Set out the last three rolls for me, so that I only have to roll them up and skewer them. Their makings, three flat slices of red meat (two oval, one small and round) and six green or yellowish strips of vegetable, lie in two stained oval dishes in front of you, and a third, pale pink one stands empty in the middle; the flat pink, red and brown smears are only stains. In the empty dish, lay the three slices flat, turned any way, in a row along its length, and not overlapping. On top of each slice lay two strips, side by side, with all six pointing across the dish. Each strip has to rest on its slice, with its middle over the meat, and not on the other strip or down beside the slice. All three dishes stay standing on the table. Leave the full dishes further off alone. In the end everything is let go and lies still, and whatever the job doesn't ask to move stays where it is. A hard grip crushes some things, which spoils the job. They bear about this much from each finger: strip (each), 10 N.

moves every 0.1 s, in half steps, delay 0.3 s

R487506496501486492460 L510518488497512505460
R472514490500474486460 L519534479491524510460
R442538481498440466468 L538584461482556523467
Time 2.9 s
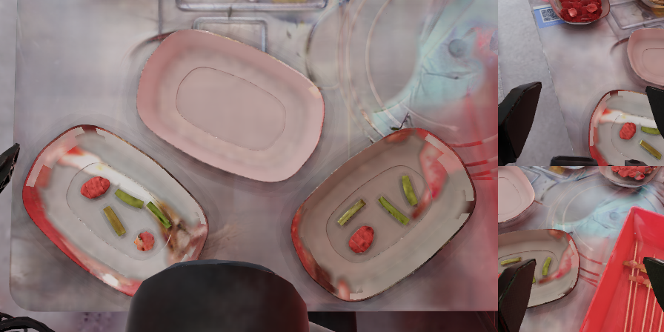C585 R580671256456558569586506550082e572654190 L429673272533559574593496462082e426672211

R420560473498414450487e500482488 L551622451475580535487
R410578468500396439500e505474495 L556652444470596539500e494474442
R408584469500392439500 L556656446472602541500e478462475
R410586472502390441500 L548620460479580530500
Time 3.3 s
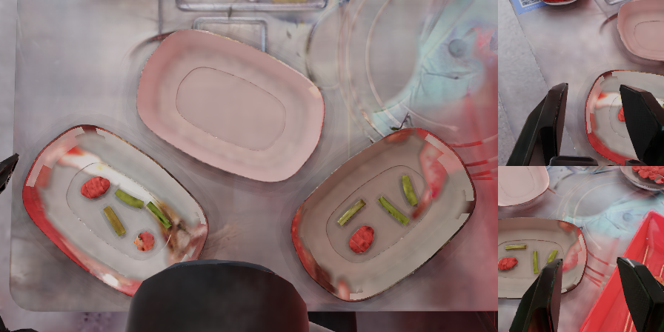C585 R573676253449566555569494572037e572653190 L434687266544570557580499440037e426672206

R414592470500392439500 L539586469487556516500
R417596467500392437500e527464550 L519544483493528509500
R419596465498392438500e530462570 L507518493497512507500
R416596461496392440500 Le488482502
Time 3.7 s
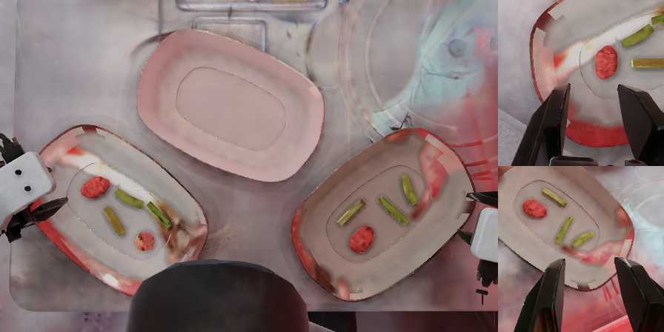C585 R558690249452585522507479598037e575650193 L442709258548585521542499409037e424668201

R414596462496396442500 Le488480502
R436578456494420452500 L502496502
R456560453490444463500 L504498501
R483534460490472479500e490524526
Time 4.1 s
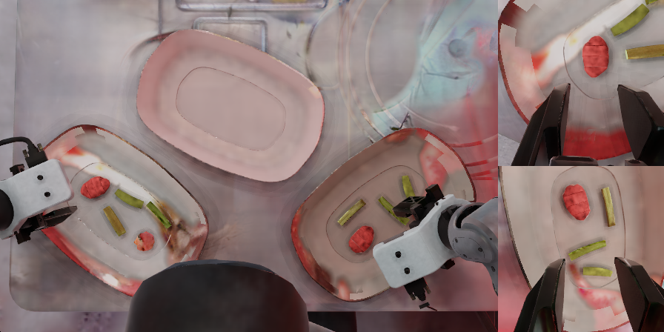C585 R544705247481598501440487579037e577649205 L442711257546587518537499407037e424667202

R493514481494486491500e497504517
R502504488495496497500
R495502493
R495500497
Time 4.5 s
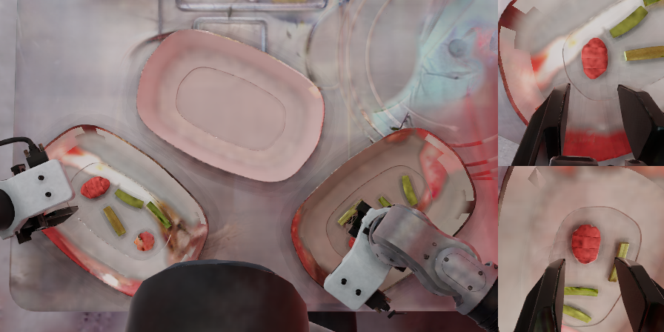C585 R539712241497600495421501561037e576657214 L443711257546587518537499407037e423666202

R495500497
R495500497
hold
hold
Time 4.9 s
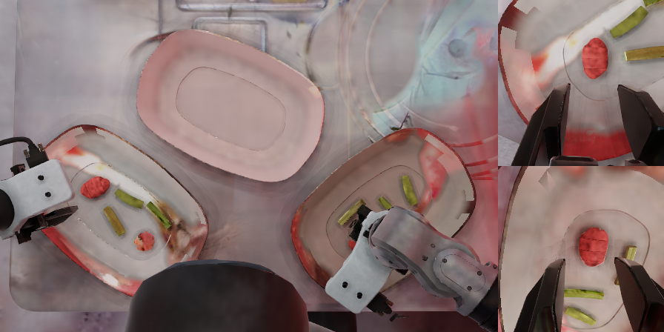C585 R539712241497600494421501561037e576656214 L443711257546587518537499407037e423666202

hold
hold
hold
R498508500500502500500 L509502503500502500500
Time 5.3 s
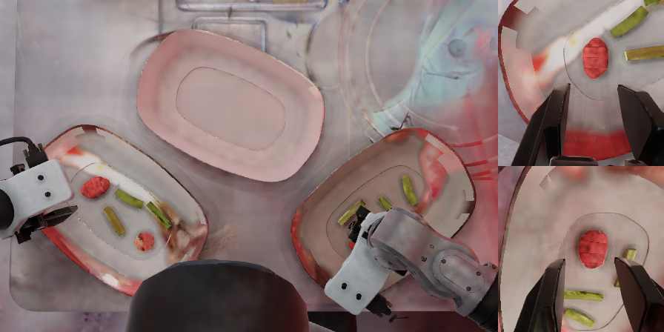C585 R538712241496600494421501561037e576657214 L443711257546587518537500407036e423666202

R496518503500506500500 L515506504
R499524504502506498500 L523510502500504498500
R501526504502506498500 L523512502
R502522502e500496512 L521518503
R504518501e502492514 L519524503
R508514499 L517528503
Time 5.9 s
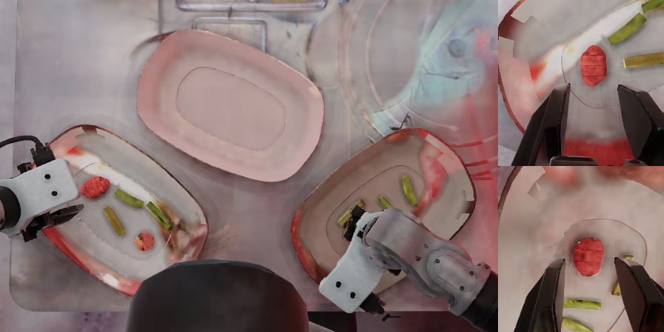C585 R537715241496600494422500563037e575658215 L446712258548586518536500407036e423667203

R503512495 L514532502
R504506497 L510528500
R504502499 L506522501
Re504490510 L504514499
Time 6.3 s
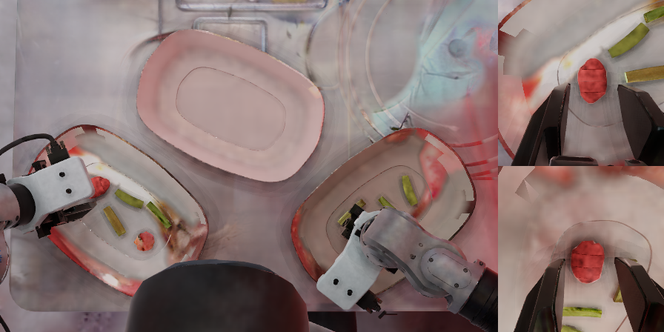C585 R537717241496600495423500564037e575658216 L449715259548586518536500407036e424668204

Re504488512 L502510500
R504502497 L502506500
R497502494 L502504500
hold
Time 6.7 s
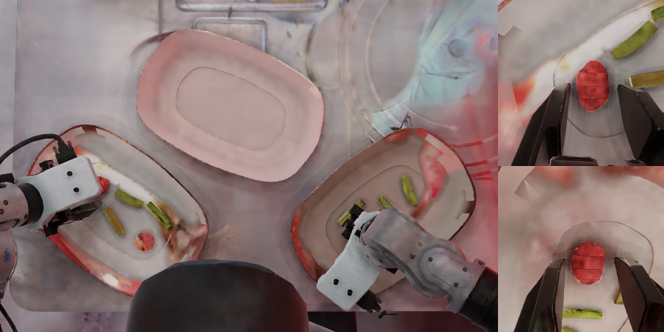C585 R538717242497600496423500564037e575658216 L449718259548586518536499407036e425670205

hold
hold
hold
hold
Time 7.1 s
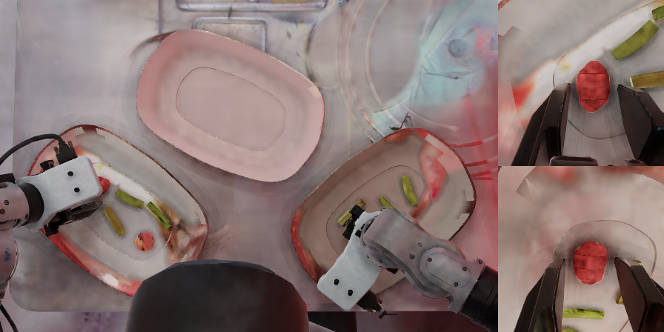C585 R537718241497600495423501564037e575657217 L449718259548586518536500407036e425670205

hold
R502502500 L500502498498500500482
R502504500 L500502498498500500482
R502504500 L498502498498500502490
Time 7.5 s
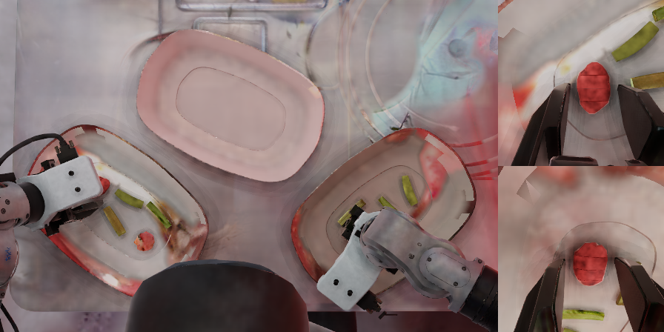C585 R537718241496600495423501564037e575657217 L450718259548586518535500406036e425670205

R502504502 L498502498498500502495
R502502502 L500486500498500502495
R504502501 L500468500500500500495
R502502500 L529422526500500500505
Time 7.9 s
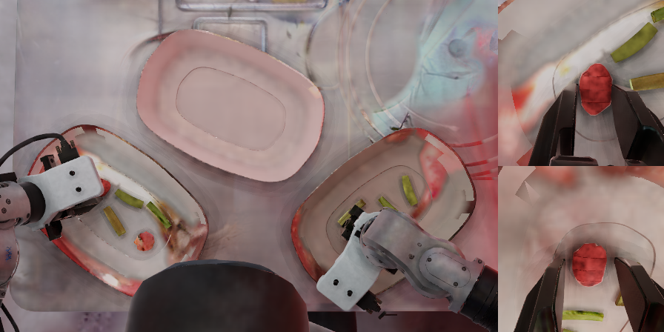C585 R537718241496600495423500564036e575657217 L450718259548586517535500406024e425670205

R502502500 L558382553
R502502500 L597402583
R502502500e502492510 L617452584493498497500
Re502490512 L621526583488496498500
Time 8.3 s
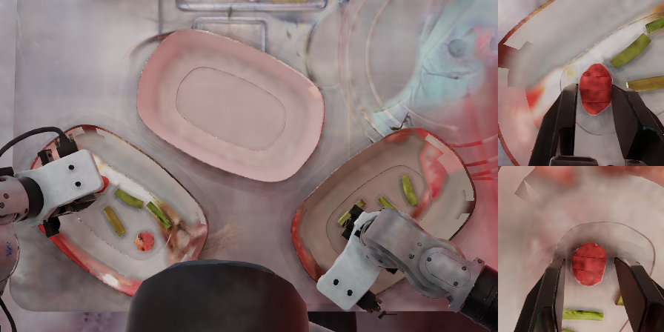C585 R537718241496600495423500564036e575657218 L453706265546587520535503406024e425669213

R502502498 L613574581486496502500
R501502496 L575586558489496506500
R501502496 L541570542495498509500
R501502496 L510538523501500506500
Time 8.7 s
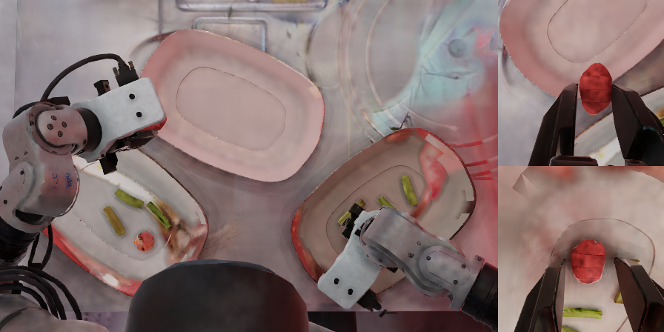C585 R537718242497600496422500563036e575656219 L476703282550585518535499406024e432671235

R501502496 L507510517
R501502496 L502494512506502501500
R501502496 L504492510
R501502496 L504490510
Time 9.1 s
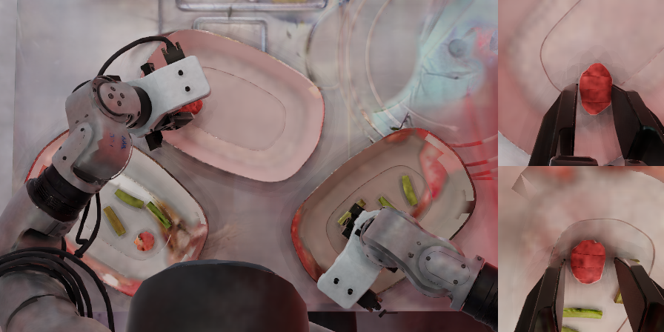C585 R537718242496600496423500563036e576656219 L481713286547587515536497407024e440674241

R501502496 L506488509
R501502496 L505490507
R501502496 L505494503
R501502496 L502496502
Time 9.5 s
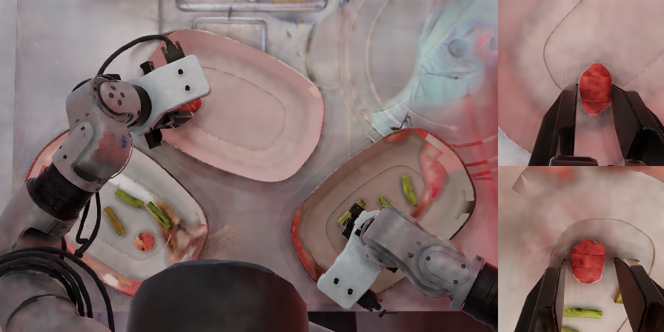C585 R537718242496600496423500563036e576656219 L481713286546587516537498407024e440674241

R501502496
R501502496
R501502496
R501502496 L507514505
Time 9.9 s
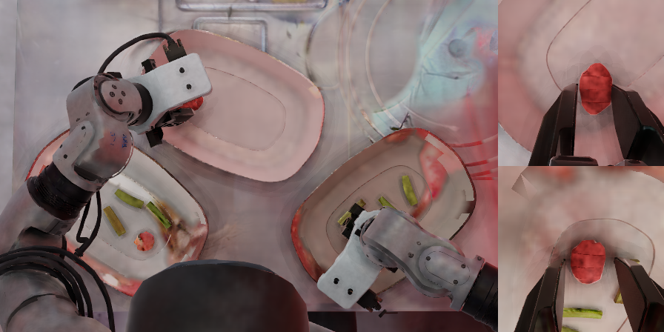C585 R537718242496600496423500563036e576656219 L481712287547587517536499407024e441675242

R501502496 L516530510500502500500
R501502496 L514538510
R501502496 L510536509
R501502496 L503524506
R501502496 L502516502
R501502496 L500508500500502500514
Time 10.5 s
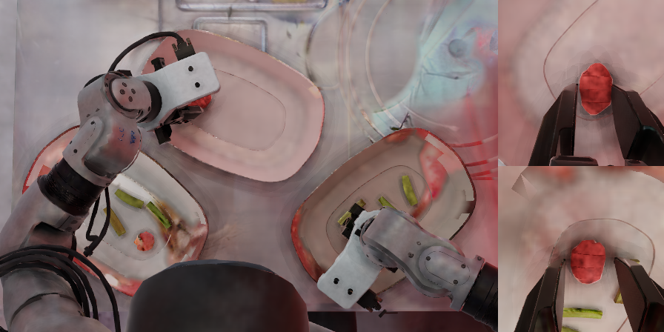C585 R537718242496600496423500563036e576656219 L484717288547586517535499406024e443676242

R501502496 L500506498500502500513
R501502496 L497506496498500500509
R501502496 L497506496
R501502496 L497506494
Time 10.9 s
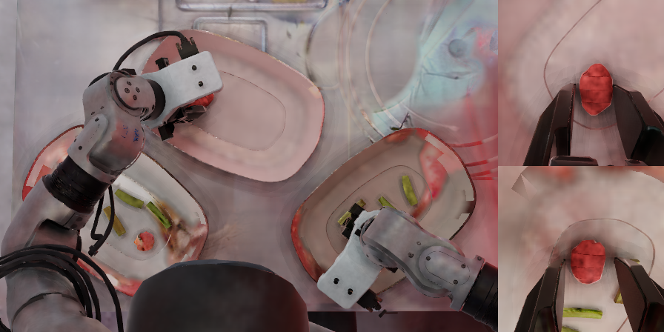C585 R537718242496600496423500563036e576656219 L484718289548586517534500406036e444676242

R501502496 L497506496
R501502496 L497506496
R501502496 L497504496
R501502496 L497498496
R501502496 L497490496
R501502496 L497478494
R501502496 L499466496
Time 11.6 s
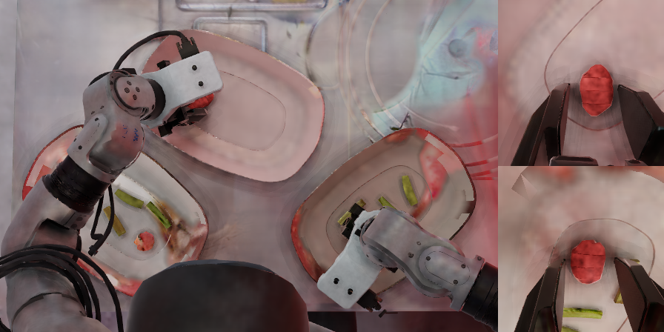C585 R537718242496600496423500563036e576656219 L484718289548586517534500406037e443676242

R501502496 L490430465502504500500
R501502496 L475402433502506500500
R501502496 L460410393502508498500
R501502496 L456436369501510494500
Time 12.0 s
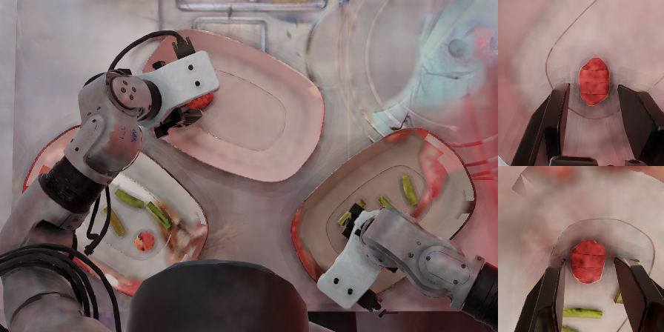C585 R537718242496600496423500563036e576656219 L482713287546588516535499406037e440674240

R501502496 L452472358503510493500
R501502496 L451486364507510495500
R501502496 L453514376510510496500
R501502496 L451534391514512498500
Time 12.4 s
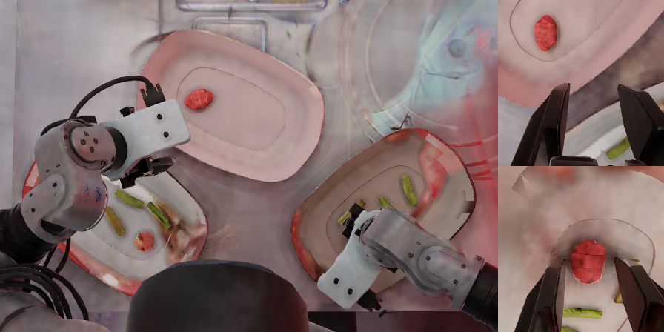C585 R537718242496600496423500563036e576656219 L472704265546588512532496405037e429671226

R501502496 L463536435518510499500
R501502496 L475530470518510499500
R501502496 L489516498514508500500
R501502496 L495510495
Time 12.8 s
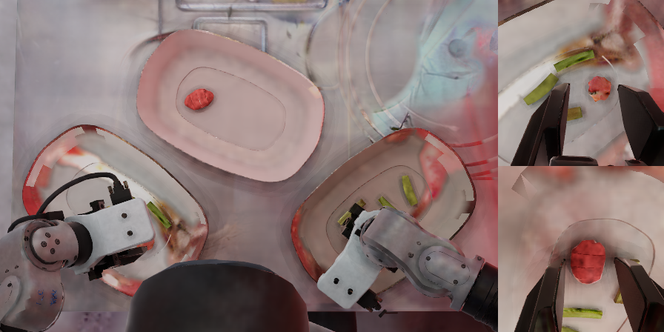C585 R537718242496600496423500563036e576656219 L464711240549587508528493404037e425667200

R501502496
R501502496 L499500496
R501502496 L499500496
R501502496 L499500496
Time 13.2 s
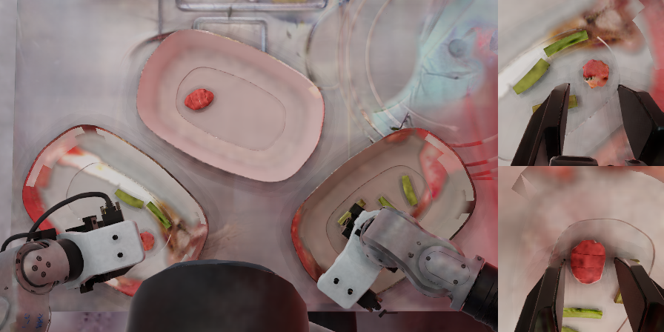C585 R537718242496600496423500563036e576656219 L463713241549586513525500403037e426664192

R501502496 L501500494
R501502496 L501500496
R501502496
R501502496
R501502496
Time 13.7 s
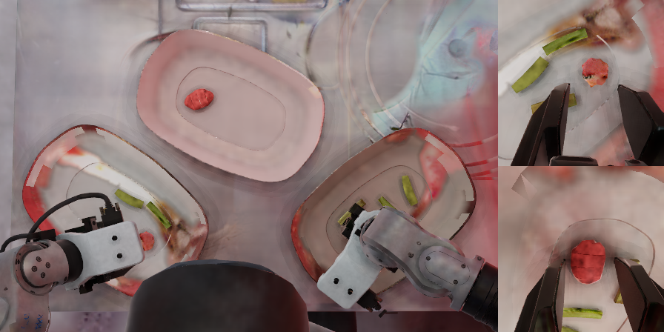C585 R537718242496600496423500563036e576656219 L463713241549586512525500403037e426664192

R501502496 L508512501
R501502496 L517526503
R501502496 L518532501
R501502496 L516530497
R501502496 L509522494
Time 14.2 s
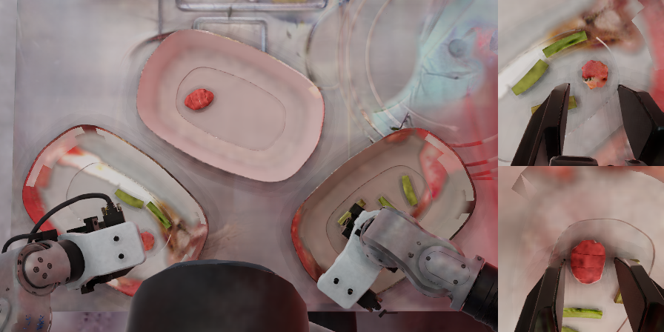C585 R537718242496600496423500563036e576656219 L464714242549586514525501403037e426665192

R501502496 L506514497
R501502496 L502508498498500500480
R501502496 L502504500498500500480
R501502496 L500504498498500500488
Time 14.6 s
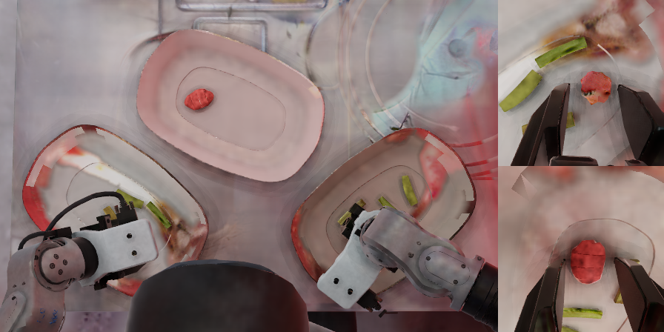C585 R537718242496600496423500563036e576656219 L466718241549586513525500403037e427667194

R501502496 L500504498498498500494
R501502496 L500504498498498500494
R501502496 L500504498498500500494
R501502496 L498490498498500500504
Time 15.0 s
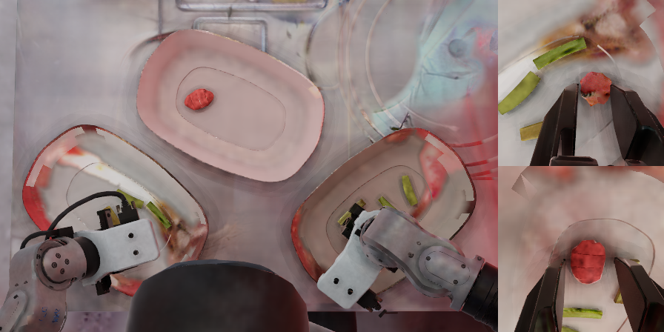C585 R537718242496600496423500563036e576656219 L466718242549586513525500403023e427667194

R501502496 L498478500
R501502496 L515436528503500491500
R501502496 L536402557505502481500
R501502496 L556406590505502481500
R501502496 L565432601499502484500
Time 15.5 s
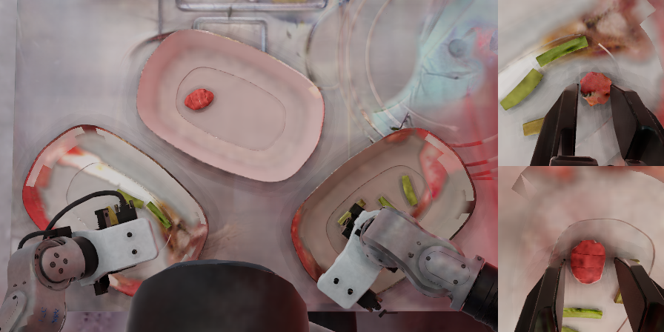C585 R537718242496600496423500563036e576656219 L466715243549586513526499403023e427669199

R501502496 L572478604491500493500
R501502496 L572512604484500503500
R501502496 L570550602484500515500
R501502496 L564574603486500523500
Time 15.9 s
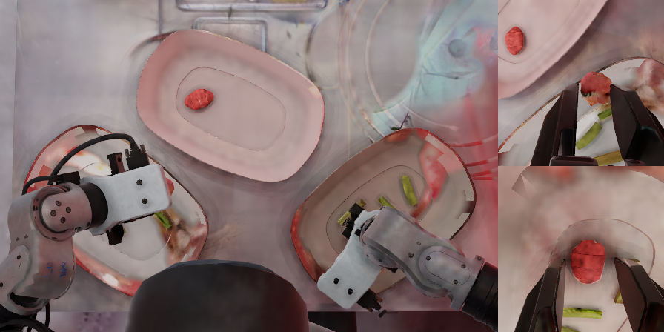C585 R537718242496600496423500563036e576656219 L478699264559579518524505403023e430674220

R501502496 L541576576489498522500
R501502496 L521562553493500519500
R501502496 L503534528498500511500
R501502496 L503508518
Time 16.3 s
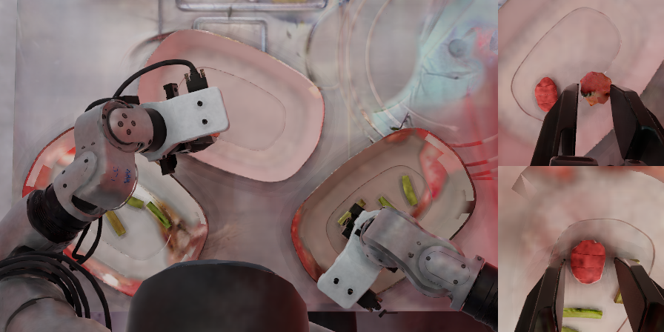C585 R537718242496600496423500563036e576656219 L491708280553584511522499403023e440675240

R501502496 L500494512
R501502496 L502490512
R501502496 L502488512
R501502496 L502488512
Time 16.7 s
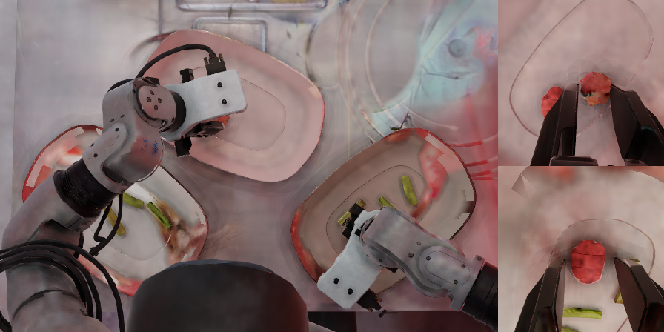C585 R537718242496600496423500563036e576656219 L491713282549587508523497403023e444675244

R501502496 L502490510
R501502496 L501494506
R501502496 L501496504
R501502496 L501496504
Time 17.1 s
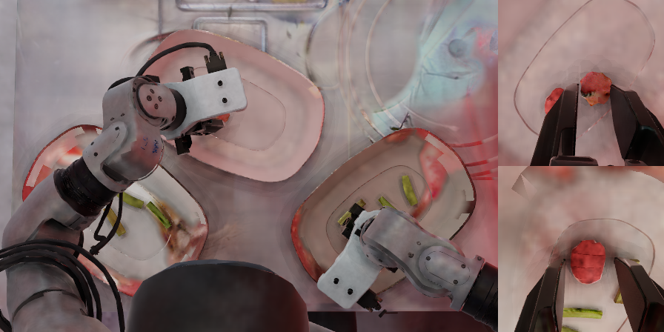C585 R537718242496600496423500563036e576656219 L492713283549587509522498403023e444675244

R501502496 L500496502
R501502496 L500498502
R501502496
R501502496
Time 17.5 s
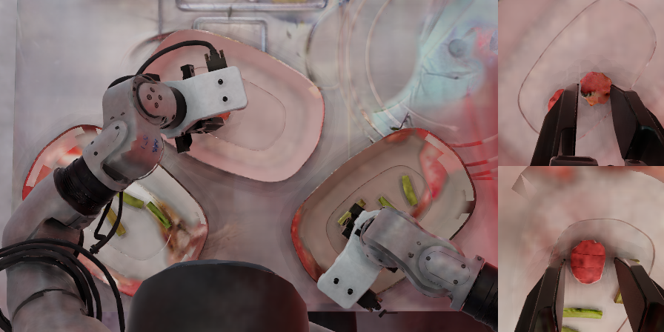C585 R537718242496600496423500563036e576656219 L492712284549587510522499403023e445675245

R501502496 L506514501
R501502496 L514528502
R501502496 L516534501
R501502496 L514532498
R501502496 L508524497
R501502496 L506516497
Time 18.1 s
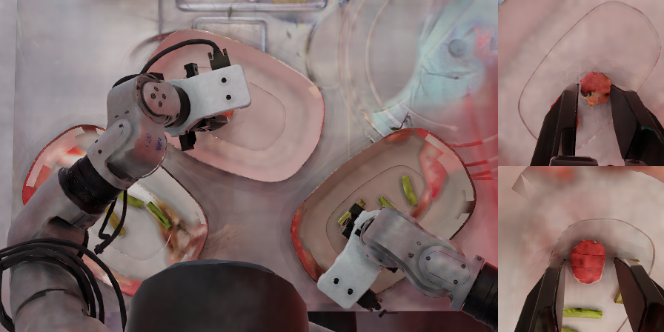C585 R537718242496600496423500563036e576656219 L494715285549586511523499403023e446675244

R501502496 L501512496500502502514
R501502496 L503508493498502500510
R501502496 L503506493498502500506
R501502496 L503504493
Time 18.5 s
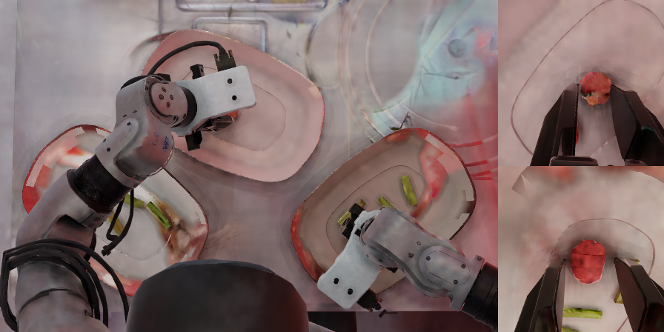C585 R537718242496600496423500563036e576656219 L494717285549586511523499403027e448676244

R501502496 L503504493
R501502496 L503504493
R501502496498502500483 L501502496
R501500496498502500483
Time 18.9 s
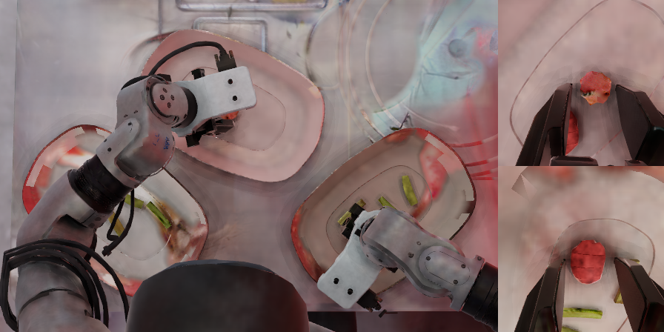C585 R537718242496600496423500563036e576656219 L494718285549587511523499403033e448676244

R503500493498500498490 L499486496500502500500
R503500493498500498495 L497470496500504500500
R501486496498502498495e504486510 L461428470499528496500
R499472496498502498495e506478511 L426396445501552492500
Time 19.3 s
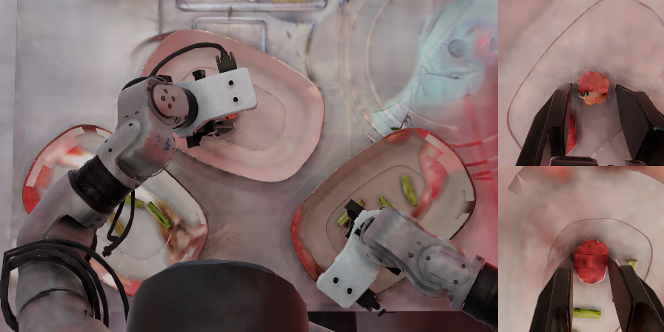C585 R537718242496600496423499564024e576655219 L494718284549587510522499403033e445675244

R473430523498514500505 L392408415500568488488
R449398547500526500500 L389438393499574482488
R420404582502534502500 L383492394501574482493
R410430594502538500500 L385526408507574481500e442454422
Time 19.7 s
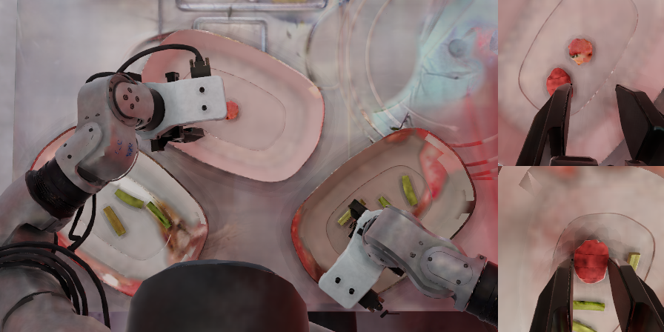C585 R538714242499600495425503566024e574654224 L481705276550586498500497400028e434669239

R409478596495542495500 L417542443508558485500e474472464
R412512594491546493500 L443542465506542489500
R416544601495546493500 L481528483503520491500
R419558613501544494500 L487514492502508498500
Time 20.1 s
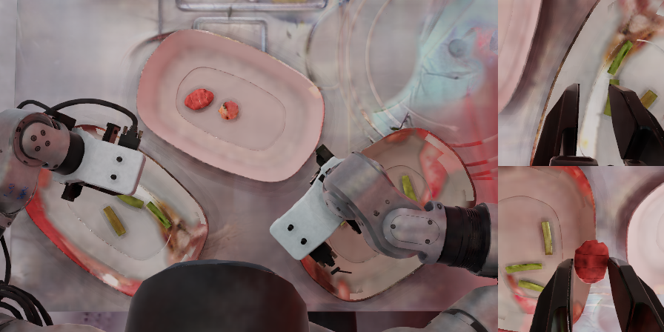C585 R520699260496600501438497578024e563654242 L461709258551582475459497409022e422663227

R444556592503536495500e404502532 L489504498e493482507
R469544570505526495500e435492521 L492502499e493478509
R490520538504514497500 L496500499
R491506520504506501500
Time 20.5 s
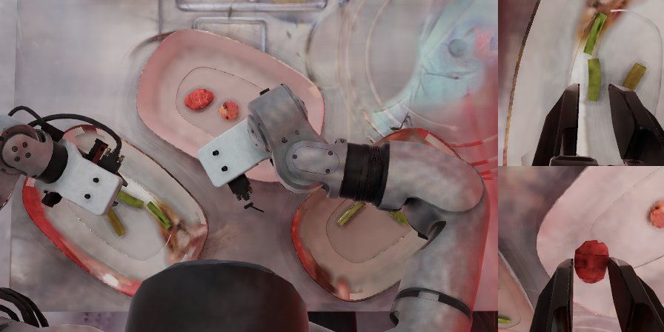C585 R505709276500600498458502591024e545657254 L459713256551581471450500413022e421662226

R494490515
R492488512 L496498503
R492488512 L496498503
R492488512
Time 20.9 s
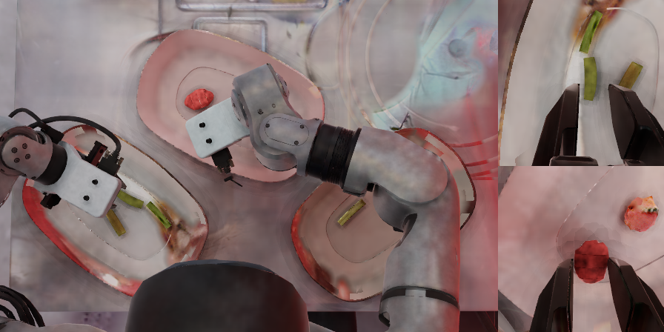C585 R505713279502600497464503593024e539657256 L459713256551580470451500413022e421660227

R493488509
R495492507
R497494505
R496496503
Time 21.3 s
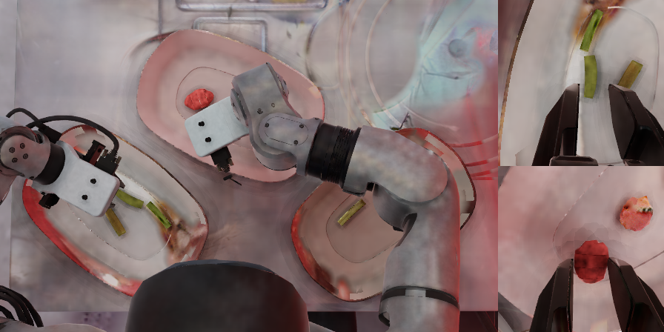C585 R504712280501600499464502593024e539656256 L458713256552581471451500413022e421660227

hold
hold
hold
hold
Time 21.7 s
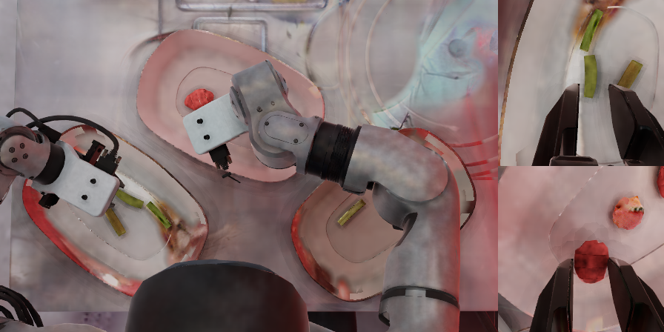C585 R504712280500600500464501593024e539656256 L458713256552581471451500413022e421660227

R500510498498502502500 L506508499
R502520498497504507500 L512514500
R504528499495506509500 L514522498
R504530499495504507500 L512524496
R506526501 L508520497
R504522499 L506516497e501498508
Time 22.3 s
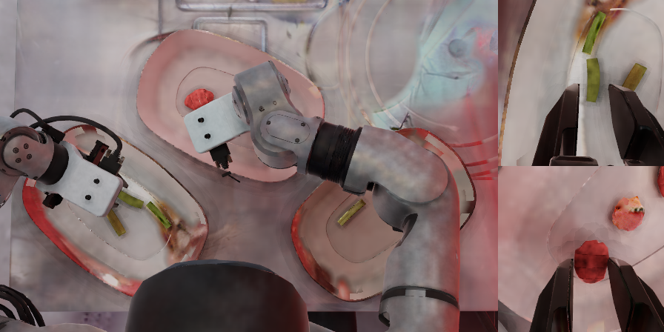C585 R504714280497600498466501594024e539657255 L460714256552580471451500413022e421661227

R502516498 L502512498e499492508
R501512496e498494502 L501508496
R501508496e501494504 L503504493
R503506493
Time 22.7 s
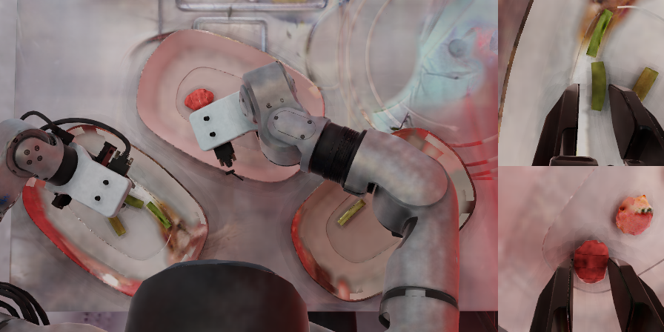C585 R504717281496600498467501594024e539659255 L461717256551581472451500413022e422662228

R504504497
R504504497
R504504499
R504504497
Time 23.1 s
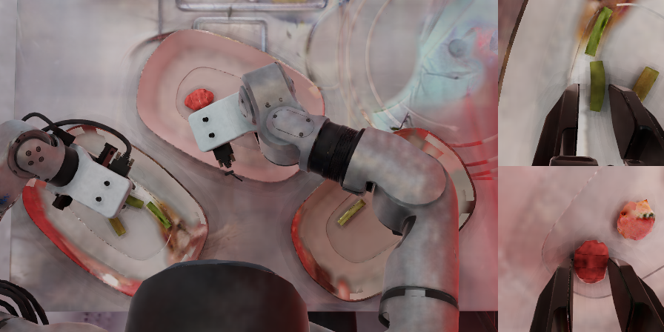C585 R504718280495600497467501594024e539658255 L461717256551581471451500413022e422661229

R504502497
R504502499
R502502498
R502502498500500500514 L500504500
R502502498500500500513 L500508500
R502502500500500500509 L498508500498498500486
L498504500500500502486
L498502500500500502493
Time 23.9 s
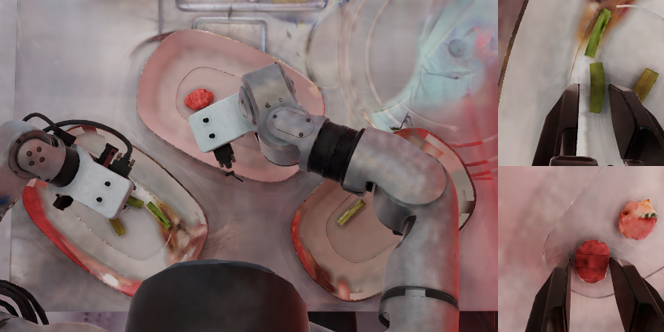C585 R504718280496600497466501594035e539658255 L461717256552580471451500413022e422661229

hold
hold
hold
R502494500
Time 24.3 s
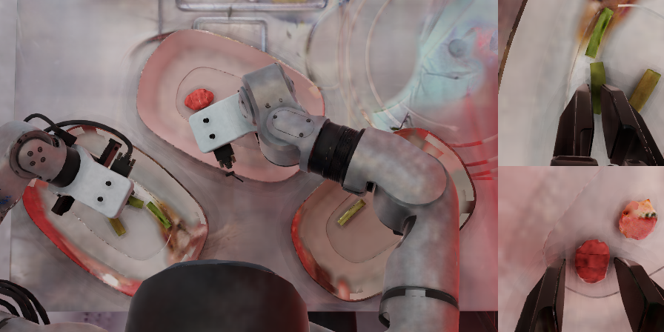C585 R504718280496600497466501594036e539658255 L461718256552580471452500412008e422662229

R502488500
R502474498500498500500 L500486502500494500500
R500462498500494502500 L500472502500490500500
R532428485500458502500 L513438518500448498500
R563398467501422504500 L528412534501408496500
R600408445501394504485e632406462 L546408555502382498500
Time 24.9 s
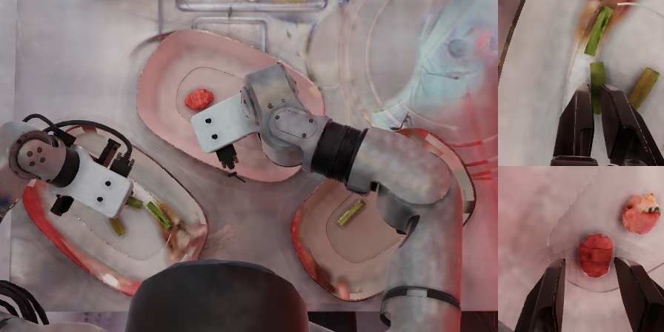C585 R506715280497600497465502594036e544655255 L460717255551581472454498411008e420658227

R605436424499380504485e621414435 L562416571503378495500
R619480413494380503491 L568450580499378496500
R621506413495378505500 L562482577494378499500
R625542422496378503500 L551532562490380502500
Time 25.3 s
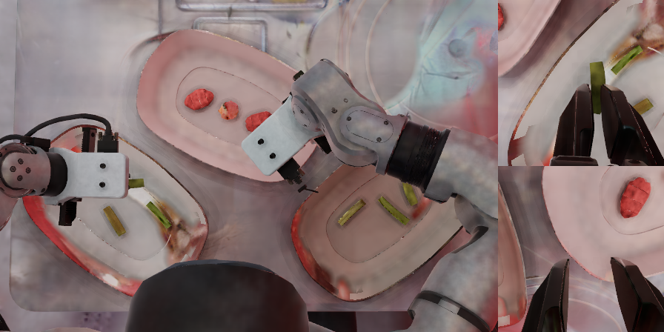C585 R525701274500600497427502568023e560644249 L466703265558581510514502401008e419653225

R626564428498380500500 L534568543485382507500
R599566447497408496500 L511568529489406508500
R576552469499434494500 L503554518493432505500e567568489
R535526492501466496500 L491528510497464507500e532534487
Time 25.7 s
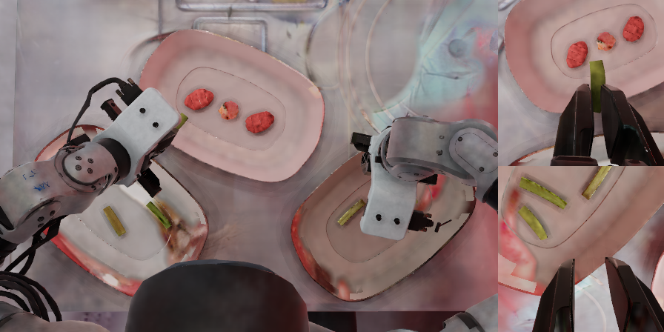C585 R545706261497600494400497506022e572637237 L478704279539579547578499437008e427667232

R520512501501484496500 L499510506500486502500
R507502503 L491498508503496504500
R504502501 L501496504
R505500503 L501496504
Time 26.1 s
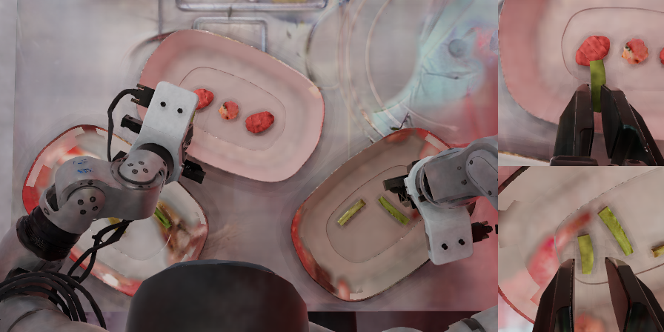C585 R554712256501600493403499478022e574638235 L479711280522582552592499462008e437678231

R503500504 L503496504
L502496502
L502496502
hold
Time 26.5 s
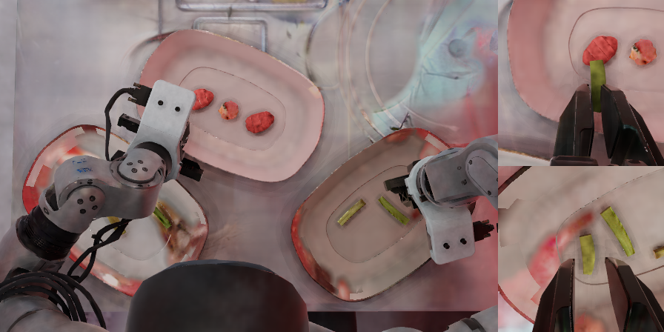C585 R554713257501600493403499477022e574638235 L479711281522582553593500462008e437678231

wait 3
R500508502500496500500 L507508515496500490500
R501518504500490500500 L513514530493500481500
R501524506500490500500 L513522538492498479500
R505524505502492498500 L510524537493496481500
R504520501 L508522525494498489500
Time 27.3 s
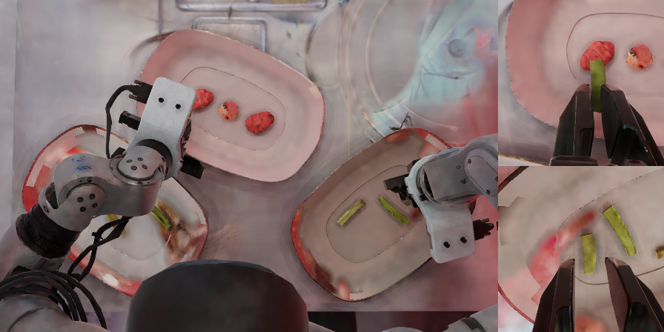C585 R554714257501600493403499475022e573639235 L480711283526581552592495461008e437678232

R502516502 L505518515
R500510502 L503514504
R502508502 L500510500
R502504500 L502506500
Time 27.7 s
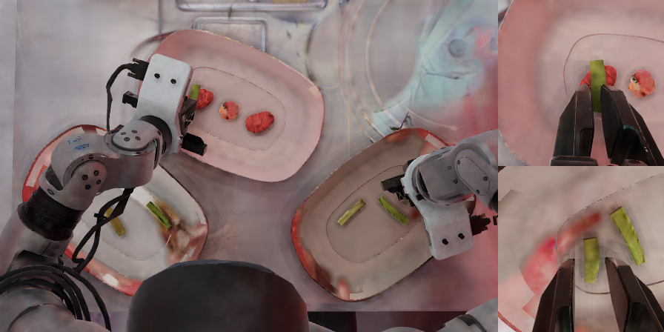C585 R554717258502600494404500471022e573641236 L482714288533580550592486463008e438678235

L500504498
L500504498
hold
hold
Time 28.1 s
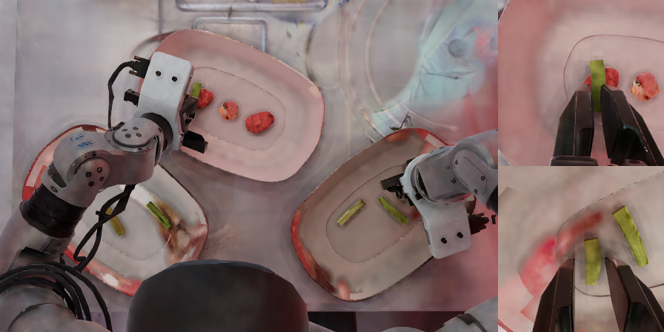C585 R554718258502600494404500471022e573642237 L482715288532580550592486463008e439678235

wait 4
R502502498500498500486 L498504500
R502500498500498500486 L498506500
R504500499500500498493 L498506500500500502506
R506500499 L498504500500500502506
R504500499
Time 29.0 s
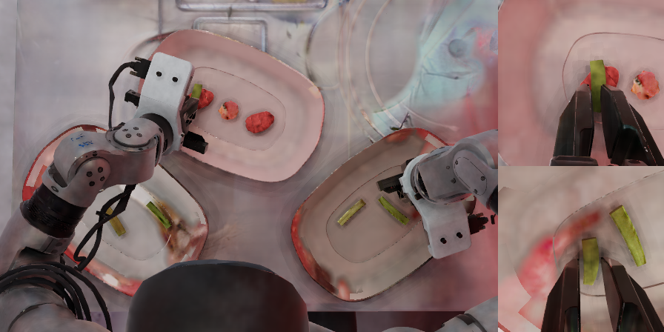C585 R553718258501600494404499471009e573642237 L482716288533581549592485463008e439678235

hold
hold
hold
R498486498
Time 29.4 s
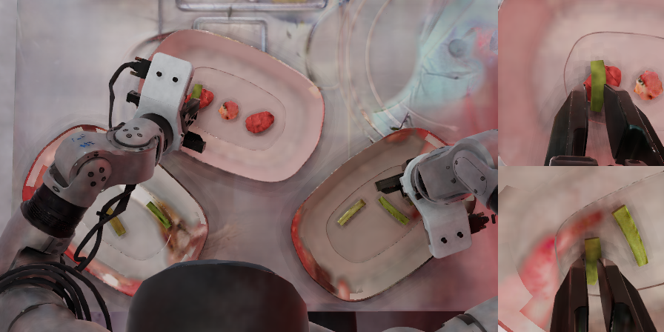C585 R554718258502600494404500471008e573642237 L482716288532581549592486463013e439678235

R496472501
R461434519501520504500 L500486498500504500500
R423404539503538504500 L499472496500510500500
R384406556503550508500 L494442479504552499500
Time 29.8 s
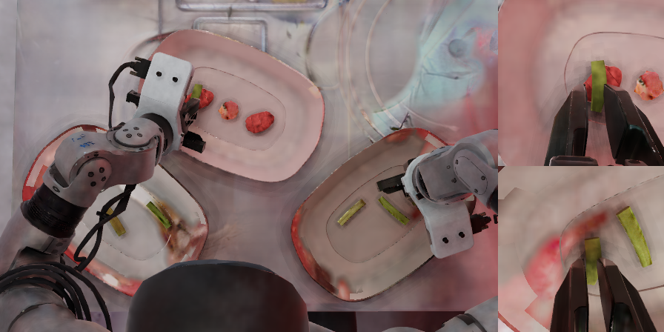C585 R555716258504600494404502471008e572641237 L482716288532581549592486463013e438677235

R364428559501552508500 L490422463508590499500
R356464563499554506500 L477428437511616502506
R360484572501558504500 L482446414506622501506
R365520575503560504500e398548568 L478470402508624501500
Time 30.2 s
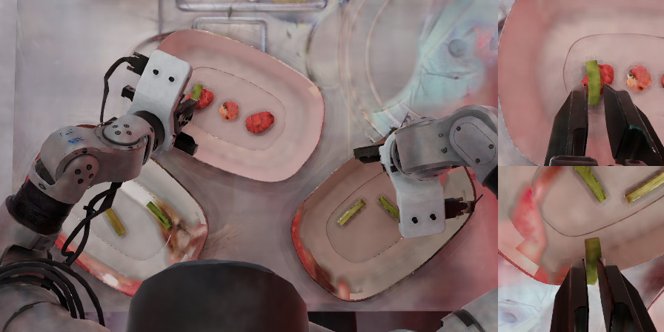C585 R539702267503600497400502492008e567638244 L479708287544579542580488441013e433670236

R373544580505560503500 L477482400510626500500
R410546566507550503500 L473506401512628500500
R448540551506538501500 L468524404512628500500
R483520531506522501500 L464550417512626502500e512538502
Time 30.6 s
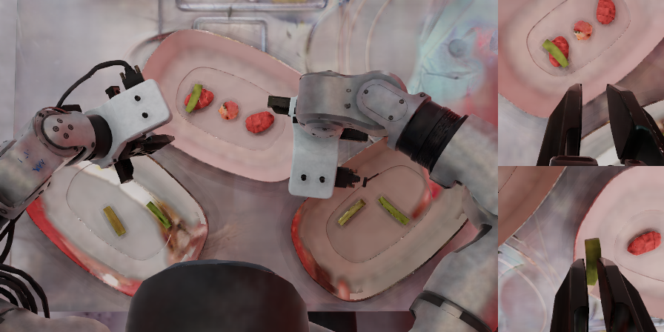C585 R514706278501600496402502522008e553644255 L475701272562578506520491402019e422656234

R491506518504508501500 L463564425513624504500e525552516
R498494511 L469560450511596504500
R495494509 L470546468509568507500
R491492508 L482524487505534503500
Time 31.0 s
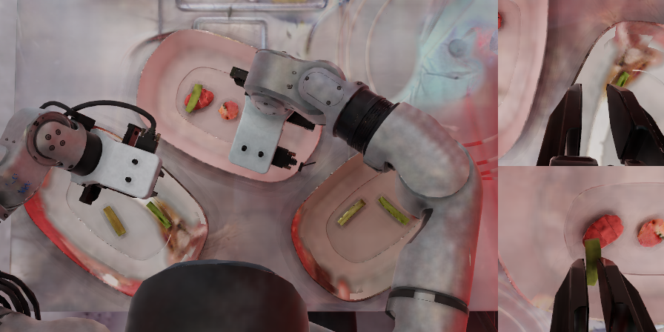C585 R508711283501600497408503538008e542650258 L472707256552578466447499415019e422656233

R491492508 L489510496502514502500
R491492508 L494502503
R493494505 L497500505
R494496503 L499500504
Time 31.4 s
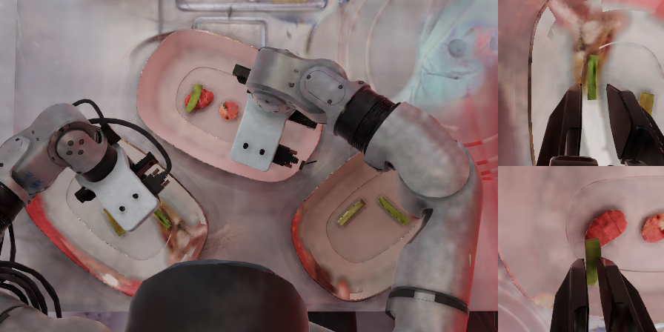C585 R509711284502600497408503539008e542649258 L469713252539580455424500435019e425662236

hold
hold
hold
hold
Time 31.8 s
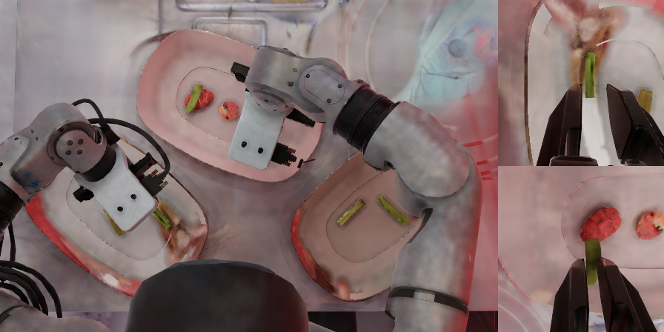C585 R508711285501600498408501539008e543650257 L469713252539581455424500435019e425662236

hold
R495508493502500512500 L505506495
R491514485502500522500 L511514490
R491520481500500524500 L512522488
R491522481499500520500 L512526486
R492518487500500512500 L508522488e503496508
R499514492 L502518489e502492510
R499510496 L499512492
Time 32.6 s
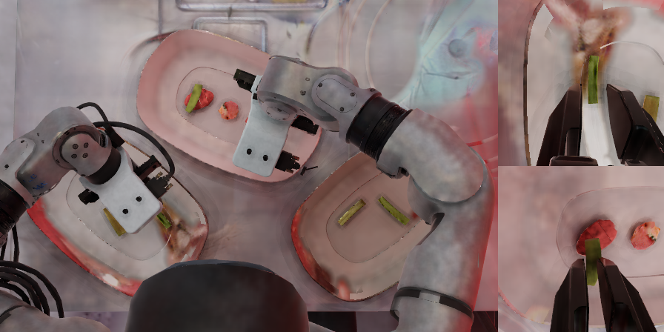C585 R506713282488599499408490538008e546651256 L471715251539580455424501435019e425663236

R501510494 L502508489
R503508493 L501504496
R503506495 L502502498
R503506493 L502502498
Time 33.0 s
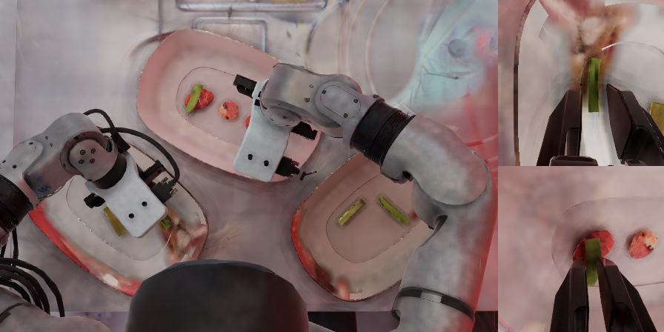C585 R505715282486599500408487538008e547652256 L471718250538581455424500435019e426662237

R503506495 L502502498
R503506495 L502502498
R502502498
hold
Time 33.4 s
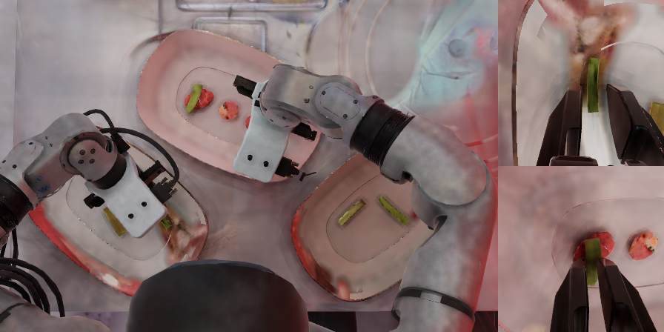C585 R506715281486599499409487538008e547652255 L471718250538581455424500435019e426662237

hold
hold
R502502498 L502500498498500500488
R502506498500502500500 L502500498498500500488
R502504498500502500506 L500500498498502502494
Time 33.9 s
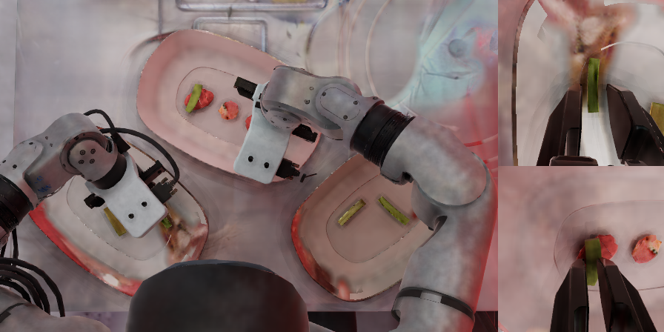C585 R506716281486599499409487538008e547653255 L471718250539581455424500435019e426662237

R502502502500502500506
hold
hold
hold
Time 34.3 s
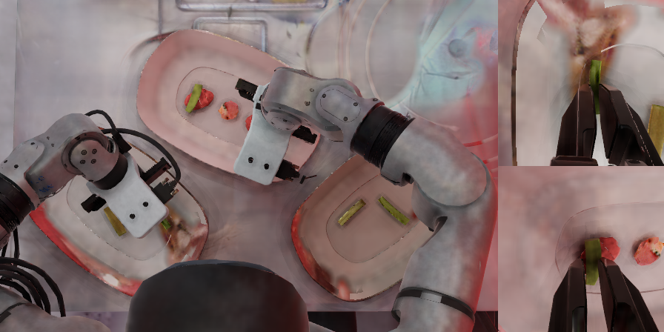C585 R506716280486599499409487539013e547653255 L471718250538580454424500435006e426662237

hold
L500486500502494500500
L500472502502490500500
R502488500 L510440511502448498500
R502476500502498500500 L522420521499408496500
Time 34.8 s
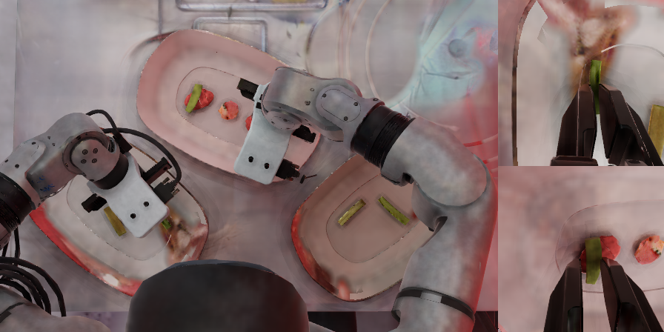C585 R506716281486599499409488540013e547653255 L471718250538581455424499435006e425661236

R527436479502464498500 L533414537499384496500
R550402459501432494500 L549420553501380496500
R585414429499410492506 L558446565499378496500
R598448405497402492506 L554468568496376499500
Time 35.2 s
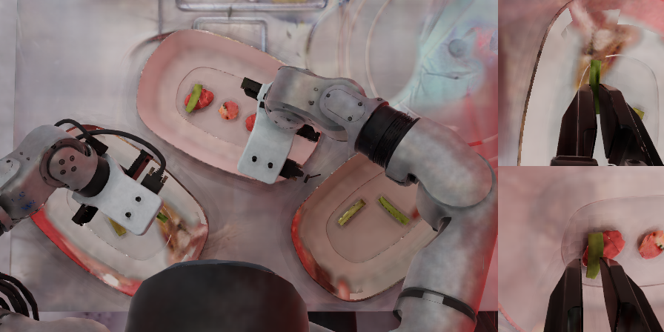C585 R509712281488599500408488536013e551649254 L472707253553582476460499409006e420654232

R615490398498402490500 L550500569494376501500
R619514399500400490500 L537522565493378505500
R616542406500400488500e556522432 L527548554491380508500
R618558415502400488500e549534427 L519560554493378507500e601620499
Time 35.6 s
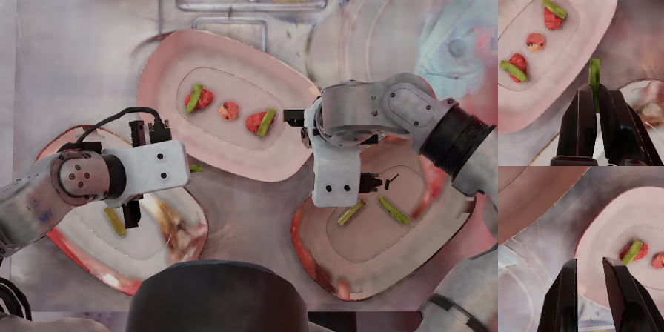C585 R527701269494600495401493487018e563642248 L484699267558578521533501406006e423656233

R587552449506422489500 L508558537493402505500e586594480
R568536485512444488500 L500546526497428505500
R529520501509470494500 L483524521501462508500
R518510501505486495500 L493510509503484504500
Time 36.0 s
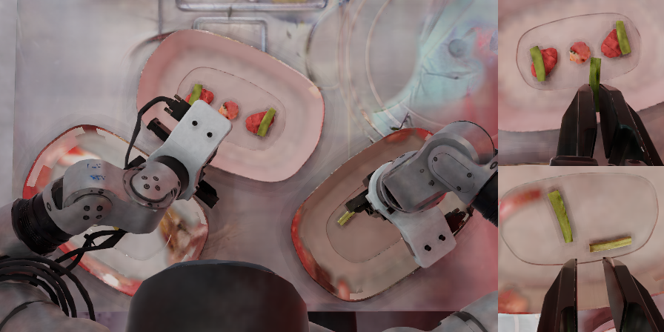C585 R546710251501600490423495437018e572643237 L491708275534581549585496448006e436674237

R506502501 L492502503
R503502495
R503502495
R503502495
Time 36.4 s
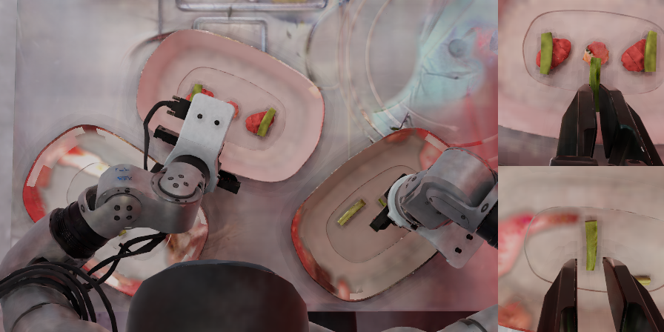C585 R548712252503600495431499427018e574644234 L490711277523581554592499462006e441680235

R503502495
R503502495
R504500497
hold
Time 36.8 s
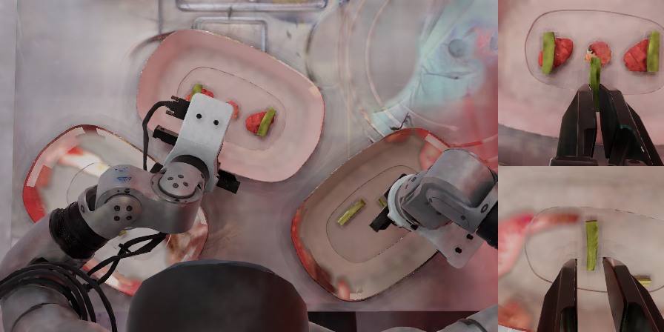C585 R548712252503600495431499427018e574644234 L489711277522581554593500462006e441680234

hold
hold
hold
R500508498 L507508515496500490500
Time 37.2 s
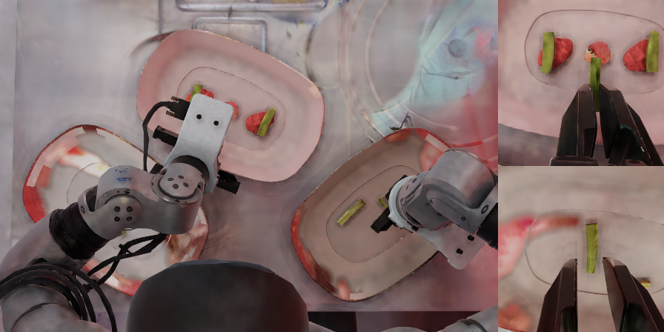C585 R549713251504600495431499427018e574645233 L489711277522581554593500462006e441680235

R498518498 L513516530491500481500
R496524499 L513522540490498479500
R496526501 L511520543493496481500
R498522500 L507516531496498488500
R498518500e497498507 L506510523499498494500
R496512503e497494509 L502504514
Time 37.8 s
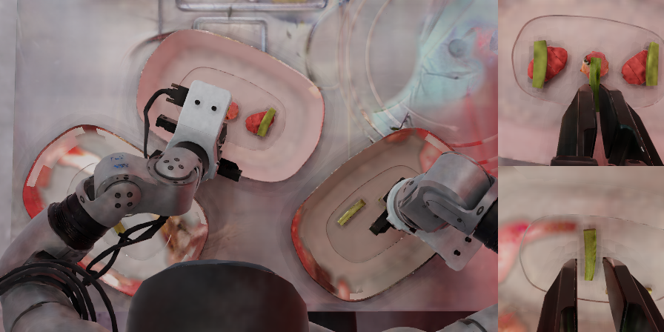C585 R549716251504600495432499427018e574646234 L492714281530581549592488462006e442679236

R498508500 L503502508
R499506496 L503500504
R496502499 L503498504
R496502499
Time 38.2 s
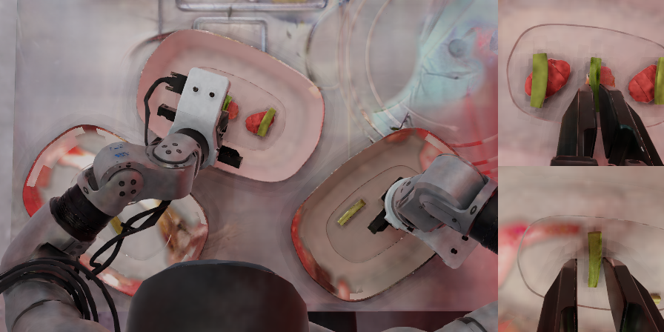C585 R549718251505600495432500427018e573646234 L492716284532581549592486463006e442679237

hold
hold
hold
hold
hold
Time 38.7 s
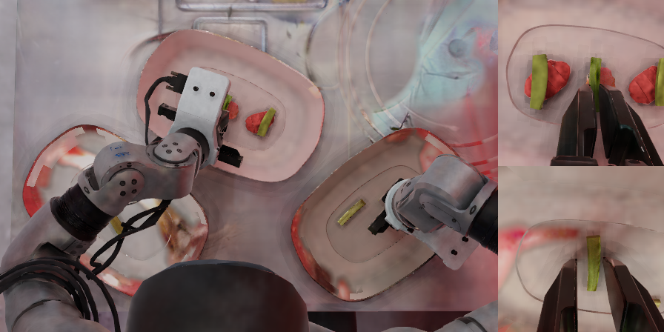C585 R549718251505600495432500427018e573646234 L492716284532581549592486463006e443679237

R498500498 L500502500
L500504502
L500504502500500500506
L500504500500500500506
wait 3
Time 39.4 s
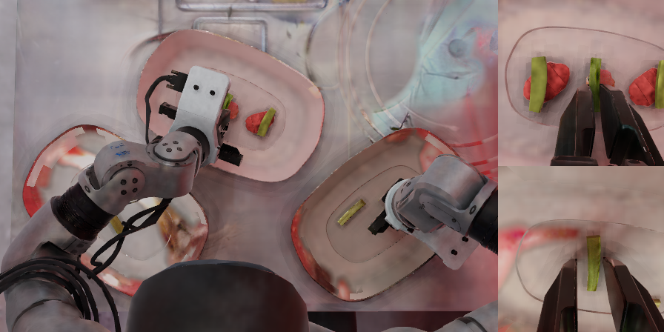C585 R549718251505600495432500427018e573646234 L492716284532581549592486463010e443679237

hold
R498500498500500500489
R498500498500500500489
R500500502500500500494
hold
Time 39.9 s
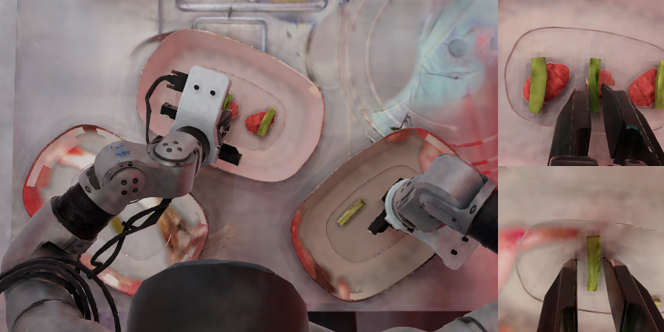C585 R549718251504600494431499427013e573646234 L492716285532581550592486463011e443679237

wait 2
L500490500
L500482500
R501486504502502500500 L496470499500504500500
R499472504502504500500 L494460499502508500500
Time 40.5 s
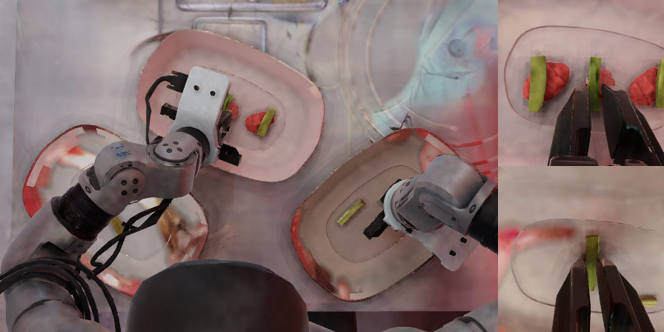C585 R548718250504600494431498427007e573646235 L493716284532581550592486463011e442679237

R464434528502536500500 L477446484504546499500
R433404548502566502500 L464434467506584499500
R395408564497588507500 L443442449508608501510
R384432568495594507500 L443456437508614501510
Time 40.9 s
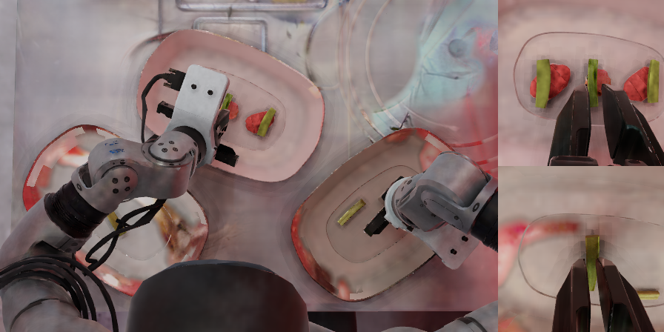C585 R548714253506600497428503431006e572644237 L491711284537580548588486455011e438674238

R373470576493598505500 L434472434508614501506
R378490585494600503500 L434482432510616500500
R382520593498600502500 L432494434512618498500
R387538598502600502500 L426506433512616500500
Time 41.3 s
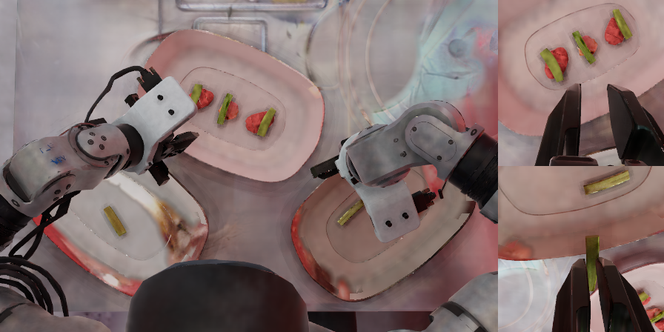C585 R527701267502600498404502473006e562643248 L480702274559579518543488411020e424659236

R422542580504580501500 L422518436512616502500
R456536562506560499500 L417528439513616504500e507528503
R488516538506534499500 L417544443513614504500e519544515
R493504519504514501500 L418552449512614502500
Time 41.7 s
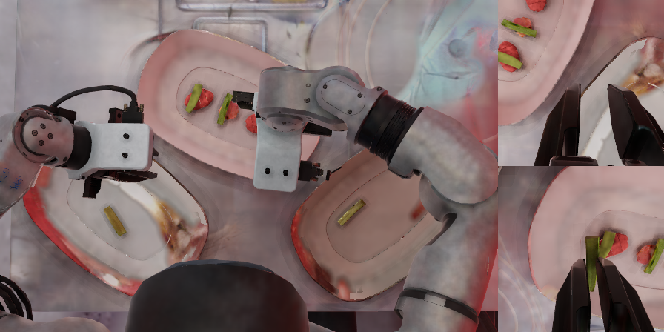C585 R506708281501600497403502525006e546648257 L469702262560577480475494403020e420653232

R502494512e499484504 L436544466511586502500
R497494507e499482504 L454538477507562503500
R499492504 L472520489503530504500
R494492503 L485510494500512502500
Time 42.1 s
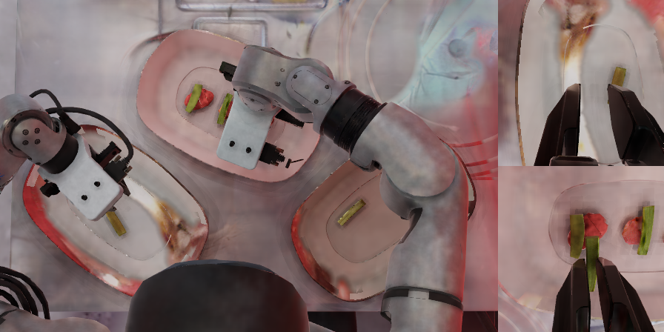C585 R505711285502600498408502539006e539651258 L458710253537579451420501440020e423658235

R495492505 L492502499
R495492505 L494500503
R496496503 L495500505
L495498505
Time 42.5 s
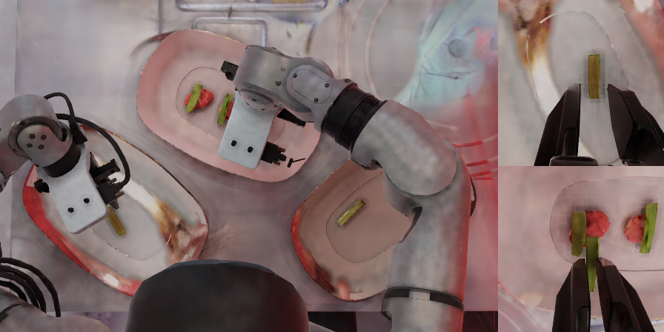C585 R505711285501600498408502539006e539649258 L455713251529580447412500452020e425660237

L497498505
L499498504
hold
hold
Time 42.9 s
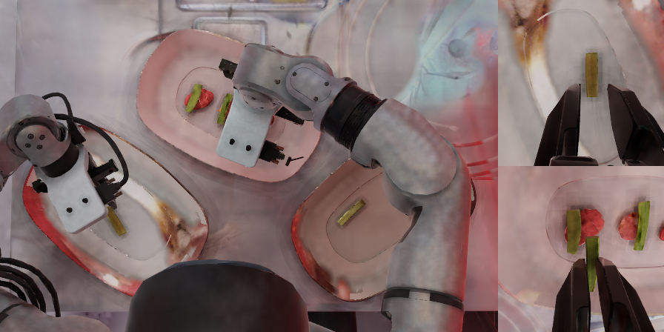C585 R505710285500600499408501539006e539649258 L455713251529580448412500452020e425660237

hold
hold
R496506490492500491500 L505508493
R491514481485500482500 L508516487500498500500
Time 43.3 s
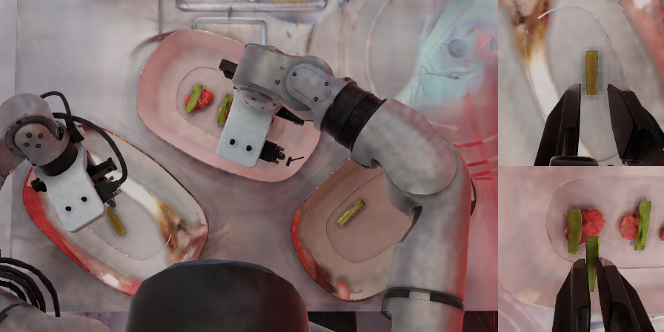C585 R505710285500600499408501539006e538649259 L455712251529580448413500451020e425660237

R490520477483502481500 L509524482
R496522478485502484500 L507526483500498502500
R502518486490502491500 L506522489e499490506
R500514490495500495500 L505518491e500486510
R503512491 L498514490
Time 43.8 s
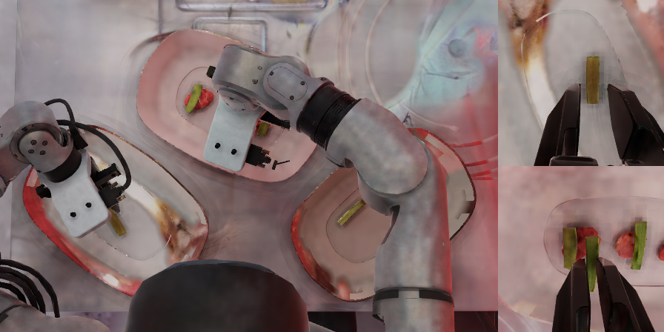C585 R502713282509599491409512539006e533650259 L456715249530580448413500450020e424660237

R503510491 L498512486
R503508493e494492503 L497506494
R501506496e494492503 L497504496
R503506495 L497504496
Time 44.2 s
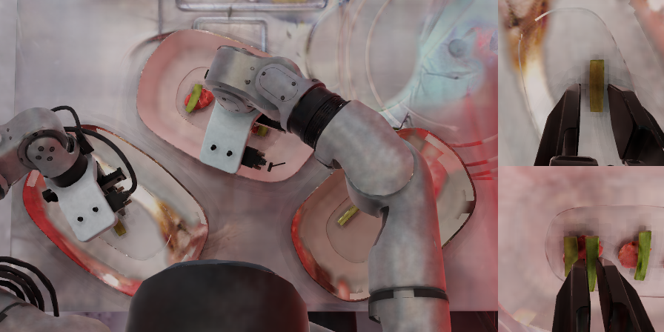C585 R502714281511599490409514539006e531651258 L457717248530580449414500449020e425659237

R503506495 L499504496
L500502498
hold
hold
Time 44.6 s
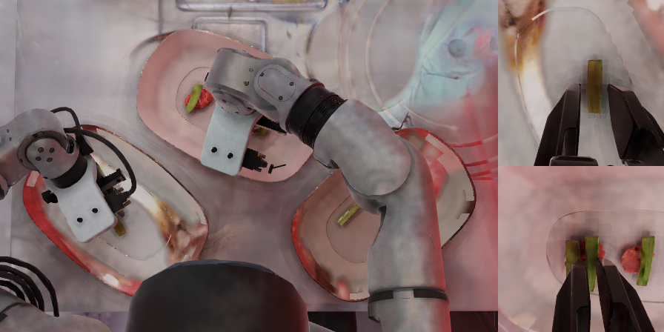C585 R502715281511599489409514538006e530650259 L456718248530581449414500450020e425659237

hold
hold
hold
hold
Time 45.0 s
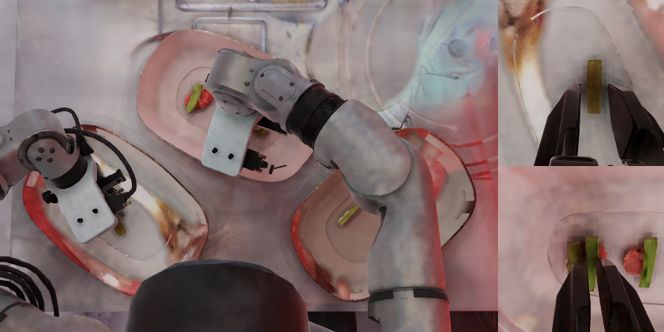C585 R503715280511599489409515538006e530650259 L456718248530581449414500450020e425659237

R496502501 L500500500500500500488
R496506499 L500500500500500500488
R496504501500502500506 L500500500500500500493
R498504500500502500506
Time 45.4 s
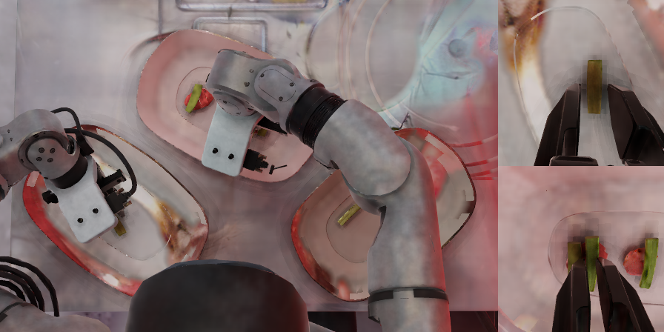C585 R502715280511599489409515538006e530650259 L456718248530581449414500450016e425659237

L500488500500496500500
L500474500500490500500e488466498
R502492500 L509438507500452498500e467430473
R502484500 L516414512500416498500
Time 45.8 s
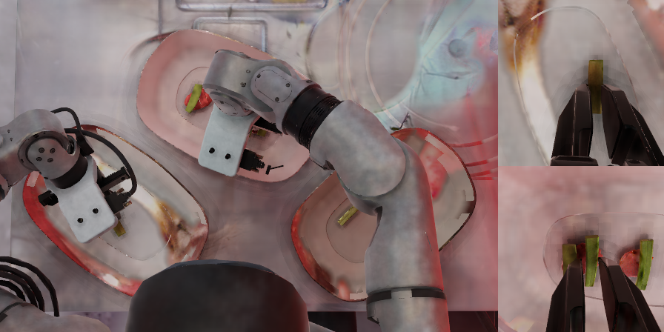C585 R502715281511599489409514539012e529650258 L456718248529581449414499449009e423656236

R504470497 L534404523497394496500
R505462495500502500500e520462509 L551408540499390494500
R540440461503518506500e584438504 L567426560501388494500
R575426425503530508500 L569444572499386496500
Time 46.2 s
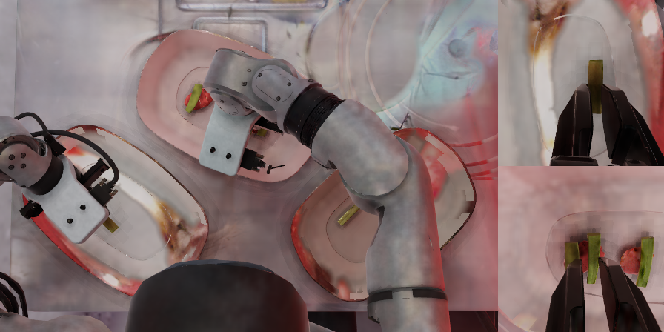C585 R502713281511599489409515539012e533648259 L456705250545582465441498419009e419645231

R605448387504540510508 L574476577500386498500
R596476368504532513508 L565500576496386501500
R599522376506536513505 L558528569494386503500
R596556385508534513500 L549544565494386503500
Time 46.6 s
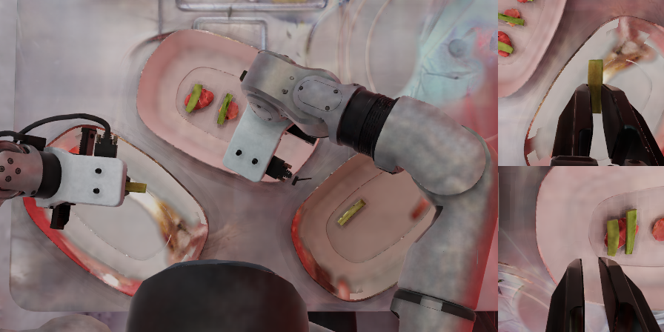C585 R515702272507599491417511554015e549640256 L468694263560580504505501400009e418637228

R566564422510524509500 L540562558495386505500e542624560
R541554455509516507500 L532568559497384505500e564642546
R511532482505504505500 L516554548499408504500
R509516492 L499532545503432506500
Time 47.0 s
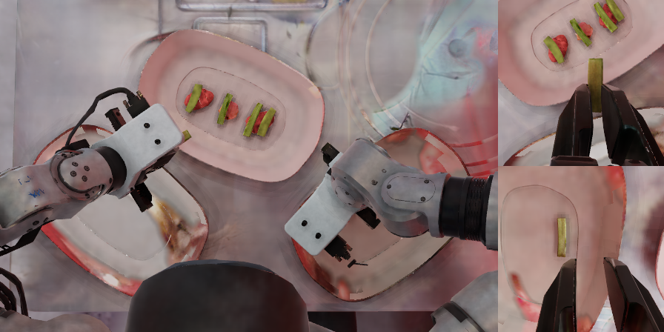C585 R533709252499600493433505574019e567638244 L480702274546580539566498425009e422650236

R502504498 L487516529505464505500
R501502496 L494506513502484502500
R501502496 L493498507502494502500
R501502496 L497496507
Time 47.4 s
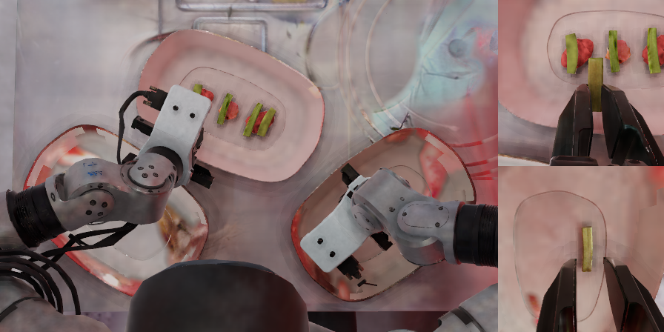C585 R534713251496600495434501575019e570639241 L483710279524582552592499460009e430665240

R501502496 L501496506
L501496506
L501494506
L501496504
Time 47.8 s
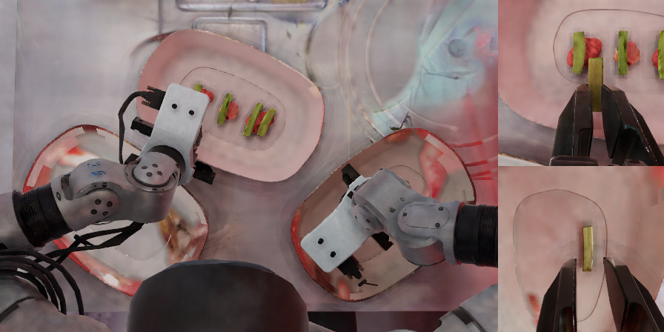C585 R534713251496600495434501575019e570639240 L482711279522582553593500462009e431667240

L500496502
hold
hold
hold
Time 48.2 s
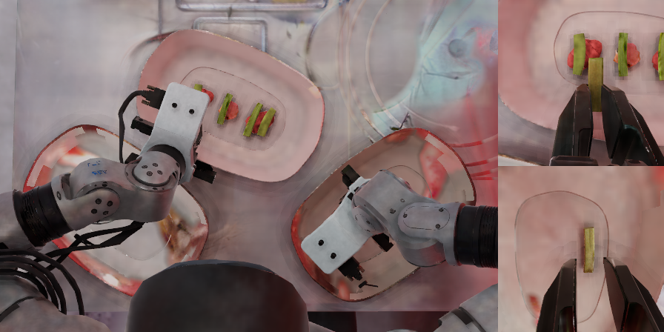C585 R534713250496600495434501575019e570640240 L483710280522582553593500462009e432667241

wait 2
R500508500 L507506515506500509500
R500516500 L511514531509500519500
R500522502 L512524536508500523500
R501522504 L503530532504500524500
R501520504 L500526522503500516500
R499516504 L498520512502500510500
R499510504 L497514505
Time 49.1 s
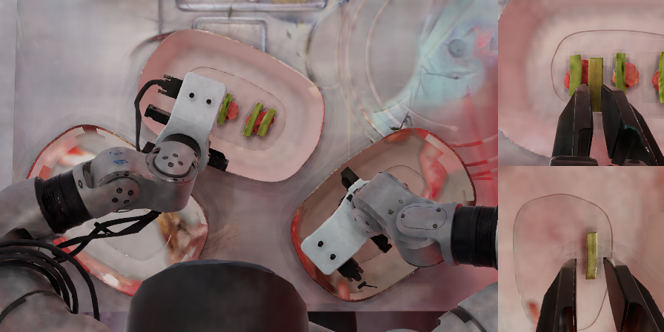C585 R535716250496600495434502575019e570641241 L486712286515581557592509463009e436668244

R498506502 L500508502
R500504502 L500504500
L502504500e503510493
Le503510493
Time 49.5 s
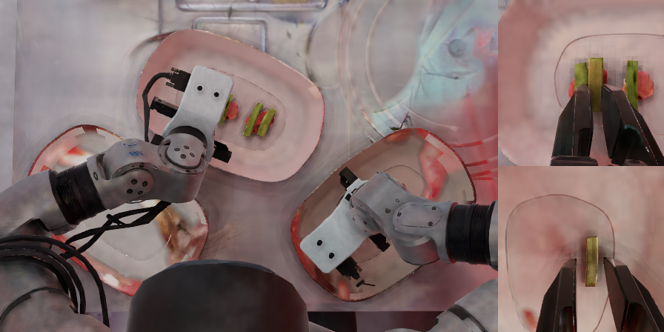C585 R535718250496600495434502575019e569643241 L485714287511581558592514463009e439670246

hold
hold
hold
hold
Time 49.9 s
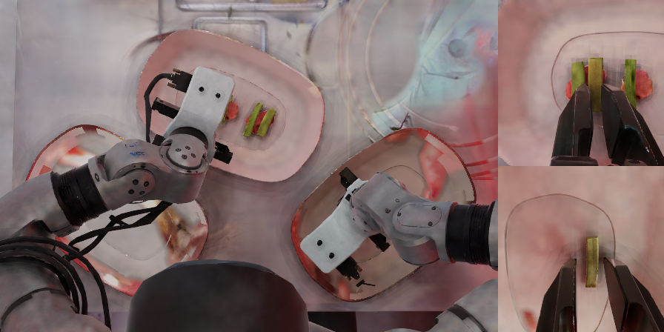C585 R535718250496600495434502575019e569643241 L485715287511581558592514463009e439670245

hold
hold
hold
hold
hold
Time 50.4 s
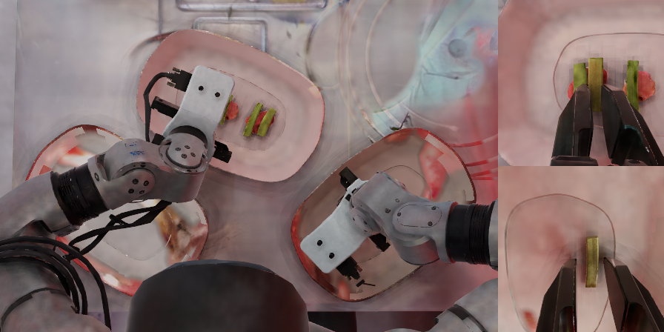C585 R535718250496600495434502575019e569643241 L485715287511581558592514463009e439670245

L500506498
L500510498
L502508498500500500506
L504504497500500500506
R500500502502500500488 L504502497
R498500502502500500488 L502504498
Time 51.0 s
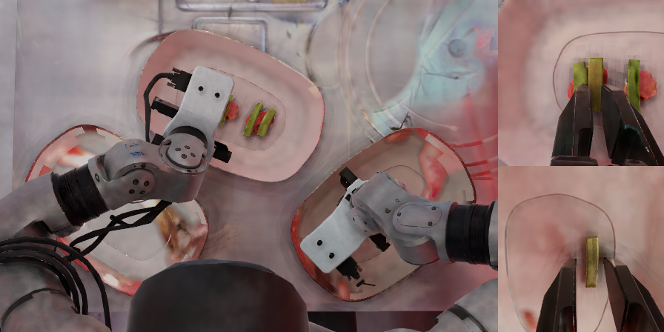C585 R535718250496600495434502575019e569643241 L485715287511580558592514463010e440671245

R500500500500500498494
hold
hold
hold
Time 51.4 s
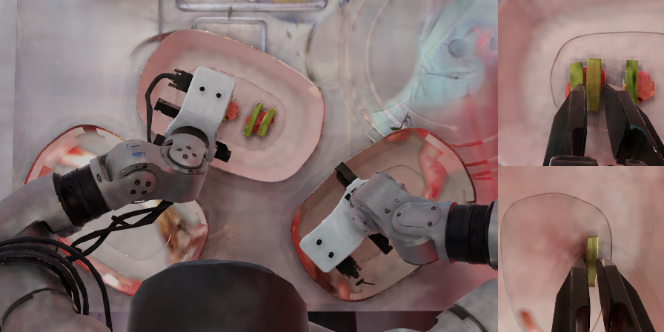C585 R534718251496600496434501575006e569643241 L486716287511581558592514463014e440671245

L502492498
L500482498
R500488498 L498468498500502498500
R500474498 L496458499499504496500
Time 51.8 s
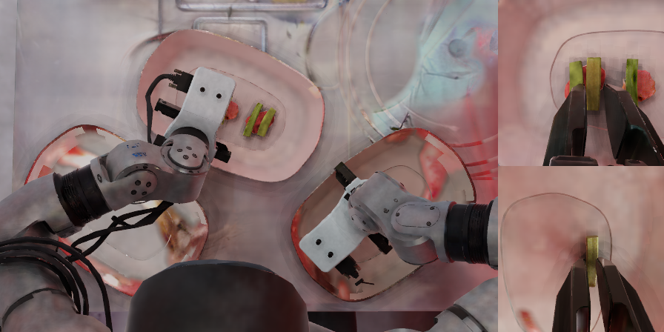C585 R534718251496600496434501575006e569643241 L486716287511581558592514463014e439671245

R477428522502488502500 L455432475502532488500
R457388544504478501500 L419410451504558477500
R419402574502468502500 L384414426508578472540e358340355
R399440588500468500500 L398426414510588464540e426296362
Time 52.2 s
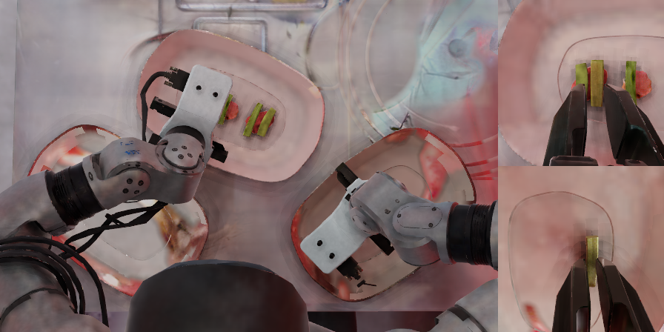C585 R534713251498600495433502574006e568640243 L483710286516581557590512458014e433663240

R387486610500470500500e402528579 L426438445517572471540
R391506624504474499500e389536565 L462444476522558472535
R392526630506474501500 L495476485509530478522
R399536635510474500500 L487492494503512493509
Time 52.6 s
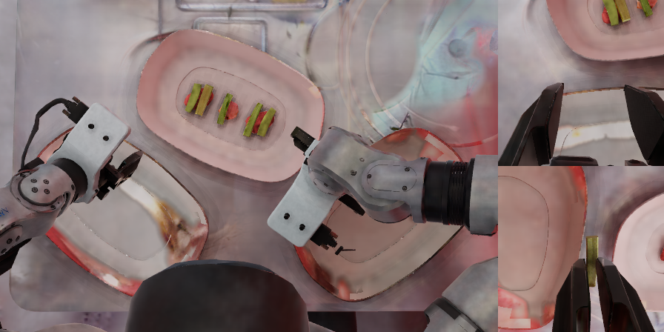C585 R518702265500600495418503557006e557638252 L458699273546576545568502426059e417640224

R427530610510482500500 L496498499
R457522584508488501500 L492502499
R489504553508496501500 L492502501
R497496531506500501500 L492502501
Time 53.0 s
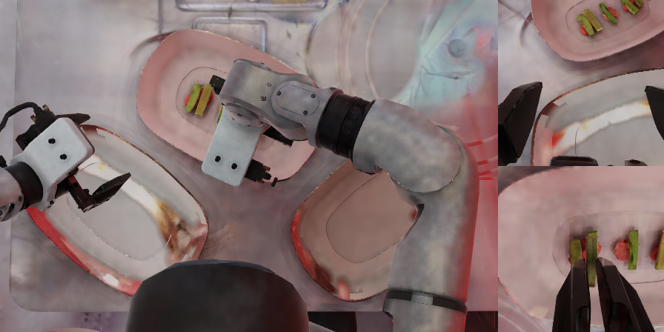C585 R498710282500600496409502541006e536645259 L458696271560569540556498417081e418631222

R508488521506504501500 L494502499
R501490516 L496502499
R498490512
R498490511
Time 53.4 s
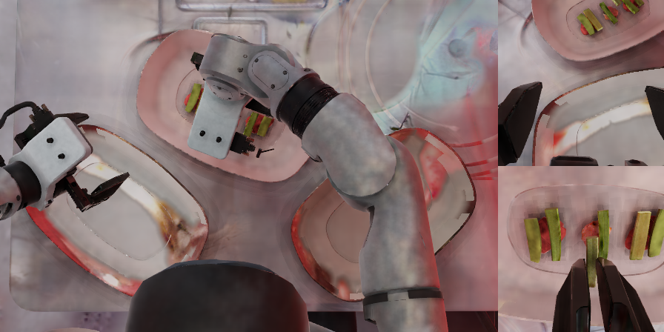C585 R497712288501600497408502540006e527648259 L458696271560569540556499417081e418630222

R497492509
R499494506
R499496504
hold
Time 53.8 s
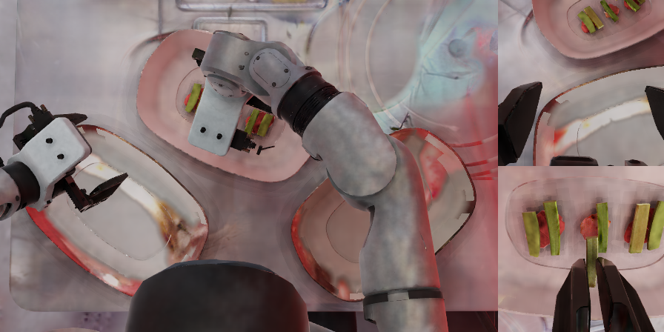C585 R497711289501600499408501540006e527647259 L457697271560569540557499418081e418630222

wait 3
R496508490500498510500
R495514481500496522500
R491522473500494524500
R487522470499494520500
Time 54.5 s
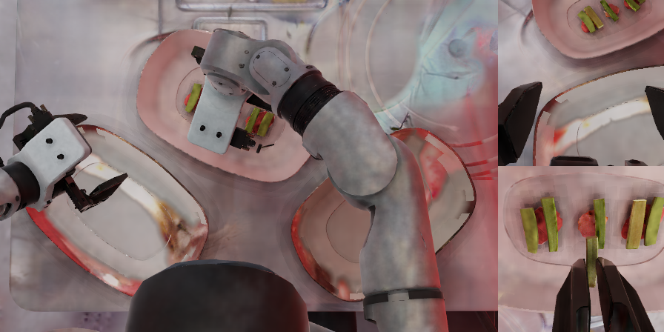C585 R496710289499600500408499540006e529647259 L457697271560570540557499418081e418630222

R486518478500496512500
R493516485499498506500
R496512490
R499510492
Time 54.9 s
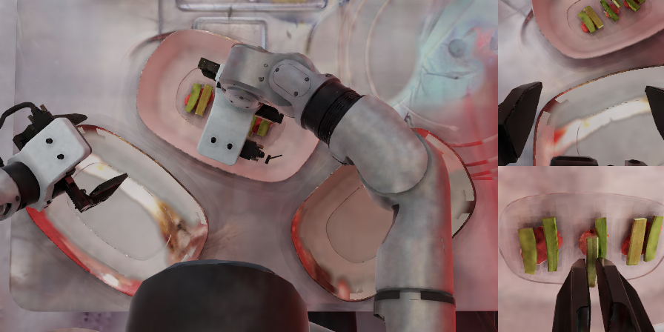C585 R495714286487599499408488538006e534648259 L457697271560570540557499418081e418630222

R499506492
R499506492
R499506492
R501506494
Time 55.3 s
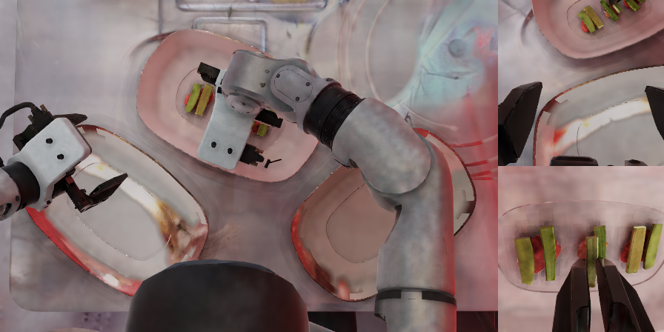C585 R495714285486599500408487538006e535649259 L457697271560570540557499418081e418630222

R499504494
R499502496
hold
hold
hold
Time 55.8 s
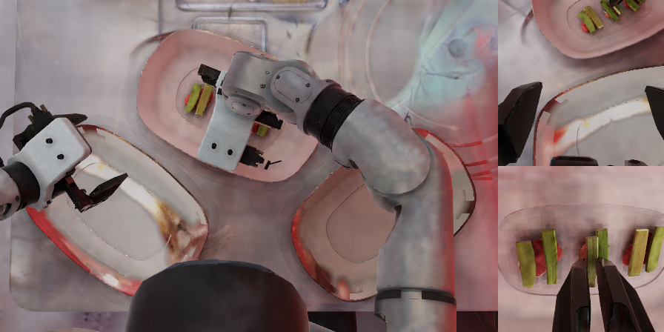C585 R495715285486599499408487538006e535649259 L457697271560570540557499418081e418630222

hold
R500504500500496500500
R502510498500492500500
R504508497500492500506
R506504499500496500506
R504504499
R504502499
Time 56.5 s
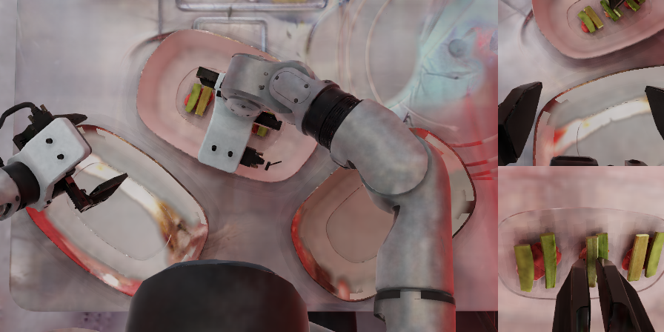C585 R495716284485599499407487535008e534650259 L457697271560570540557499418081e418630222

R504494501
R504484499
R506474499
R502464502
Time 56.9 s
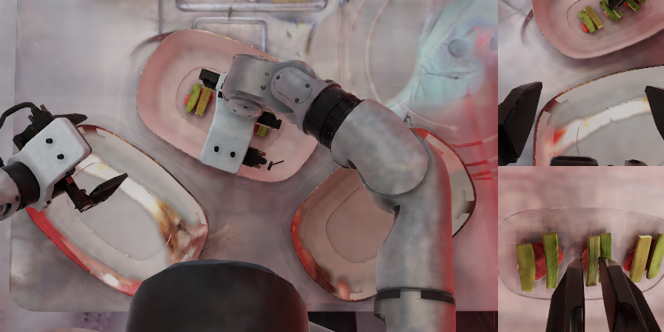C585 R495716284485599499407487534012e535649259 L457697271560570540557499418081e418630222

R536440486492514501500
R572422470484526501500
R608426454478532500540
R606442440474528502540
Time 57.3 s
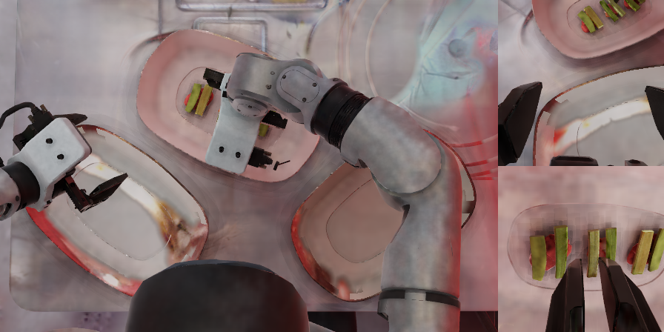C585 R499711284487599498407489535012e541646258 L457697271560570540557499418081e418630222

R615462436474528504540e601478438
R617472438474530504537e592484430
R587480453482522503525
R556482470488514504510
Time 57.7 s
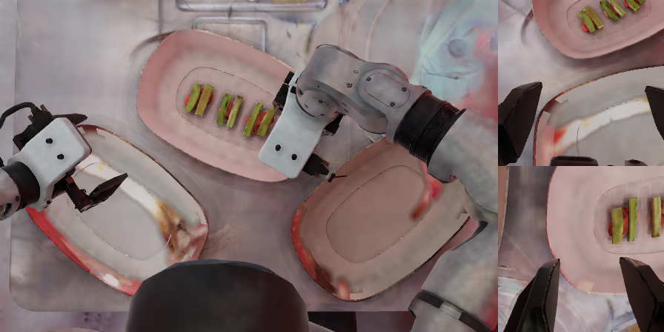C585 R522701276488599488418497556057e558639252 L457697271560570540557499418081e418630222

R520490485495504505500
R507494495
R496496501
R496496501
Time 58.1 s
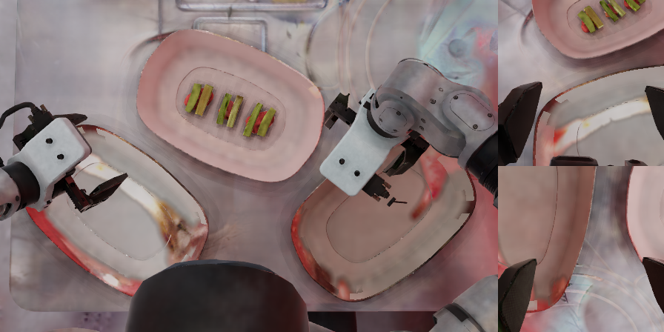C585 R535699269487597481424502565081e567637244 L457697271560570540557499418081e418630222

R498496500
R498496500
R498496500
hold
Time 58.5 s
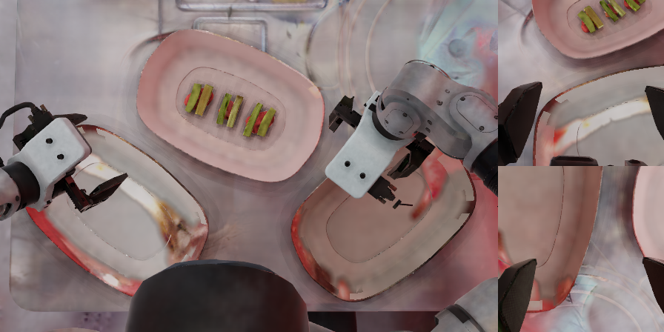C585 R535699269486597481424502564081e568637244 L457697271560570540557499418081e418630222

hold
hold
hold
hold
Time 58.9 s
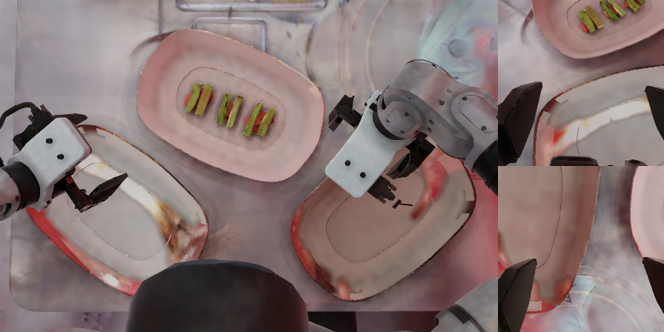C585 R535699269485597481424501565081e568637243 L457697271560569540557499418081e418630222

hold
hold
hold
hold
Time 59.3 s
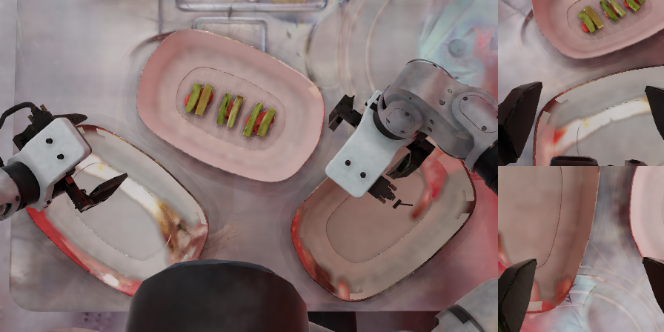C585 R535699269485597481424501565081e568637243 L457697271560569540557499418081e418630222

hold
hold
hold
hold
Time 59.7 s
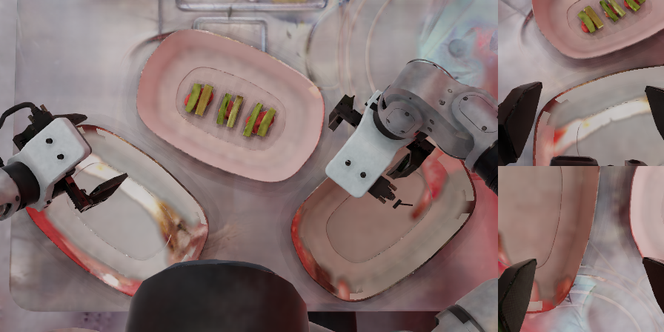C585 R535699269485597481424501565081e568637243 L457697271560569540557499418081e418630222

hold
hold
hold
hold
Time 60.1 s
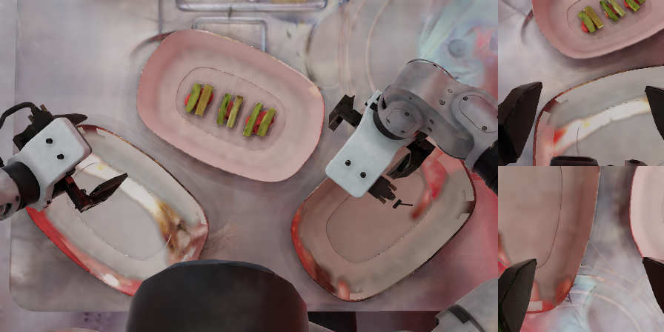C585 R535699269485597481424501565081e568637243 L457697271560569540557499418081e418630222

done
